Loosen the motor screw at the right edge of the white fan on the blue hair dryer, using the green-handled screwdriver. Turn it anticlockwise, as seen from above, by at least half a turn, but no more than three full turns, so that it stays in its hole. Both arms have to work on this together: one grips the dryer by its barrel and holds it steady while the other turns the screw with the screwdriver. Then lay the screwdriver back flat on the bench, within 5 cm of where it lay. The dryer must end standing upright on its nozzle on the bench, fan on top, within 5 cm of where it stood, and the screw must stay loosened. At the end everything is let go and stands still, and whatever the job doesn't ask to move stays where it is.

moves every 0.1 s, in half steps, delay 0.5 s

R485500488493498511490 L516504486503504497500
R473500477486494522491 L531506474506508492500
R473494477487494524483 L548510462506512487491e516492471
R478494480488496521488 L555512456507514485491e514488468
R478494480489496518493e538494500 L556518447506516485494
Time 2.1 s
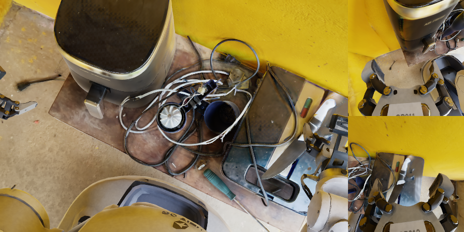C581 R598759286520559578597501474126e558753170 L420748311556561557571500429126e392713196

R478494480489496518488e552490493 L557516451507514485492
R480498477487494517489 L557514451507516485493e494466477
R476498481488494519493 L558518446506516485495e489466480
R490496489493498511500e557482482 L536516464502510493500
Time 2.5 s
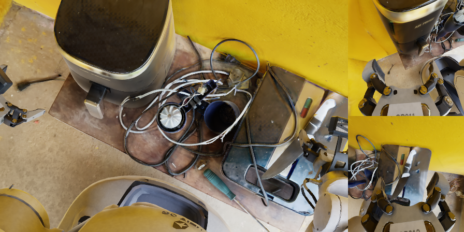C581 R592760281507570572596514477108e560752172 L429749304565553555565500424119e395713192

R491500486491496510489e566476477 L538514468503510490493
R478502480489494517489 L548512462506512487493e497488492
R480502477487496517493 L559516456506514485500e490482497
R489502487491498510500e557468480 L538514468502510493500
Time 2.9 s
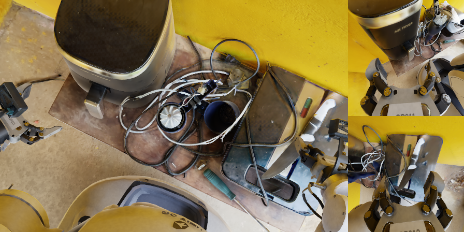C581 R586759277493575566594527479097e568751171 L440752295575542550556499417111e396709187

R489502487491496510488e549472488 L540516476502508493494
R480502479489494517488 L555518477505510490494e476490517
R478500478488494519493 L569520474506510487500e467490528
R490500489491498511500e540470488 L545518476502510493500
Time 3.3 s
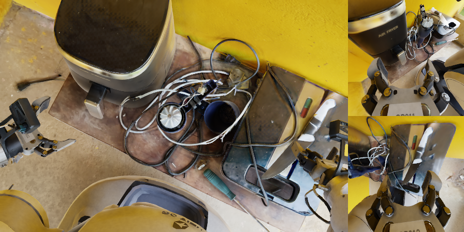C581 R582759274483578560591536480086e579746168 L449754288582534545549499413105e396707186

R489500487491498510489e538472489 L545520489499506496500
R480502479488496515489 L558524503501504497500e488520532
R478502478488494519493 L572524505504504494500e488526540
R487500487492496513500e527476493 L546516499501504496500
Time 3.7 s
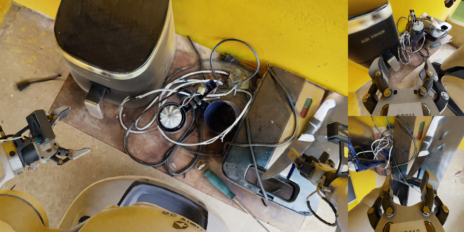C581 R578759270471580553587545480075e587741166 L459757283587528542543500410100e393706188

R489500487491498511489e531472491 L545518508
R480502479488496515489 L555524519
R478502478488494519493 L567524523e518548534
R472500474483494525488e521480499 L560520520e517542530
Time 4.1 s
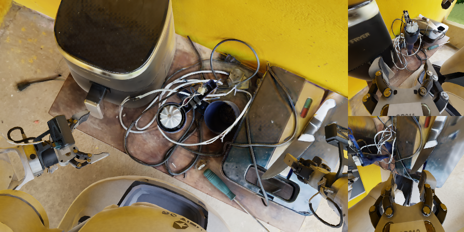C581 R573759266461580546583552479065e593737165 L469761283589525539541500409100e391709193

R466500469480494528488e528470497 L552518516
R470502468481492525484 L529510511
R469502472483492525489 L510502505
R484502484460530526494e516482497
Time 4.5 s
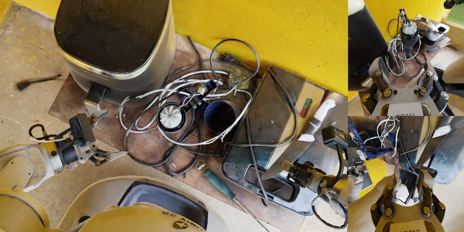C581 R569759263451578539577560477054e597733164 L479766286589525539540499409100e393715198

R498504494435566527500e514482493
R504504499426576525500
R501504497426576525500
R514512491409588525500e611276510
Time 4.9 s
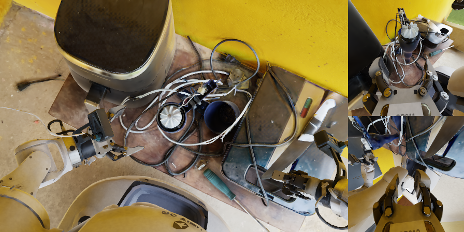C581 R562758257434570526565571473035e601729163 L485768287589524538540499408100e395720201

R523522481386610531500e586298511
R525546474391612514500e559336501
R522570465398612499500e540372495
R508592455406606486500e530406500
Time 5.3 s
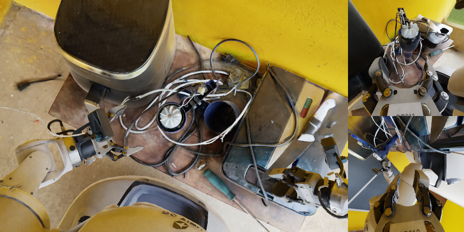C581 R559756258430566527533564431034e607721164 L485768287589524538540499408100e395720201

R487606443415598474500e520440516
R468616437421588466500e514474540
R453616432428578461500e507508563
R440610430435568459500e495538590
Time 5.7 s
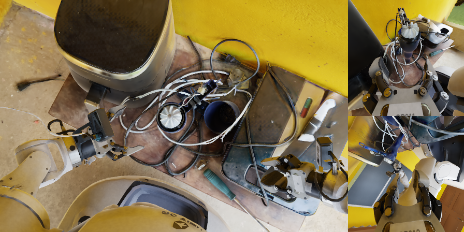C581 R554754264431564533507552415034e616707167 L485768288589524538540499408100e395720201

R429598434446556459500e481564612
R422580446459544461500e465580626
R421560468473534469500e449580628
R427544489483524476500
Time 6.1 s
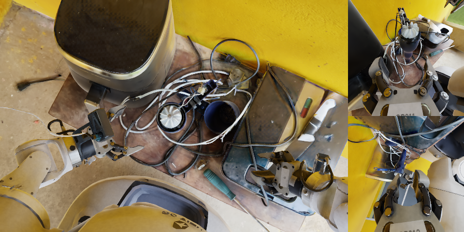C581 R552764266452577542474533409034e617704173 L485768288589524538540499408100e395720201

R443542501488524477500
R460526501494514487500
R466524499494510489500e465502569
R473526501492516484500e466470596
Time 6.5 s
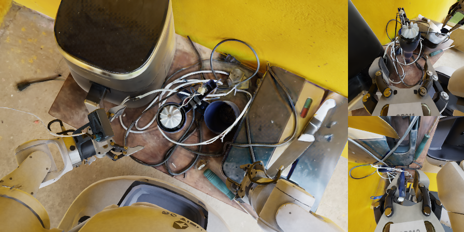C581 R541779258487595530449519416034e612714190 L485768288589524538540499408100e395720201

R472524503492512484500
R488516508497508486500
R489512506499506490500e473468556
R489512504497506491500
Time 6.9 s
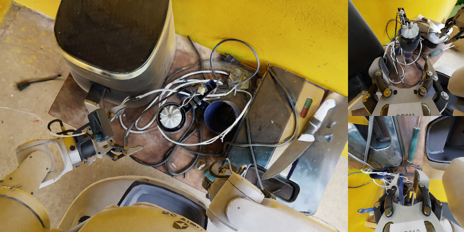C581 R533786258502597524440521423034e602722209 L485768288589524538540499408100e395720201

R489510506497506492500
R491508503498506494500
R492508503498504494500e478474535
R494506502498504494500e478472535
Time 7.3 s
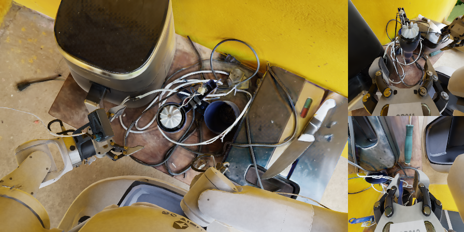C581 R528789258512597519436523427034e595717223 L485768288589524538540499408100e395720201

R496506506500504494500
R495506504500504494500
R494506502e481476525
R496504499e489476518
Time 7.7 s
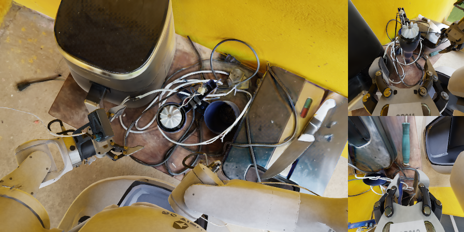C581 R525791258517597516434524429034e590714230 L485768288589524538540499408100e395720201

R504498505
hold
hold
hold
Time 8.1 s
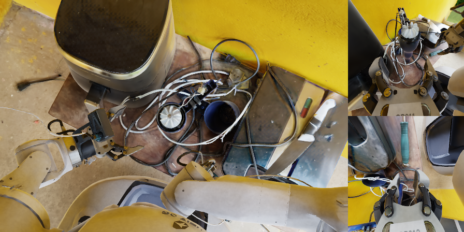C581 R524793258520597515432525431034e587711234 L485768288589524538540499408100e395720201

hold
R502512506494500506500
R505524509489500512500
R514542516484502516500
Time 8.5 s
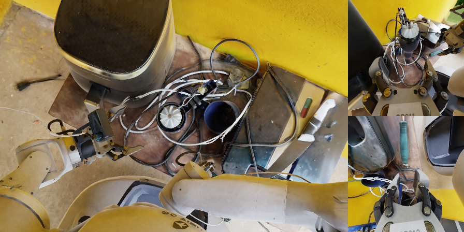C581 R524792259521596516433526431034e587709235 L485768288589524538540499408100e395720201

R515550518481502519500e519506483
R513536514486504513500e513496494
R518528511487504498500
R513530502484502491500
R506522500489500493500
R503520497489500491500
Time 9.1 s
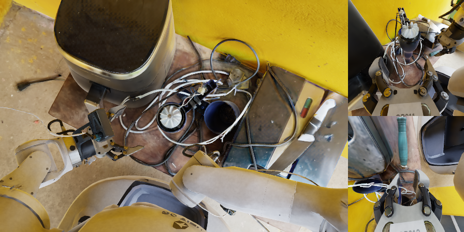C581 R525800261509599505432510428034e589711233 L485768288589524538540499408100e395720201

R504520494488502489500
R502518495488502489500
R504516494490500491500
R503512497494500494500
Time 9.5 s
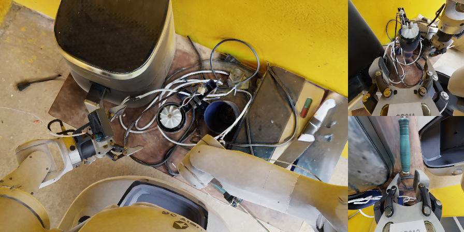C581 R527805262512599496431506428034e586712234 L485768288589524538540499408100e395720201

R502512495493500492500
R503514497491500492500
R501514496491500492500
R503510497494502496466
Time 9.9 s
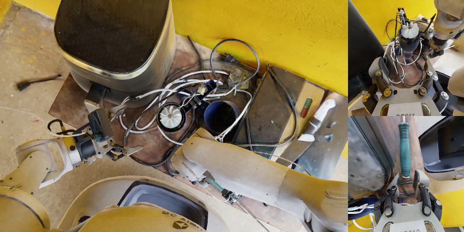C581 R528808262519597489431505428034e581713237 L485768288589524538540499408100e395720201

R499504498497500499466
R501502497500500500479
R501502497500500500479
R499502498500500500479
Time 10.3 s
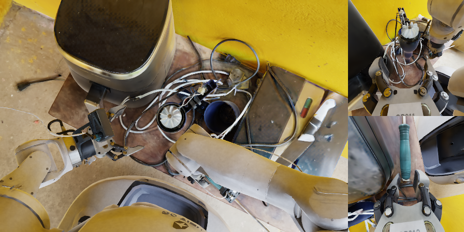C581 R529810261525596484431505428034e578714238 L485768288589524538540499408100e395720201

hold
hold
hold
hold
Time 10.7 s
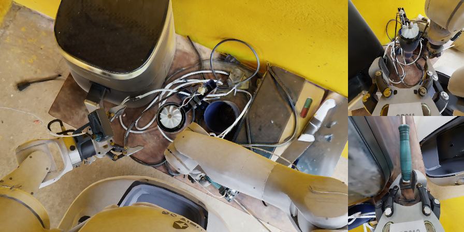C581 R529810261525595483431505428022e576715238 L485768288589524538540499408100e395720201

R498500494500496500490
R496500489500492500490
R494500483498488501490
R494500483498488501490
R495500485499490498490
R495500487499490498490
R495498487500490500490e497486510
R495498487500490500490e497484510
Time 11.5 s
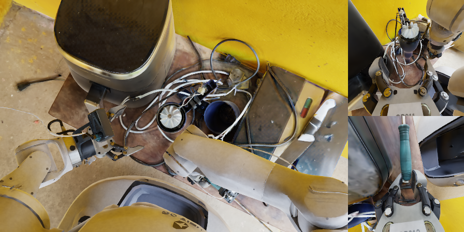C581 R528810259526595484435505425022e576715238 L485768288589524538540499408100e395720201

R497498492500492500490
R497498499500496500514
R498498501500500500513
R498498501500500500510
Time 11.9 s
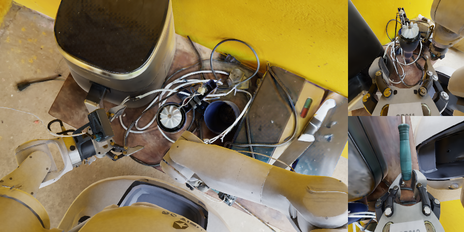C581 R527810257527595485440505421022e576714239 L485768288589524538540499408100e395720201

hold
hold
hold
hold
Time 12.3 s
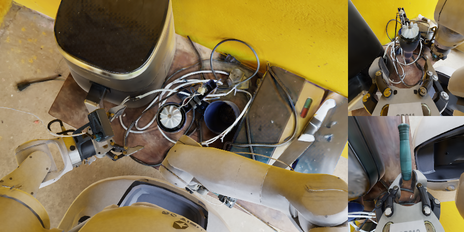C581 R527810255527595486442505419032e576713240 L485768288589524538540499408100e395720201

hold
R504500499507500502500 L523496499
R509500495512500504500 L544492498
R518504483520498508500 L562488502
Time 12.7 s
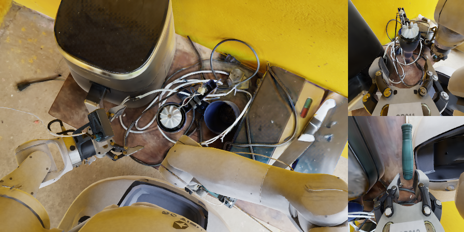C581 R527810256527595486442505419033e577713239 L485768288589524538540499408100e396721201

R521506480525498511500 L561492506
R516504480513498508500 L542492507
R515502482513498506500 L533498510
R514502491517498507500e528484490 L532504512
R515504482513498506500e526484489 L532506512
R513502489510498505500 L522504509
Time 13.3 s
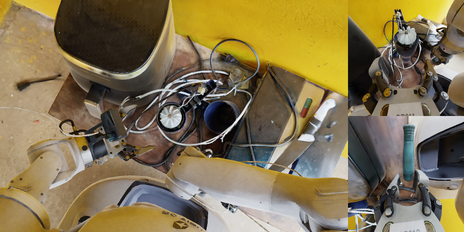C581 R529811254522598500442513420033e582712237 L495768288589525539540499408100e399724202

R511502490508500504500 L517504507
R508502493 L515504506
R505502496503500501500 L515502506
R504502499504500501500 L513502506
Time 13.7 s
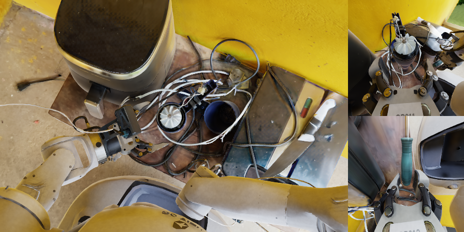C581 R531811252517598511442519420033e588710234 L501768290589524538540499408100e403728204

R505502496 L510502505
R507502496503500501500 L510502503
R507502496 L510502503
R507504496503500501500 L508502504
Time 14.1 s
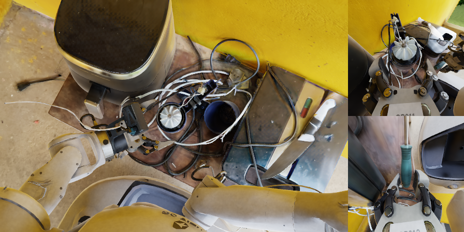C581 R532812251515598514442520421033e591709232 L504769291589524538540499408100e406730206

R505504496502500499466 L505502502500500500460
R505502496500500500466 L503502501500500500460
R503502497500500500475 L500500500500502500460
R503502497500500500475 L500500500500502500460
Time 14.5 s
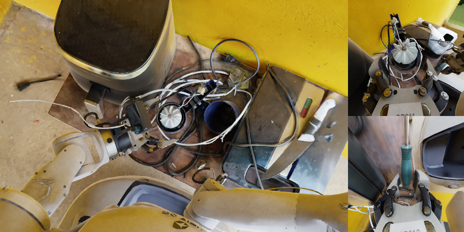C581 R533812251514598517442522421033e592709232 L506769292589524538540499408100e407731207

R503502497499500498475 L500500500500500500460
L499500498500500500460
L499500498
hold
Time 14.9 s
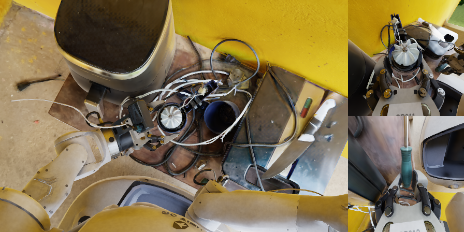C581 R533812251514597518442522422026e592709231 L507769293589524538540499408077e407732207

hold
hold
R500486500
R500472500
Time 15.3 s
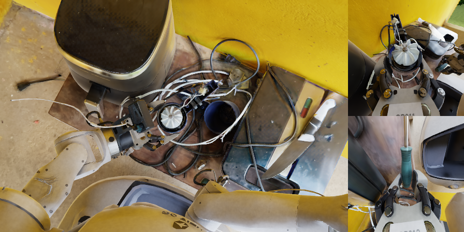C581 R533812251514597518442523422026e593709231 L507769292589524538540499408077e407732207

R494442506
R492420509
R491424511
R491438510
R494466506
R494486508
R498496505
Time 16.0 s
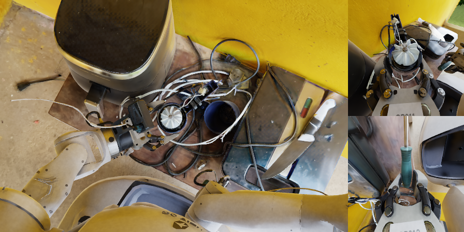C581 R534803250515597516442522421026e594705232 L507769292589524538540499408077e407732207

R498496505
R498496505
R498496505
R497496503
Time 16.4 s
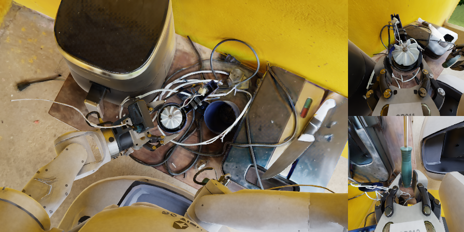C581 R533795250515597517443522421026e595700233 L507769292589524538540499408077e407732207

hold
hold
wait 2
R499486503503498508490
R499474504505494513490
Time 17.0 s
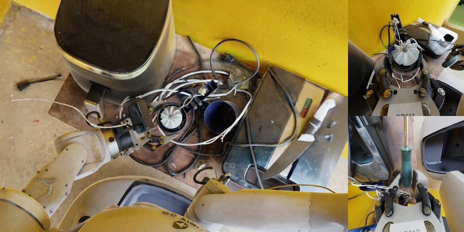C581 R533795251514597518442523421026e597699231 L507769292589524538540499408077e407732207

R501452510507488521490
R500434513509484526490
R503422516510484530490
R503422516511482532490
R502420518513484531490
R498420520513484531490
R493420522515486531490e534492408
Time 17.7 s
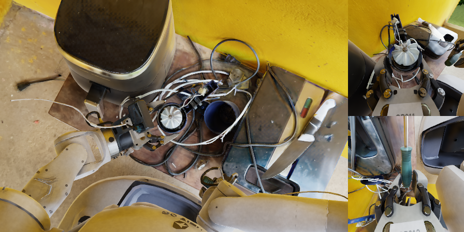C581 R532786252499598522447518417026e605695223 L507769292589524538540499408077e407732207

R491420524515488531490e526500415
R483420523516490535490
R481420524516492535490
R480420522515490533490
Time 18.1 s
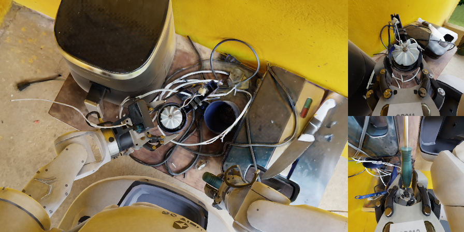C581 R531771255472592527455513412026e616688206 L507769292589524538540499408077e407732207

R481420524517490532490
R481422525517492532490
R479422524515492533490
R479422524515492533490
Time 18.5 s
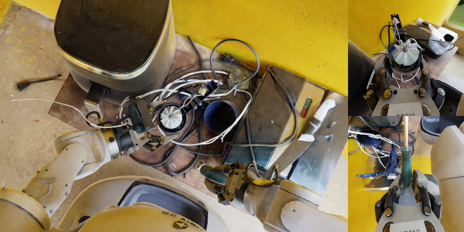C581 R527755259449579533460512409026e620687192 L507769292589524538540499408077e407732207

R481422524515492533490e499516492
R481422524515492533490e497520499
R479422524515492533490
R478424522515490533490
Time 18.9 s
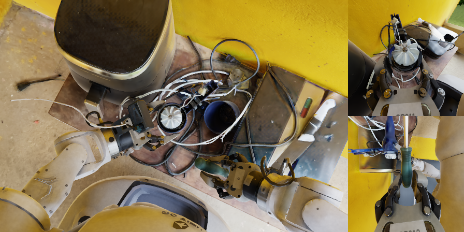C581 R521738264429560536464514408026e621687185 L507769292589524538540499408077e407732207

R476424521515490533490
R472430524515490531490
R468434524514490529490
R464464525508492518490
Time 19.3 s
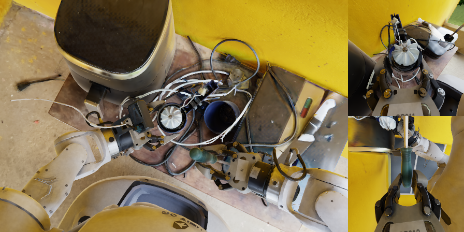C581 R516721268415537537467516407026e621689185 L507769292589524538540499408077e407732207

R464490523503494509490
R468500517502496506490
R475500513e489520529
R480502511501498502490e491518522
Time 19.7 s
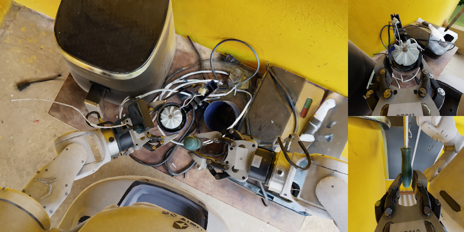C581 R510706273406512533470519407026e620691192 L507769292589524538540499408077e407732207

R484502510
R486504509
R487504506
R487506506500498500490
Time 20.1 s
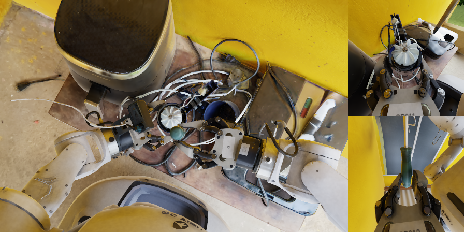C581 R504704276405507530472520406026e618693199 L507769292589524538540499408077e407732207

R487506506
R489504506
R495504504
R498504501
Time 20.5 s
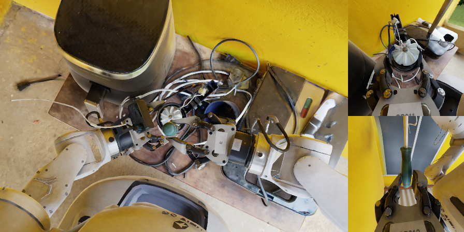C581 R501705278405507529472520406026e617695203 L507769292589524538540499408077e407732207

hold
hold
hold
hold
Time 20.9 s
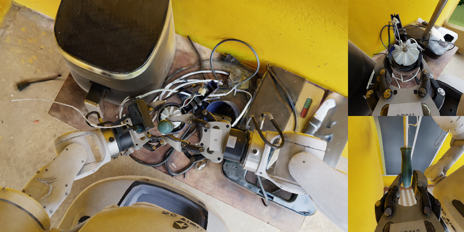C581 R499705279404507529473521406026e616695205 L507769292589524538540499408077e407732207

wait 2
R501500502500506500490
R501500502501512502490
R503504501501522504490
R503506501501530504490
R501506497499532504490
R501504496499530504490
R501506496501530504490
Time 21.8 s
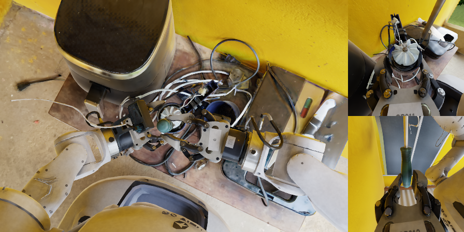C581 R499705279406506533469521407026e616696204 L507769292589524538540499408077e407732207

R501506497502532506490
R501506496500532506490
R498506494500532506490
R496504495502530506490e481544513
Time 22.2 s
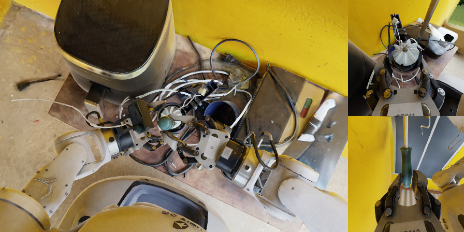C581 R500706281416503554447520417026e617699200 L507769292589524538540499408077e407732207

R496506495499530504490e476548521
R499506498500532506490
R496504495502530506490
R494508494499522504490
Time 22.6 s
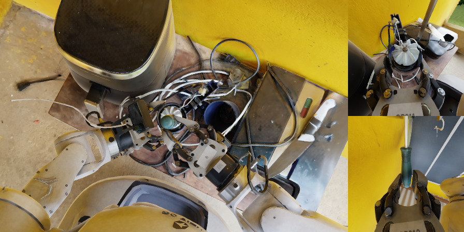C581 R502707282433499574427520434025e615704200 L507769292589524538540499408077e407732207

R494506494497514503490e470546510
R497502497496506501490e483536493
hold
hold
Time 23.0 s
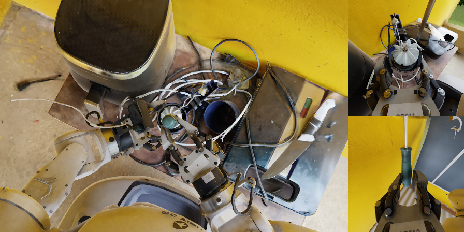C581 R503707283453494588413519454025e610712204 L507769292589524538540499408077e407732207

hold
hold
R499506498
R501512496
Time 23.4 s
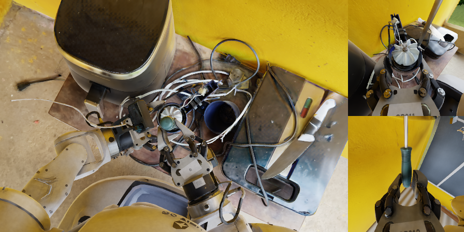C581 R502708282458494591410517460025e606718207 L507769292589524538540499408077e407732207

R501510496e494528470
R504512499e491536463
R508514504
R506514504
R503510503e492522475
R503510503e490526470
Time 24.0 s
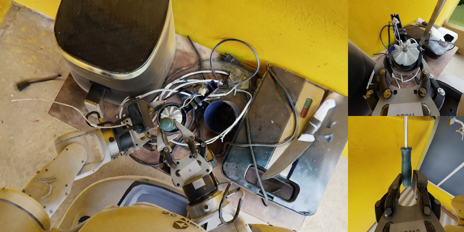C581 R501709281457495590411518459025e606719205 L507769292589524538540499408077e407732207

R506512504
R505508502
R504506501
R503506501e492516477
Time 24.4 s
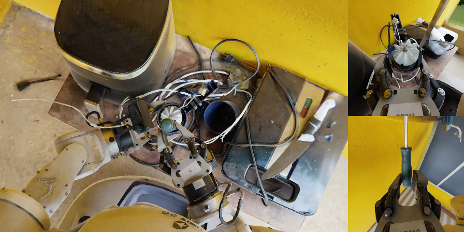C581 R501711282457494590411517459025e604724201 L507769292589524538540499408077e407732207

R503506503e490520476
R505506502
R505502502
hold
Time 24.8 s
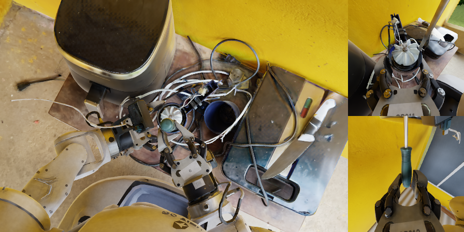C581 R502712282458495591410516459025e603727198 L507769292589524538540499408077e407732207

hold
hold
hold
hold
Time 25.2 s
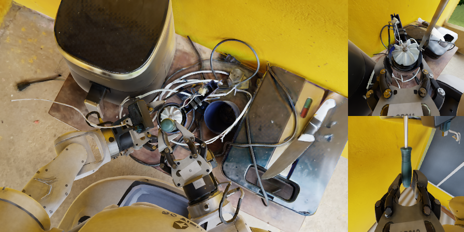C581 R502713282458495591410516459025e602729195 L507769292589524538540499408077e407732207

R500500500
R500502500
hold
Re490514484
R500502500e490516482
R501504502
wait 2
R500500500
R500502500e492512484
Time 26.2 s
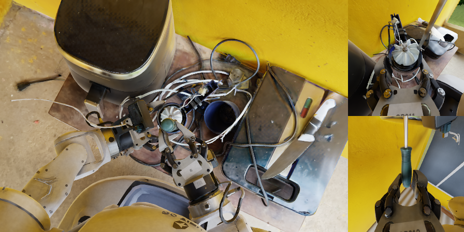C581 R502713282458495591410517459025e601730194 L507769292589524538540499408077e407732207

Re490512484
hold
hold
hold
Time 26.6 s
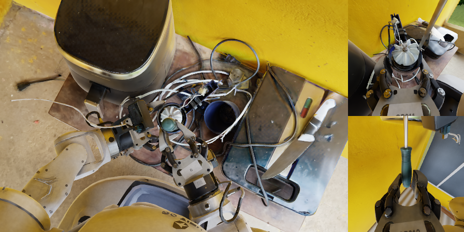C581 R502714282458495591410517459025e601731193 L507769292589524538540499408077e407732207

R500502500
hold
hold
Re494508489
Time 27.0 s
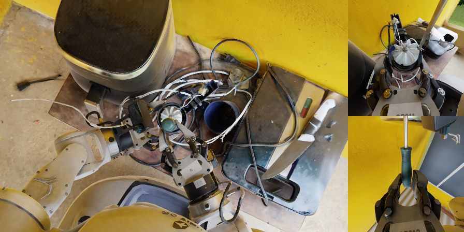C581 R502714282458495591410517459025e600732191 L507769292589524538540499408077e407732207

Re494508487
R503502501
R500504500
hold
R500504500
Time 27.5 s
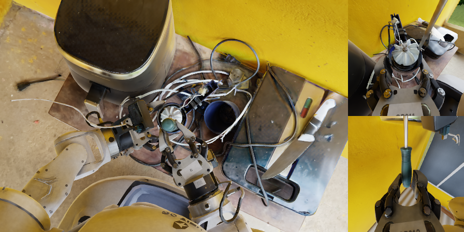C581 R502714282458495591410517459025e600733191 L507769292589524538540499408077e407732207

R501506502
R501508502
R501510502
R503510501
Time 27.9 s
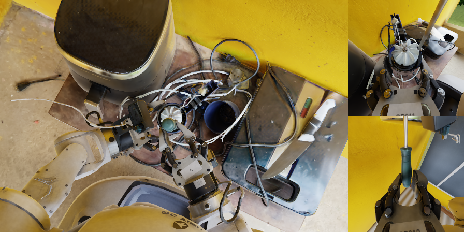C581 R502714282458495591410517459025e599733190 L507769292589524538540499408077e407732207

R503510501
R503510501
R501510502
R501510502
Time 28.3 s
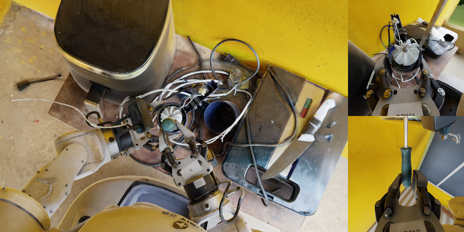C581 R502714282458494590410517459025e599734190 L507769292589524538540499408077e407732207

R503510501
R503510501
R501510502
R501510502
R501508502
R501508502
R501508502
R503508501
R500512500499486496490
R498514501498472494490
R503514503496468493490
R506514504495468491490
R506514506495468491490
R508514506495470491490
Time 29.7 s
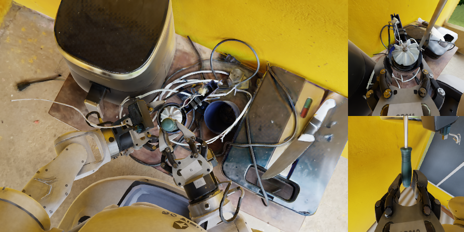C581 R501714282454493588412517455025e601732189 L507769292589524538540499408077e407732207

R509514508495470491490
R509514508495468491490
R509514508497470491490
R510514509497470491490e500492525
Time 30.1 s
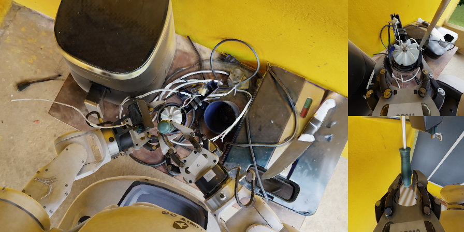C581 R500715281432497573428519434025e607725188 L507769292589524538540499408077e407732207

R508514510496470489490e497496533
R506514513496470489490
R506514513497484492490
R509514514
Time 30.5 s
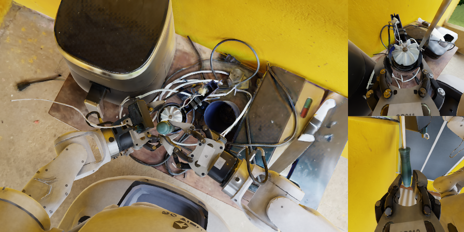C581 R499715280416501554447520417025e610720191 L507769292589524538540499408077e407732207

R506514506
R504514505
R504514505
R504514505
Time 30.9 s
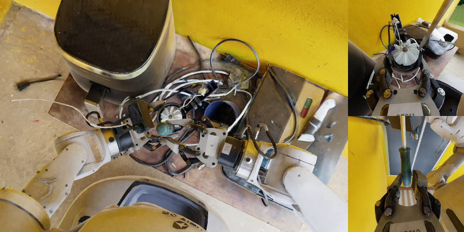C581 R499715280407505535466520408025e609719197 L507769292589524538540499408077e407732207

R504514505
R503514503
R503514503
R503514503
R503514503
R503514503
R503514503
R504502501
R505488496
R501482497
R496476499
R495478498505514502490
R494482496506528506490
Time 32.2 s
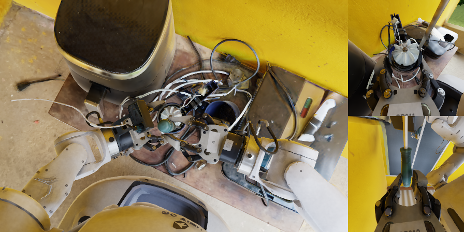C581 R500715281407506536466519408025e609718198 L507769292589524538540499408077e407732207

R492490488504530507490
R492492488504530507490
R494492487504530507490
R492494488503530508490
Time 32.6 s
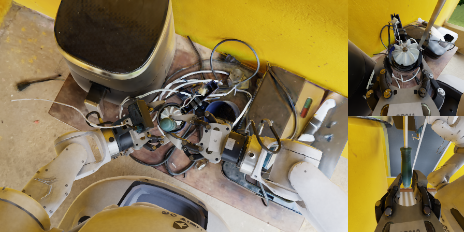C581 R501713282409508542460520410025e610718196 L507769292589524538539499408077e407732207

R492494490504530507490
R490492489505530509490
R490490489503530509490e464546493
R490492489503530509490e459550497
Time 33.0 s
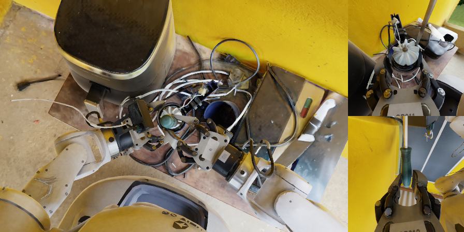C581 R501712283423503563439521424025e609721191 L507769292589524538539499408077e407732207

R490490491505530509490
R488492489503530509490
R489490493503516508490
R489490498
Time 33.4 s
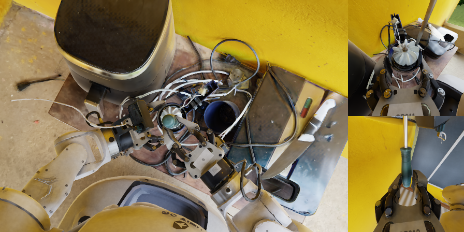C581 R502712283441499581421520442025e605727189 L507769292589524538539499408077e407732207

R498492501
R499492498
R498496494
R498498494
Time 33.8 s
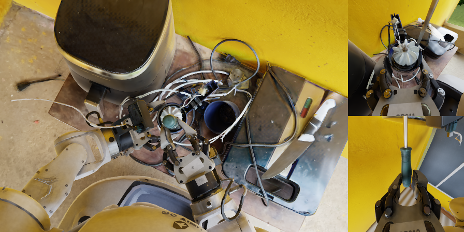C581 R502712283458496591410517460025e598734189 L507769292589524538539499408077e407732207

R498498494
R501496496
R501496496
R499496496
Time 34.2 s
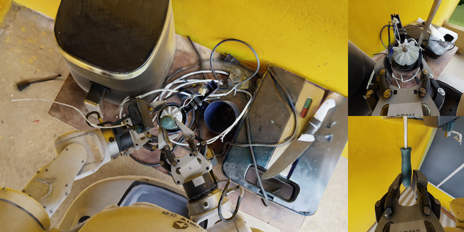C581 R502713283458495591410517460025e597735190 L507769292589524538539499408077e407732207

R499494496
R499494496
R499494496
R499494496
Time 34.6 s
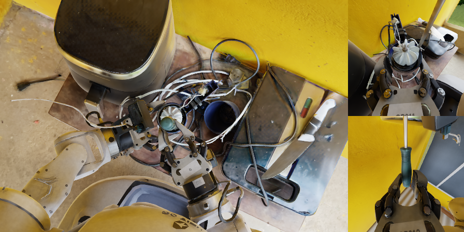C581 R502714282458495591410517460025e597735189 L507769292589524538539499408077e407732207

R499496496
R499496498
R499496498
R500496500
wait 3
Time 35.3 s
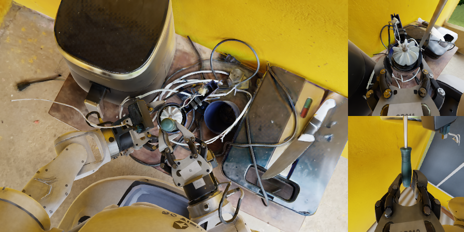C581 R502714282458495591410517460025e598735188 L507769292589524538539499408077e407732207

R498500501
hold
hold
hold
hold
R500502500
R500504500
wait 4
R500502500
hold
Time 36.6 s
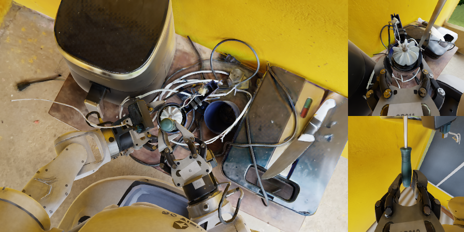C581 R502714282458494591410517460025e597735188 L507769292589524538539499408077e407732207

hold
R500502500
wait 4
R500504500
hold
R501504502
R501506502
R503506501
R503508501
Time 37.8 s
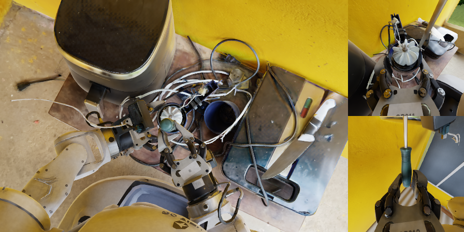C581 R502714282458494591410517460025e597735188 L507769292589524538539499408077e407732207

R501512502
R501510502
R501510502
R501510502
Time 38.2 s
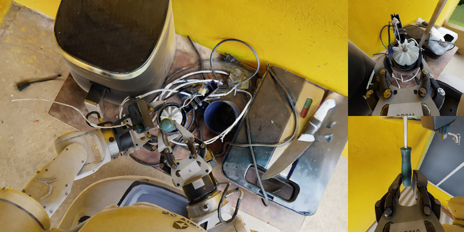C581 R502714282458493590410517460025e597735188 L507769292589524538539499408077e407732207

R501510502
R501510502
R501510502
R501510502
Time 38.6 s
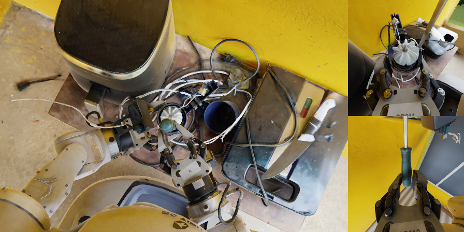C581 R502714282458493590410517460025e597735188 L507769292589524538539499408077e407732207

R501510502
R501510502
R501510502
R501510502
R501510502
R501510502
R500500500
R500492500
R498486501
R497478503
R497476503
R497478503
R498488501
R499492498
R501494496
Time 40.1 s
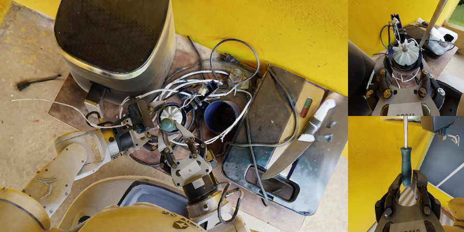C581 R502714282458496591410517460025e597735189 L507769292589524538539499408077e407732207

R501496496
R499496496
R499496496
R499496496
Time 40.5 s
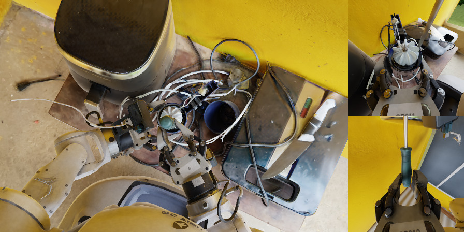C581 R502713283458495591410517460025e597735190 L507769292589524538539499408077e407732207

R499494496
R499494496
R499494496
R499492498
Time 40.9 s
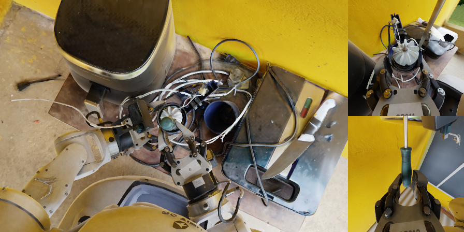C581 R502714282458495591410517460025e597735189 L507769292589524538539499408077e407732207

R499492498
R499492498
R499494498
R499494498
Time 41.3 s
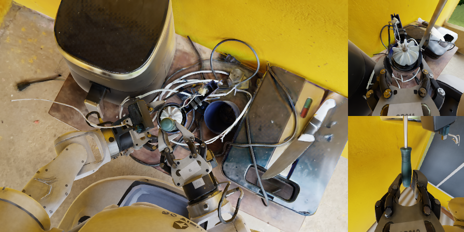C581 R502714282458495591410517460025e597735188 L507769292589524538539499408077e407732207

R500496500
hold
hold
hold
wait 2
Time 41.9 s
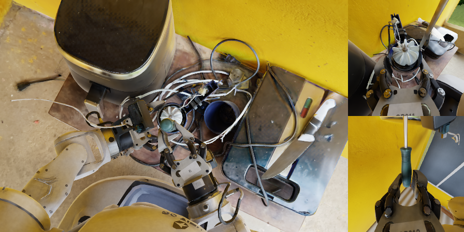C581 R502713282458494591410517459025e597735188 L507769292589524538539499408077e407732207

R502500499
hold
hold
R499502498
hold
hold
R500504500
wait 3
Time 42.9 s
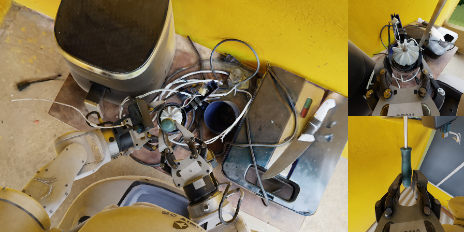C581 R502713282458494591410517460025e598735188 L507769292589524538539499408077e407732207

R500504500
hold
hold
hold
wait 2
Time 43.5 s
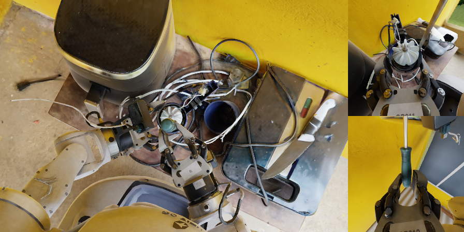C581 R502714282458494591410517460025e598735188 L507769292589524538539499408077e407732207

R500502500
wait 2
R501502502
hold
R500504500
R501504502
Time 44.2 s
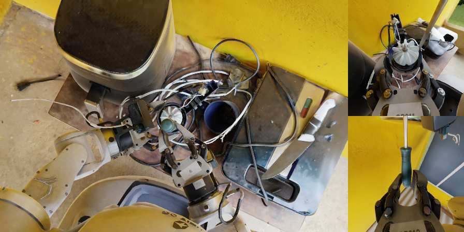C581 R502714282458494591410517460025e598735188 L507769292589524538539499408077e407732207

R503506501
R503510501
R501510502
R501508502
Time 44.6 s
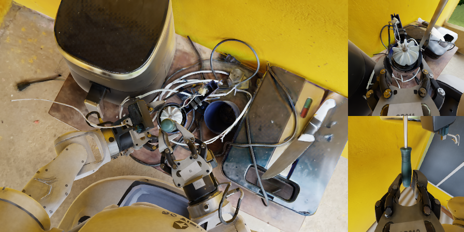C581 R502714282458494591410517460025e598735188 L507769292589524538539499408077e407732207

R501508502
R501508504
R501508504
R501508502
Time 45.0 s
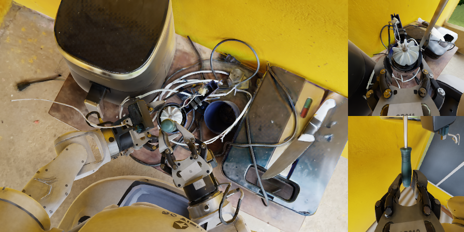C581 R502714282458493590410517459025e598735187 L507769292589524538539499408077e407732207

R501508502
R501508502
R503508501
R503506501
R501504502
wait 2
R499502498499486498490
R497504499499472496490
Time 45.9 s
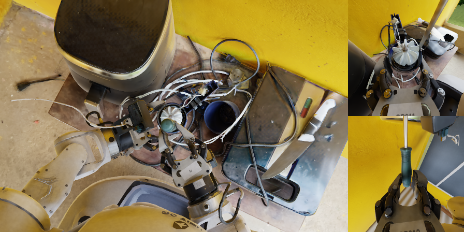C581 R502715282458494591410517460025e598735187 L507769292589524538539499408077e407732207

R503504503498468494490
R506506504497468492490
R508504504497468492490
R508504506497470492490
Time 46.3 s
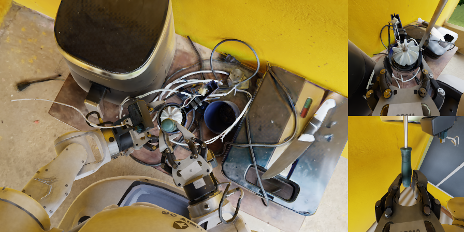C581 R501716282454494589412517455025e599733187 L507769292589524538539499408077e407732207

R506504506497470492490
R506504506497470492490
R507504508497470492490
R507504508499470492490
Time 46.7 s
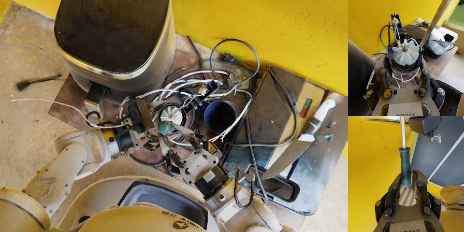C581 R500716281433498574427519434025e606726186 L507769292589524538539499408077e407732207

R507506508499470492490e498494530
R507504508497470492490e493496536
R506504511497470492490
R503506509499470492490
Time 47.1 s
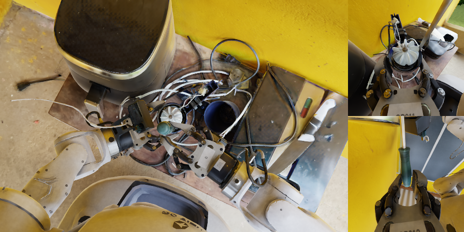C581 R500716280417502555446519418025e609722190 L507769292589524538539499408077e407732207

R503506509497470492490
R504506507497470492490
R502506506499468492490
R502506506499468492490
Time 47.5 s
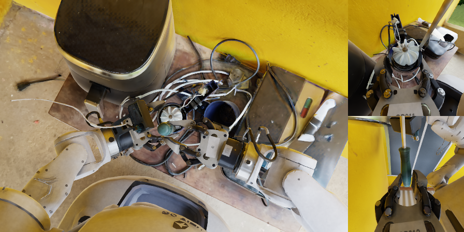C581 R500716279406506533469519407025e609719197 L507769292589524538539499408077e407732207

R503506508497468491490e503406577
R500506506497468491490e511334594
R503510503498466488490
R504510501500466487490
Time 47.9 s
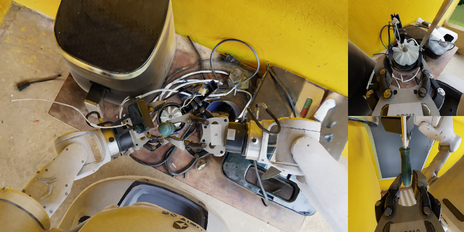C581 R500716279401510509493518402025e607714208 L507769292589524538539499408077e407732207

R504510501499466485490e423358584
R505508502500466487490e408390576
R505508502498466488490
R503508503498466488490
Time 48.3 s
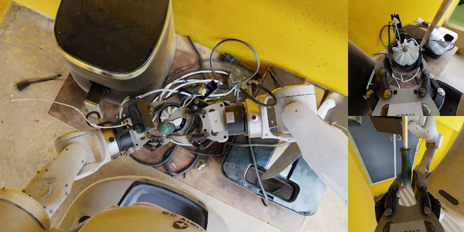C581 R499716279402512486516516403024e603695224 L507769292589524538539499408077e407732207

R500498500499480492490
R499490498501496496490
R502482495
R499474492
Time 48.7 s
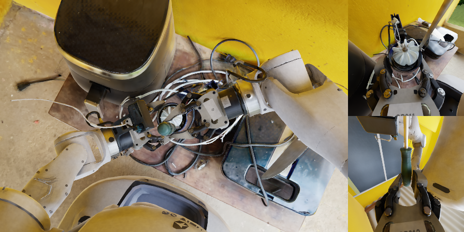C581 R500716278409516461541513410024e591673238 L507769292589524538539499408077e407732207

R494478496501512502490
R493484498504526505490
R496488495504532507490
R496490493503532508490e533456461
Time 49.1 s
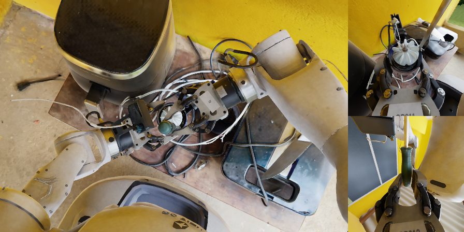C581 R500715278413520454548511413024e584668242 L507769292589524538539499408077e407732207

R497492492502530506490e524454464
R499496492504530505490
R500496494502532506490
R497496492502532506490
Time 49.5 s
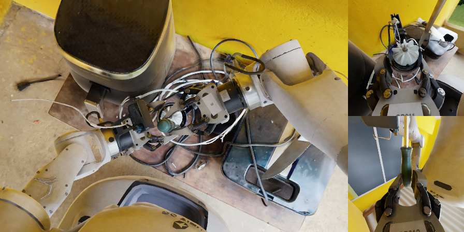C581 R500713279406518470532514406024e589663237 L507769292589524538539499408077e407732207

R497494491502530506490
R497494491503530508490
R497494491503530508490
R497494491503532508490e541520458
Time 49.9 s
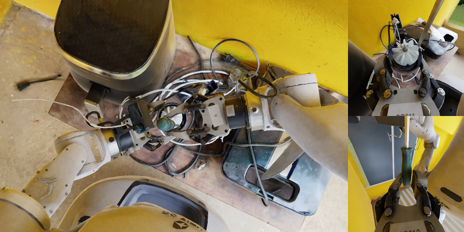C581 R500712280401515495508517402024e596657230 L507769292589524538539499408077e407732207

R497494491502532506490e543532460
R494492489501530508490
R492492490503530509490
R492494490503530508490e528546476
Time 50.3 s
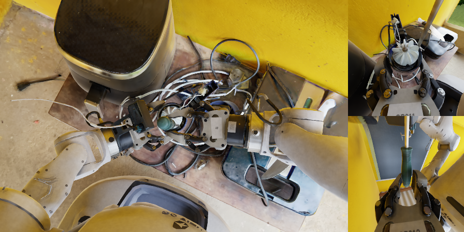C581 R500712281402511519483519403024e602657222 L507769292589524538539499408077e407732207

R494496489503530508490e530558477
R493490492503530509490
R492492488503528509490
R492492488503530508490e510564499
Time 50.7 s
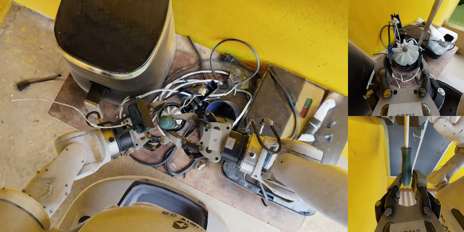C581 R501712282410507543459521411024e609662216 L507769292589524538539499408077e407732207

R492494490503530508490e508576504
R492490490504530511490
R490494491503530509490
R487494487503528508490e477576531
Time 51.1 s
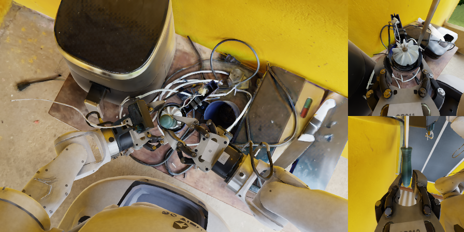C581 R501712283423502564438521425024e612672213 L507769292589524538539499408077e407732207

R488494489503528508490e482646489
R491494492501530510490
R503498497499522511490e474654441
R509500497497512510490e483592451
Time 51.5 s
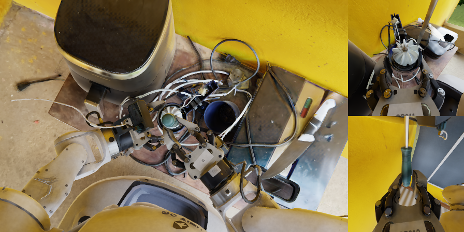C581 R503712283442498581420520444024e612686215 L507769292589524538539499408077e407732207

R505500496498504507490
R499490498
R497490499
R497488497
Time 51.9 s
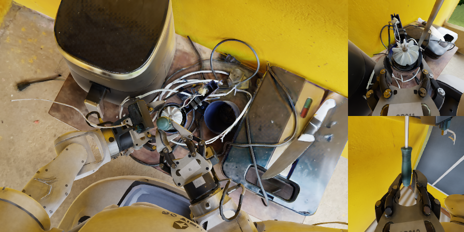C581 R501712282456494590411520458024e608707214 L507769292589524538539499408077e407732207

R497490497
R497492497
R497494499
R497496499
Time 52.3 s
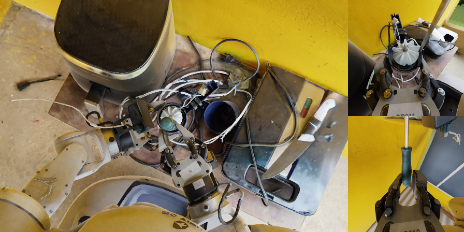C581 R502713282459495591410518460024e607715209 L507769292589524538539499408077e407732207

hold
hold
hold
R503500503
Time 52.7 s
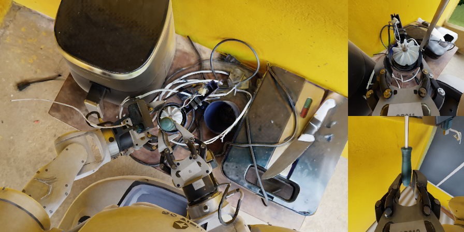C581 R502712282458494591410517460024e607715209 L507769292589524538539499408077e407732207

R506502504
R506506504
R505508502e495530468
R503508501e493538462
R506510504
R503510503
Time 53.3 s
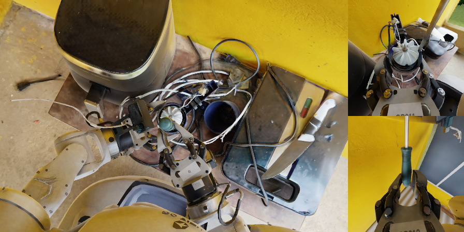C581 R502711282458493590410517459024e606716208 L507769292589524538539499408077e407732207

R503508501e493522475
R503506501e494522477
R505506502
R503504501
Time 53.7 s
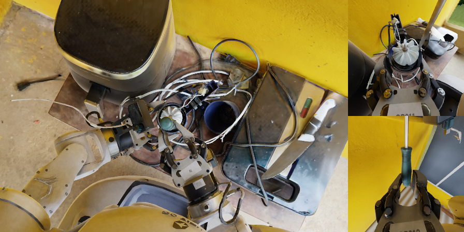C581 R502712282458493590410517460024e606720204 L507769292589524538539499408077e407732207

hold
hold
hold
R502502499
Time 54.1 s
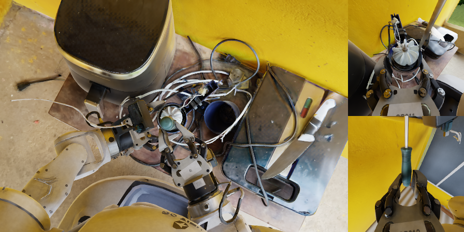C581 R502713282458493591410517460024e605723201 L507769292589524538539499408077e407732207

hold
R500502500e492522475
Re490526470
R505504502
hold
R500502500
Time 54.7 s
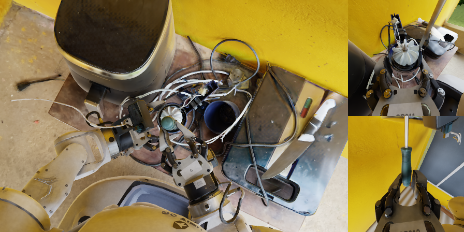C581 R502713282458494591410517460024e605724200 L507769292589524538539499408077e407732207

Re489522474
Re488524472
R503504501
hold
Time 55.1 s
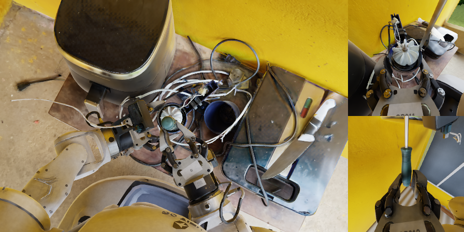C581 R503713282458494591410517460024e604726197 L507769292589524538539499408077e407732207

R500502500
Re491516480
R500502500e490518478
R503504501
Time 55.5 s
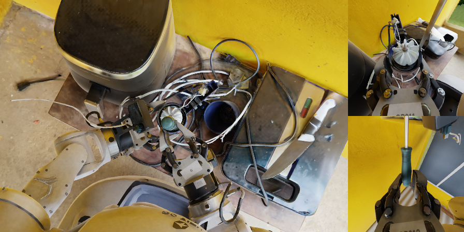C581 R502714282458494591410517460024e602728195 L507769292589524538539499408077e407732207

hold
hold
hold
Re492512484
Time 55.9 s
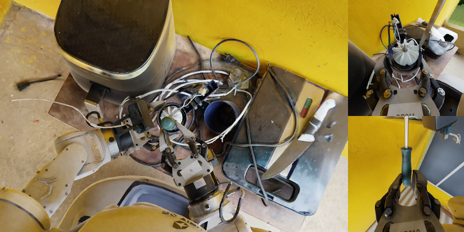C581 R503714282458494591410517460024e602730194 L507769292589524538539499408077e407732207

R500502500e492512484
hold
hold
R500502500
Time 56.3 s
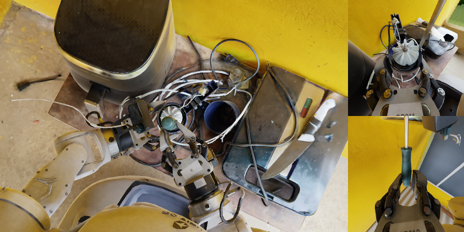C581 R503714282458493591410517460024e601731193 L507769292589524538539499408077e407732207

hold
hold
R500502500
R500504500e494508487
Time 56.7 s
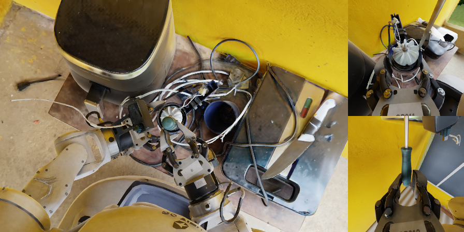C581 R503715282458494591410517460024e600732191 L507769292589524538539499408077e407732207

R501506502e494510487
R503508501
R501504502
hold
hold
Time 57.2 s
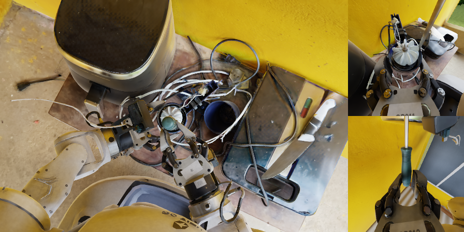C581 R503715282458493590410518460024e600732190 L507769292589524538539499408077e407732207

hold
hold
R500504500499486498490
R497506499501470496490
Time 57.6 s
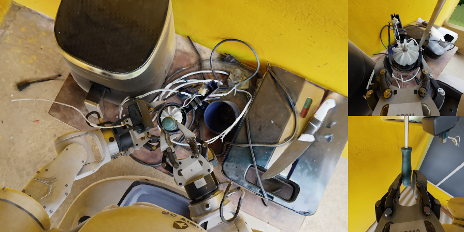C581 R503715282458493591410517460024e600732189 L507769292589524538539499408077e407732207

R504506501500468494490
R508506504497470492490
R508506504497470492490
R508506506497470492490
R506506506496470493490
R506506506497470491490
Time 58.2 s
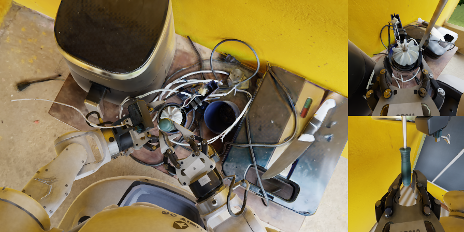C581 R501716281442494582419518444024e604728188 L507769292589524538539499408077e407732207

R506506506497470492490
R508506506497470492490e501490523
R506506506497470492490
R507506508497470492490
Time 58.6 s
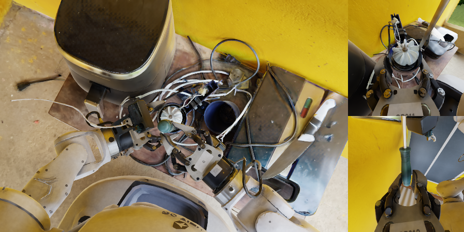C581 R500716281424498565436519426024e609722188 L507769292589524538539499408077e407732207

R504506507497468492490
R504506507497470492490
R504506507497470492490
R504506507497468492490
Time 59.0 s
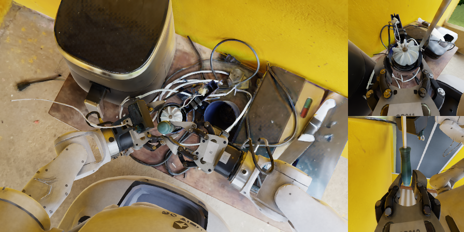C581 R500716280411502545457520412024e610718193 L507769292589524538539499408077e407732207

R503508508496468493490
R502508506495470491490
R502508506497470491490e499420572
R501508504497468492490e503352590
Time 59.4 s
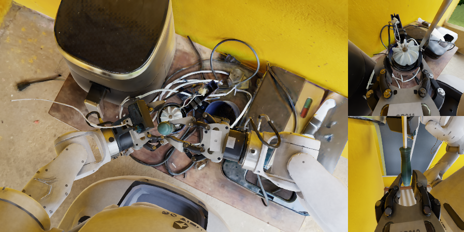C581 R500716279403507521480520404023e609716202 L507769292589524538539499408077e407732207

R503510503498466488490
R504510501497466486490
R505512502497466486490
R507510502498466488490
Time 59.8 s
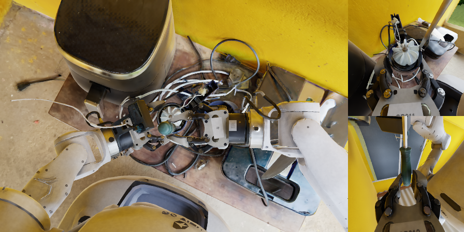C581 R500716279400509498504517402023e605707216 L507769292589524538539499408077e407732207

R505512502498468488490
R506512504499468490490
R505500502499482492490
R504488501501496496490
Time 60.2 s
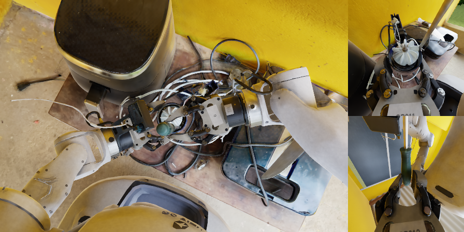C581 R500716278405513472530515406023e598682232 L507769292589524538539499408077e407732207

R505480496
R502478493
R497484499501514502490
R495488504501528504490
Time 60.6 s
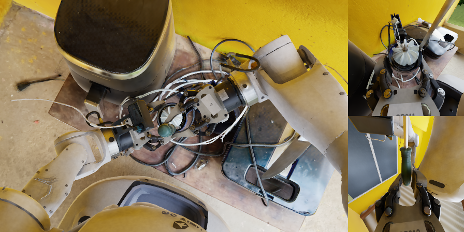C581 R500716278413517454549512413023e585672242 L507769292589524538539499408077e407732207

R499490498502532506490
R498492494504532507490e535456460
R500496494504532505490e527454463
R502500495501532504490
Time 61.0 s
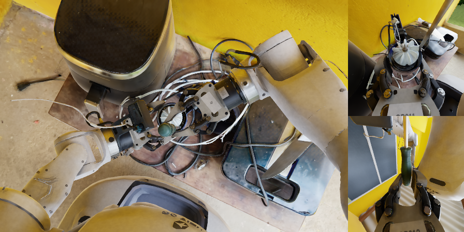C581 R500713278411518458545512411023e586667240 L507769292589524538539499408077e407732207

R503498497502534506490
R502500495502532506490
R502498493502532506490
R500498494502532506490
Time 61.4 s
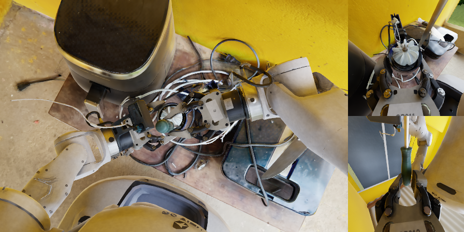C581 R499712279403515481521516404023e594662233 L507769292589524538539499408077e407732207

R499498492502532506490
R500498494502532506490
R500498494500532506490e539530459
R500498494500532506490e541542460
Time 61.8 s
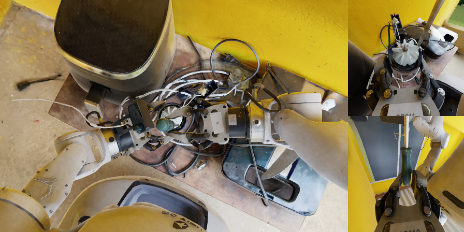C581 R500712280401511506496519402023e600658225 L507769292589524538539499408077e407732207

R498494494501532510490
R496496493503532508490
R496498493502532506490
R497498491503530508490e523560481
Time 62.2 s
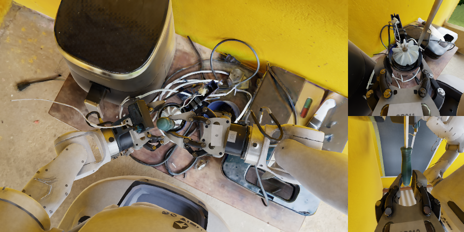C581 R500712281405508531472521407023e606660219 L507769292589524538539499408077e407732207

R497498491501530508490e522574484
R499496496499532511490
R496496493503530508490
R493500492502530506490e493566517
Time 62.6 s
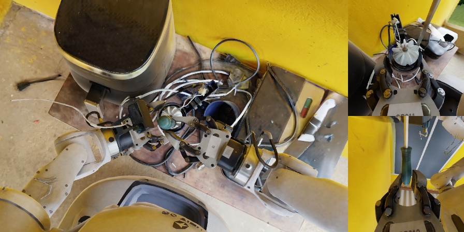C581 R501711282416503554448522417023e611667214 L507769292589524538539499408077e407732207

R492500490501530508490e489580518
R495498491501532510490
R493500492501530508490
R491500492501530508490e467696448
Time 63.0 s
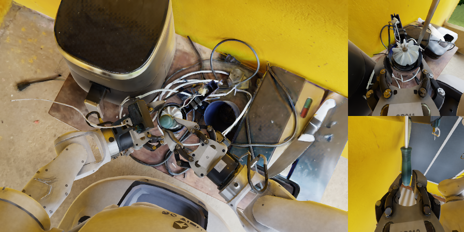C581 R502711282431498573429521433023e613679214 L507769292589524538539499408077e407732207

R506504498497522510490e478654436
R514508497496514508490e487590445
R509506497498504505490
hold
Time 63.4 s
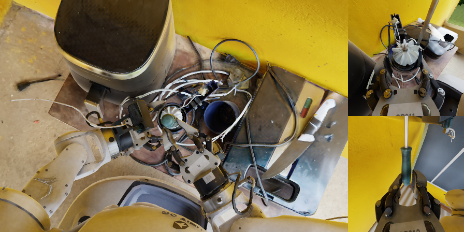C581 R501711282449493586415522451023e610695215 L507769292589524538539499408077e407732207

hold
hold
hold
R498500501
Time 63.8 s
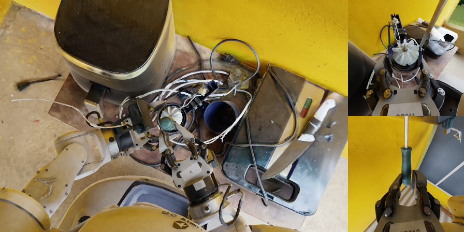C581 R502712281458492590410518460023e607714209 L507769292589524538539499408077e407732207

R498504505
R498506505
R498504501e492532475
R497504499e491538467
R505508502
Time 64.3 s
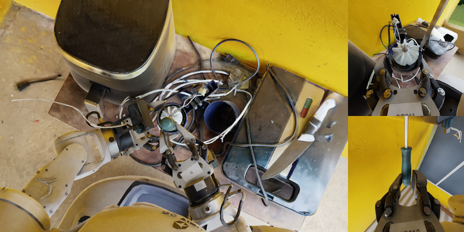C581 R502712281458492590410518460023e607715208 L507769292589524538539499408077e407732207

R503502501
Re497508492
Re498508494
hold
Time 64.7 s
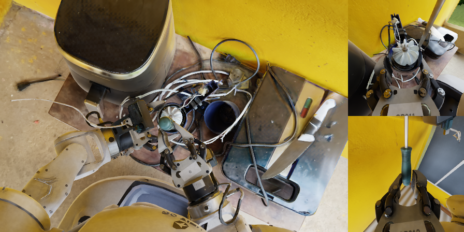C581 R502713281457492590411518459023e606718206 L507769292589524538539499408077e407732207

hold
hold
hold
R500502500
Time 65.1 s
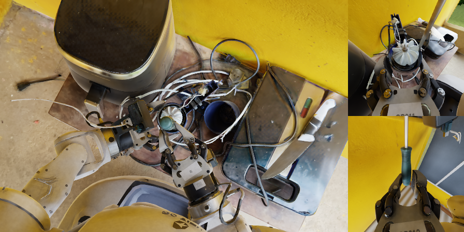C581 R502713282458492590410518460023e606720203 L507769292589524538539499408077e407732207

hold
R501502502
Re491526474
R503502501e489532468
R505506502
R503504501
hold
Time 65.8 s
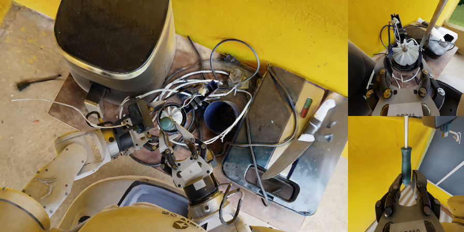C581 R502713282458492590410518459023e606722202 L507769292589524538539499408077e407732207

R500502500e486526473
Re485530469
R505506502
R500504500
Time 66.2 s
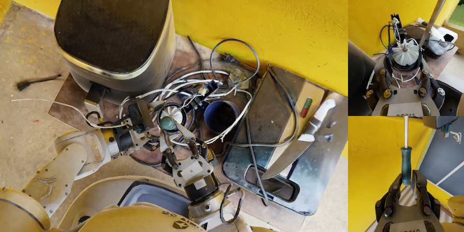C581 R502713282458492590410518460023e604725198 L507769292589524538539499408077e407732207

hold
Re488520479
Re488522477
R503504501
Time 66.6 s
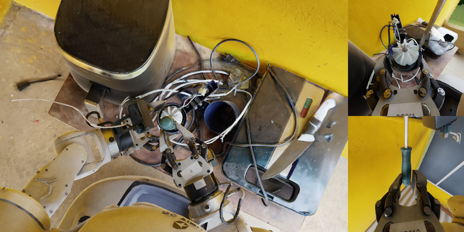C581 R502714282458492590410517460023e603727196 L507769292589524538539499408077e407732207

hold
hold
hold
Re490514484
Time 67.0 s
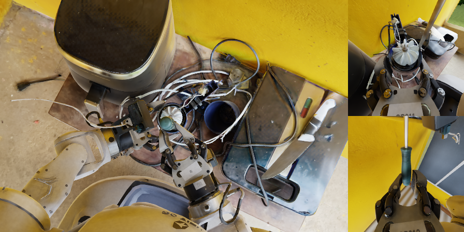C581 R502714282458492590410518459023e602729194 L507769292589524538539499408077e407732207

Re490516482
hold
R500502500
hold
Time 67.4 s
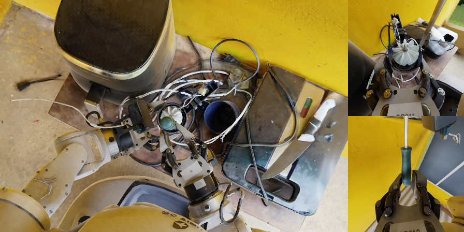C581 R502714282458492590410518460023e602730193 L507769292589524538539499408077e407732207

R500504500
R501504502
R501504502
R501506502e491512486
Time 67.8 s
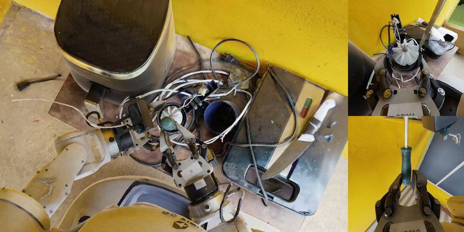C581 R502714282458492590410518460023e601731191 L507769292589524538539499408077e407732207

R500504500e491512486
hold
hold
hold
hold
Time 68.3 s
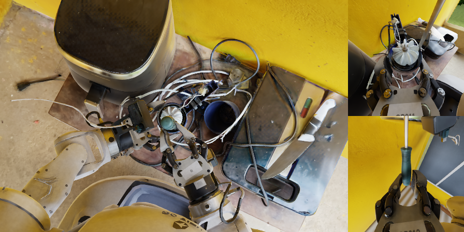C581 R502715282457492590410518459023e600732190 L507769292589524538539499408077e407732207

hold
hold
R500502500499490498490
R498506501499478498490
R503506501501476496490
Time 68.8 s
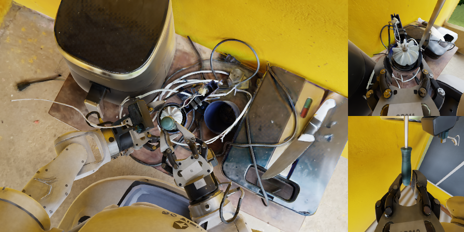C581 R502715282458492590410518460023e600732189 L507769292589524538539499408077e407732207

R505506502498476494490
R506506504498478494490
R506506504498478494490
R506506504498478494490
R508506504498478494490
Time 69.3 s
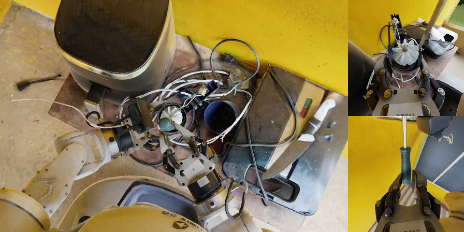C581 R501716281446492584417518448023e603729188 L507769292589524538539499408077e407732207

R508506504498476494490
R508506504496476493490
R506506506496478493490
R506506506498478494490e502494512
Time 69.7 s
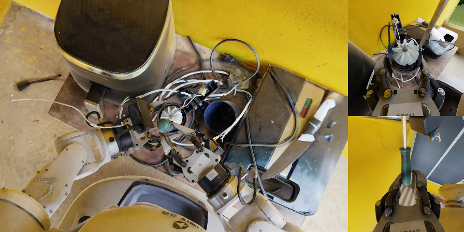C581 R500716281431495573428520433023e608724188 L507769292589524538539499408077e407732207

R506506506498478494490e499496515
R506506506496478495490
R504506507498478494490
R504506507498478494490
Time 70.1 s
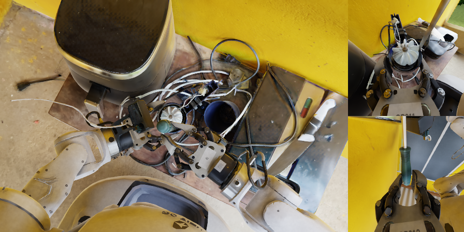C581 R500716280419499559442520421023e610720189 L507769292589524538539499408077e407732207

R504506507498478494490
R504506507498478494490
R504506507496478495490
R504506505496476495490
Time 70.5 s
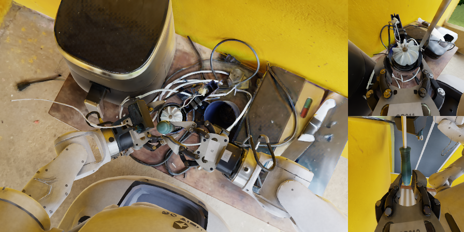C581 R500716280410502543458521411023e610718194 L507769292589524538539499408077e407732207

R504506505498476494490
R504506505498476494490
R504506507499488496490
R503506508
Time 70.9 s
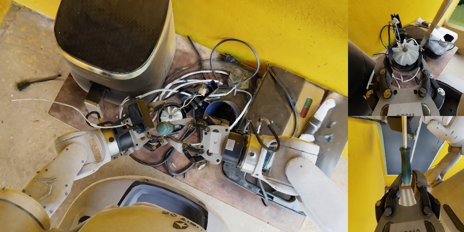C581 R500716279404505526475520405023e609717200 L507769292589524538539499408077e407732207

R501506504
R501506504e505490502
R501506504e505490502
R503508503
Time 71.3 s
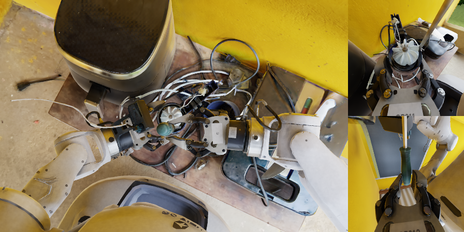C581 R500716279401507510491519402023e608715207 L507769292589524538539499408077e407732207

R503506503
R503506503
R503506501
R503506501
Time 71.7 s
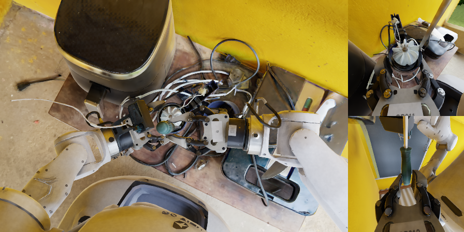C581 R500716279401507511491519402023e608714208 L507769292589524538539499408077e407732207

R503506501
R503506501
R503506501
R502496499
R499484498
R499474496
R496466493e513468508
R494452489e517460507
R495442487
R520450478503512503490
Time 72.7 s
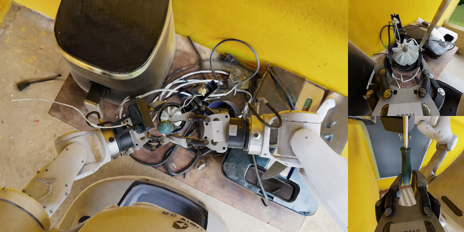C581 R501716280401509512490519402023e608713208 L507769292589524538539499408077e407732207

R545464470504526505490
R555496462499528498490 L500500500500500500514
R550520460496524489490
R530518471495516491490
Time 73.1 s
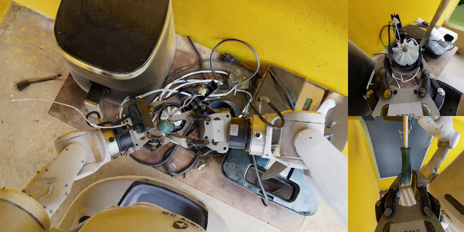C581 R500708279401509512490518402023e612708205 L507769292589524538539499408077e407732207

R517530477492508488490
R514552478488506479490
R511538483492506482490
R509536482492506484490 L500500500500500500509
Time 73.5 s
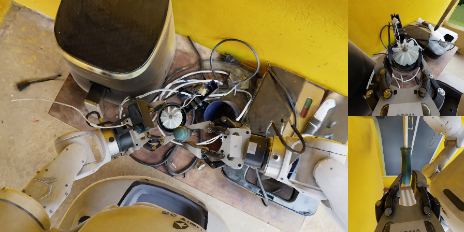C581 R511708274406513531472520406023e617704193 L507769292589524538539499408087e407732207

R512550481488506477490 L500500500500500500509
R507538485490504482490 L500500500500500500506
R507536485492506484490
R513552483488508479490
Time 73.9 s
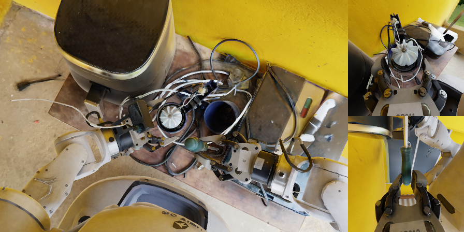C581 R515717270411527536468518407023e619701184 L507769292589524538539499408090e407732207

R507538483490504484490
R507538485490504484490 L488496496
R513552483488508477490 L476492491
R507538485492504482490 L477494493
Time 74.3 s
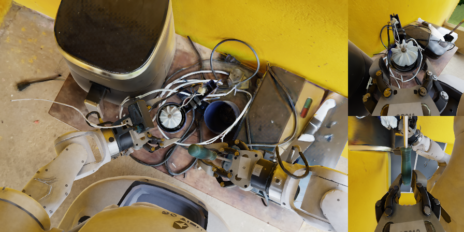C581 R519728268419544538465516408023e620699182 L507769292589524538539499408098e407732207

R503538484492504484490 L469490490
R509552482488506477490 L459484485
R502540482490504484490 L464490489
R503538484490504484490e494518515 L464490487
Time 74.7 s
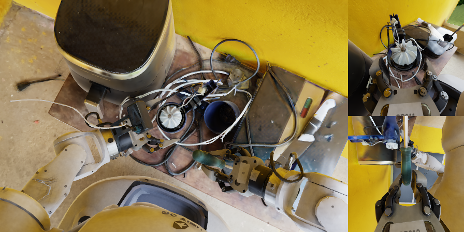C581 R523739265430560538462514408023e620699181 L505769291589524538539499408098e406730206

R511554482488506477490e493522522 L458484483
R499538484491504486490 L466488486
R499540484492504484490 L464488487
R507556483490508476490 L457484485
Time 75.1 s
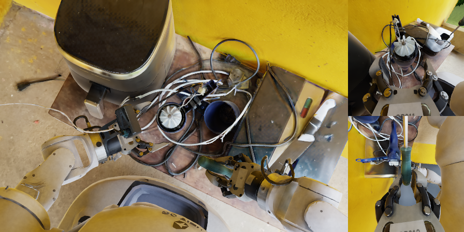C581 R526749262441572536460513409023e619700183 L499767289589524538539499408098e402726203

R496542482490504484490 L464490489
R494544483494504483490 L471492491
R501558485495508474490 L471488489
R492544482494504483490 L478492491
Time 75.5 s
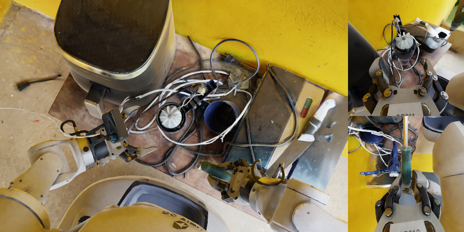C581 R531759260456583534457514411023e618703187 L492764286590524538539499408098e397721200

R488546485496506482490 L490498497
R494560487499512473490
R483544482497506484490
R483546482497504484490
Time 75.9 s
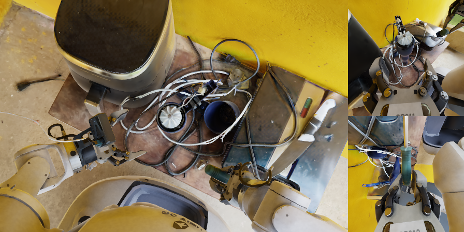C581 R533770257475591532454517413023e615708194 L486762283589524538539499408098e394717197

R494560489501510472490
R486546484499504484490
R486546484498502488490e471506544
R495560491500508481490e461510554
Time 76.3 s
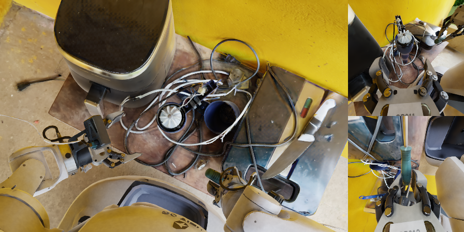C581 R533779255490595531451522416023e610714202 L485762283589524538539499408098e393715197

R493548492499504485490
R496546495500500494490
R499548498e489500517
R498544494e488494521
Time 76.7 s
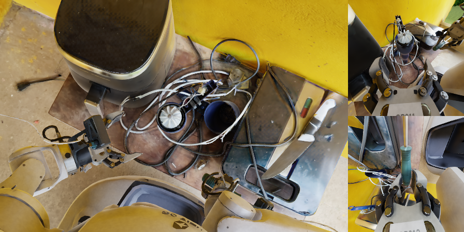C581 R533789253507595531449530419022e604719210 L484761283589524538539499408098e393715197

R501534502
R501528504
R500526500
R498520501e491492518
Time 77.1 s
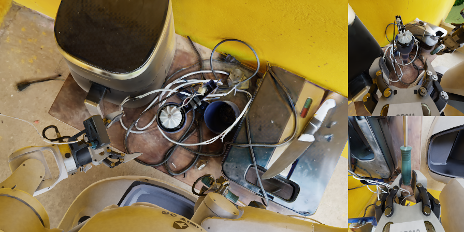C581 R533800252514594530449533421022e599721215 L484761283589524538539499408098e393715197

R496516501e491488524
R498510507
R499508503
R497506503
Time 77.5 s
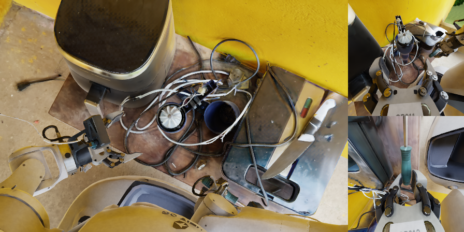C581 R534806252515594531449534421022e598721217 L484761283589524538539499408098e393715197

R498506505e494490519
R498508507e493486522
R501506510
R500504506
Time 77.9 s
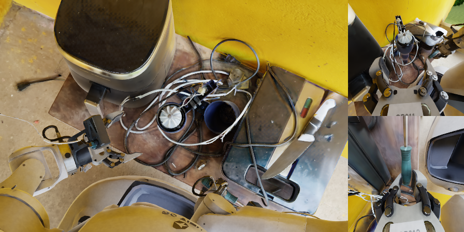C581 R534809252515594530450534420022e597720219 L484761283589524538539499408098e393715197

R499502504
R499502504
R499502504
R499502504
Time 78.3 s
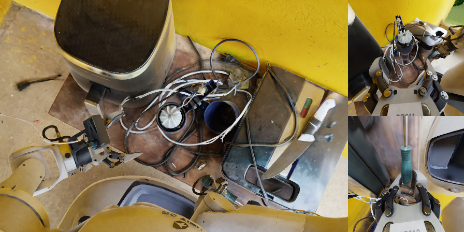C581 R534810253515594530450533420022e596719220 L484761283589524538539499408098e393715197

R499502504
R499502504
R499502504
R499502504
R499502504
R499502504
R499502504
R499502504
R499502504
R499498504502500499514
R499496504502500499514
R499496503500498500512
R496498501
R495484498
R491470492
R492476496e500478517
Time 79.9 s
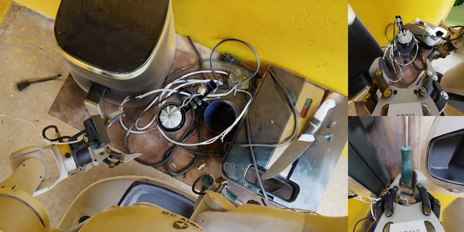C581 R534810253516594530449534421033e596719221 L484761283589524538539499408098e393715197

R496490501e499482515
R499496503
hold
R496498501
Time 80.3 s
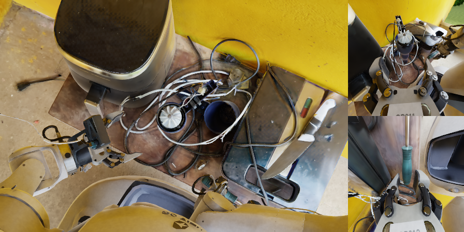C581 R534807252516594530450534420035e596718221 L484761283589524538539499408098e393715197

hold
hold
hold
hold
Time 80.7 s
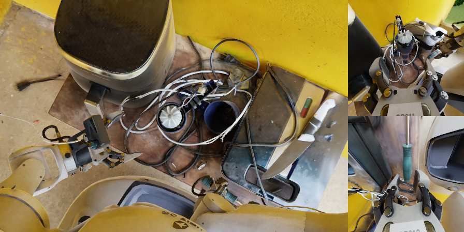C581 R534806252515594530450534420035e597716223 L484761283589524538539499408098e393715197

R499480498496502501500
R499462496491502503500
R499440503487502505500
R499428503485504505500e516450516
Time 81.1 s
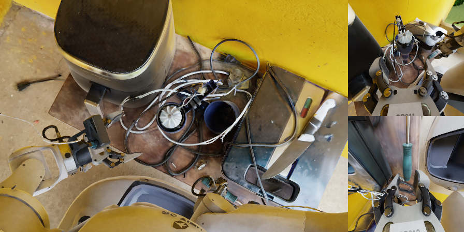C581 R533806252515594530450534420035e597715223 L484761283589524538539499408098e393715197

R498430507489504506500e513446519
R501440510492502503500
R502468506
R500488506
hold
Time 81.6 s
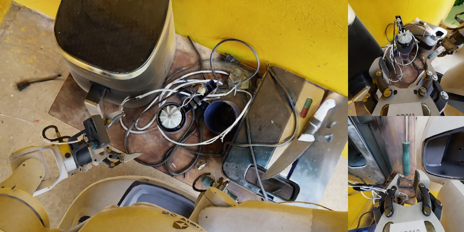C581 R533796250513597519448523418035e599711224 L484761283589524538539499408098e393715197

hold
hold
hold
hold
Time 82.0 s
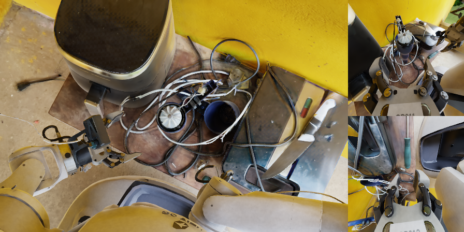C581 R533789251511598516447520418035e600705226 L484761283589524538539499408098e393715197

hold
hold
hold
hold
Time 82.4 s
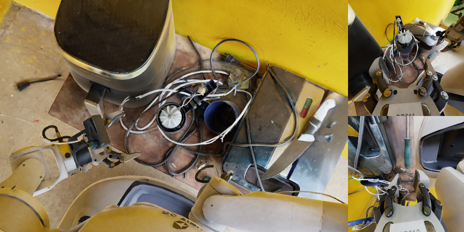C581 R533789251512598516447520418035e600705226 L484761283589524538539499408098e393715197

hold
hold
hold
hold
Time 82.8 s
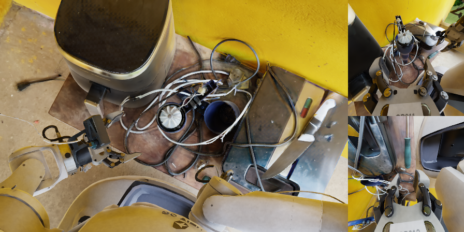C581 R533789251512598516447520418035e600705226 L484761283589524538539499408098e393715197

done
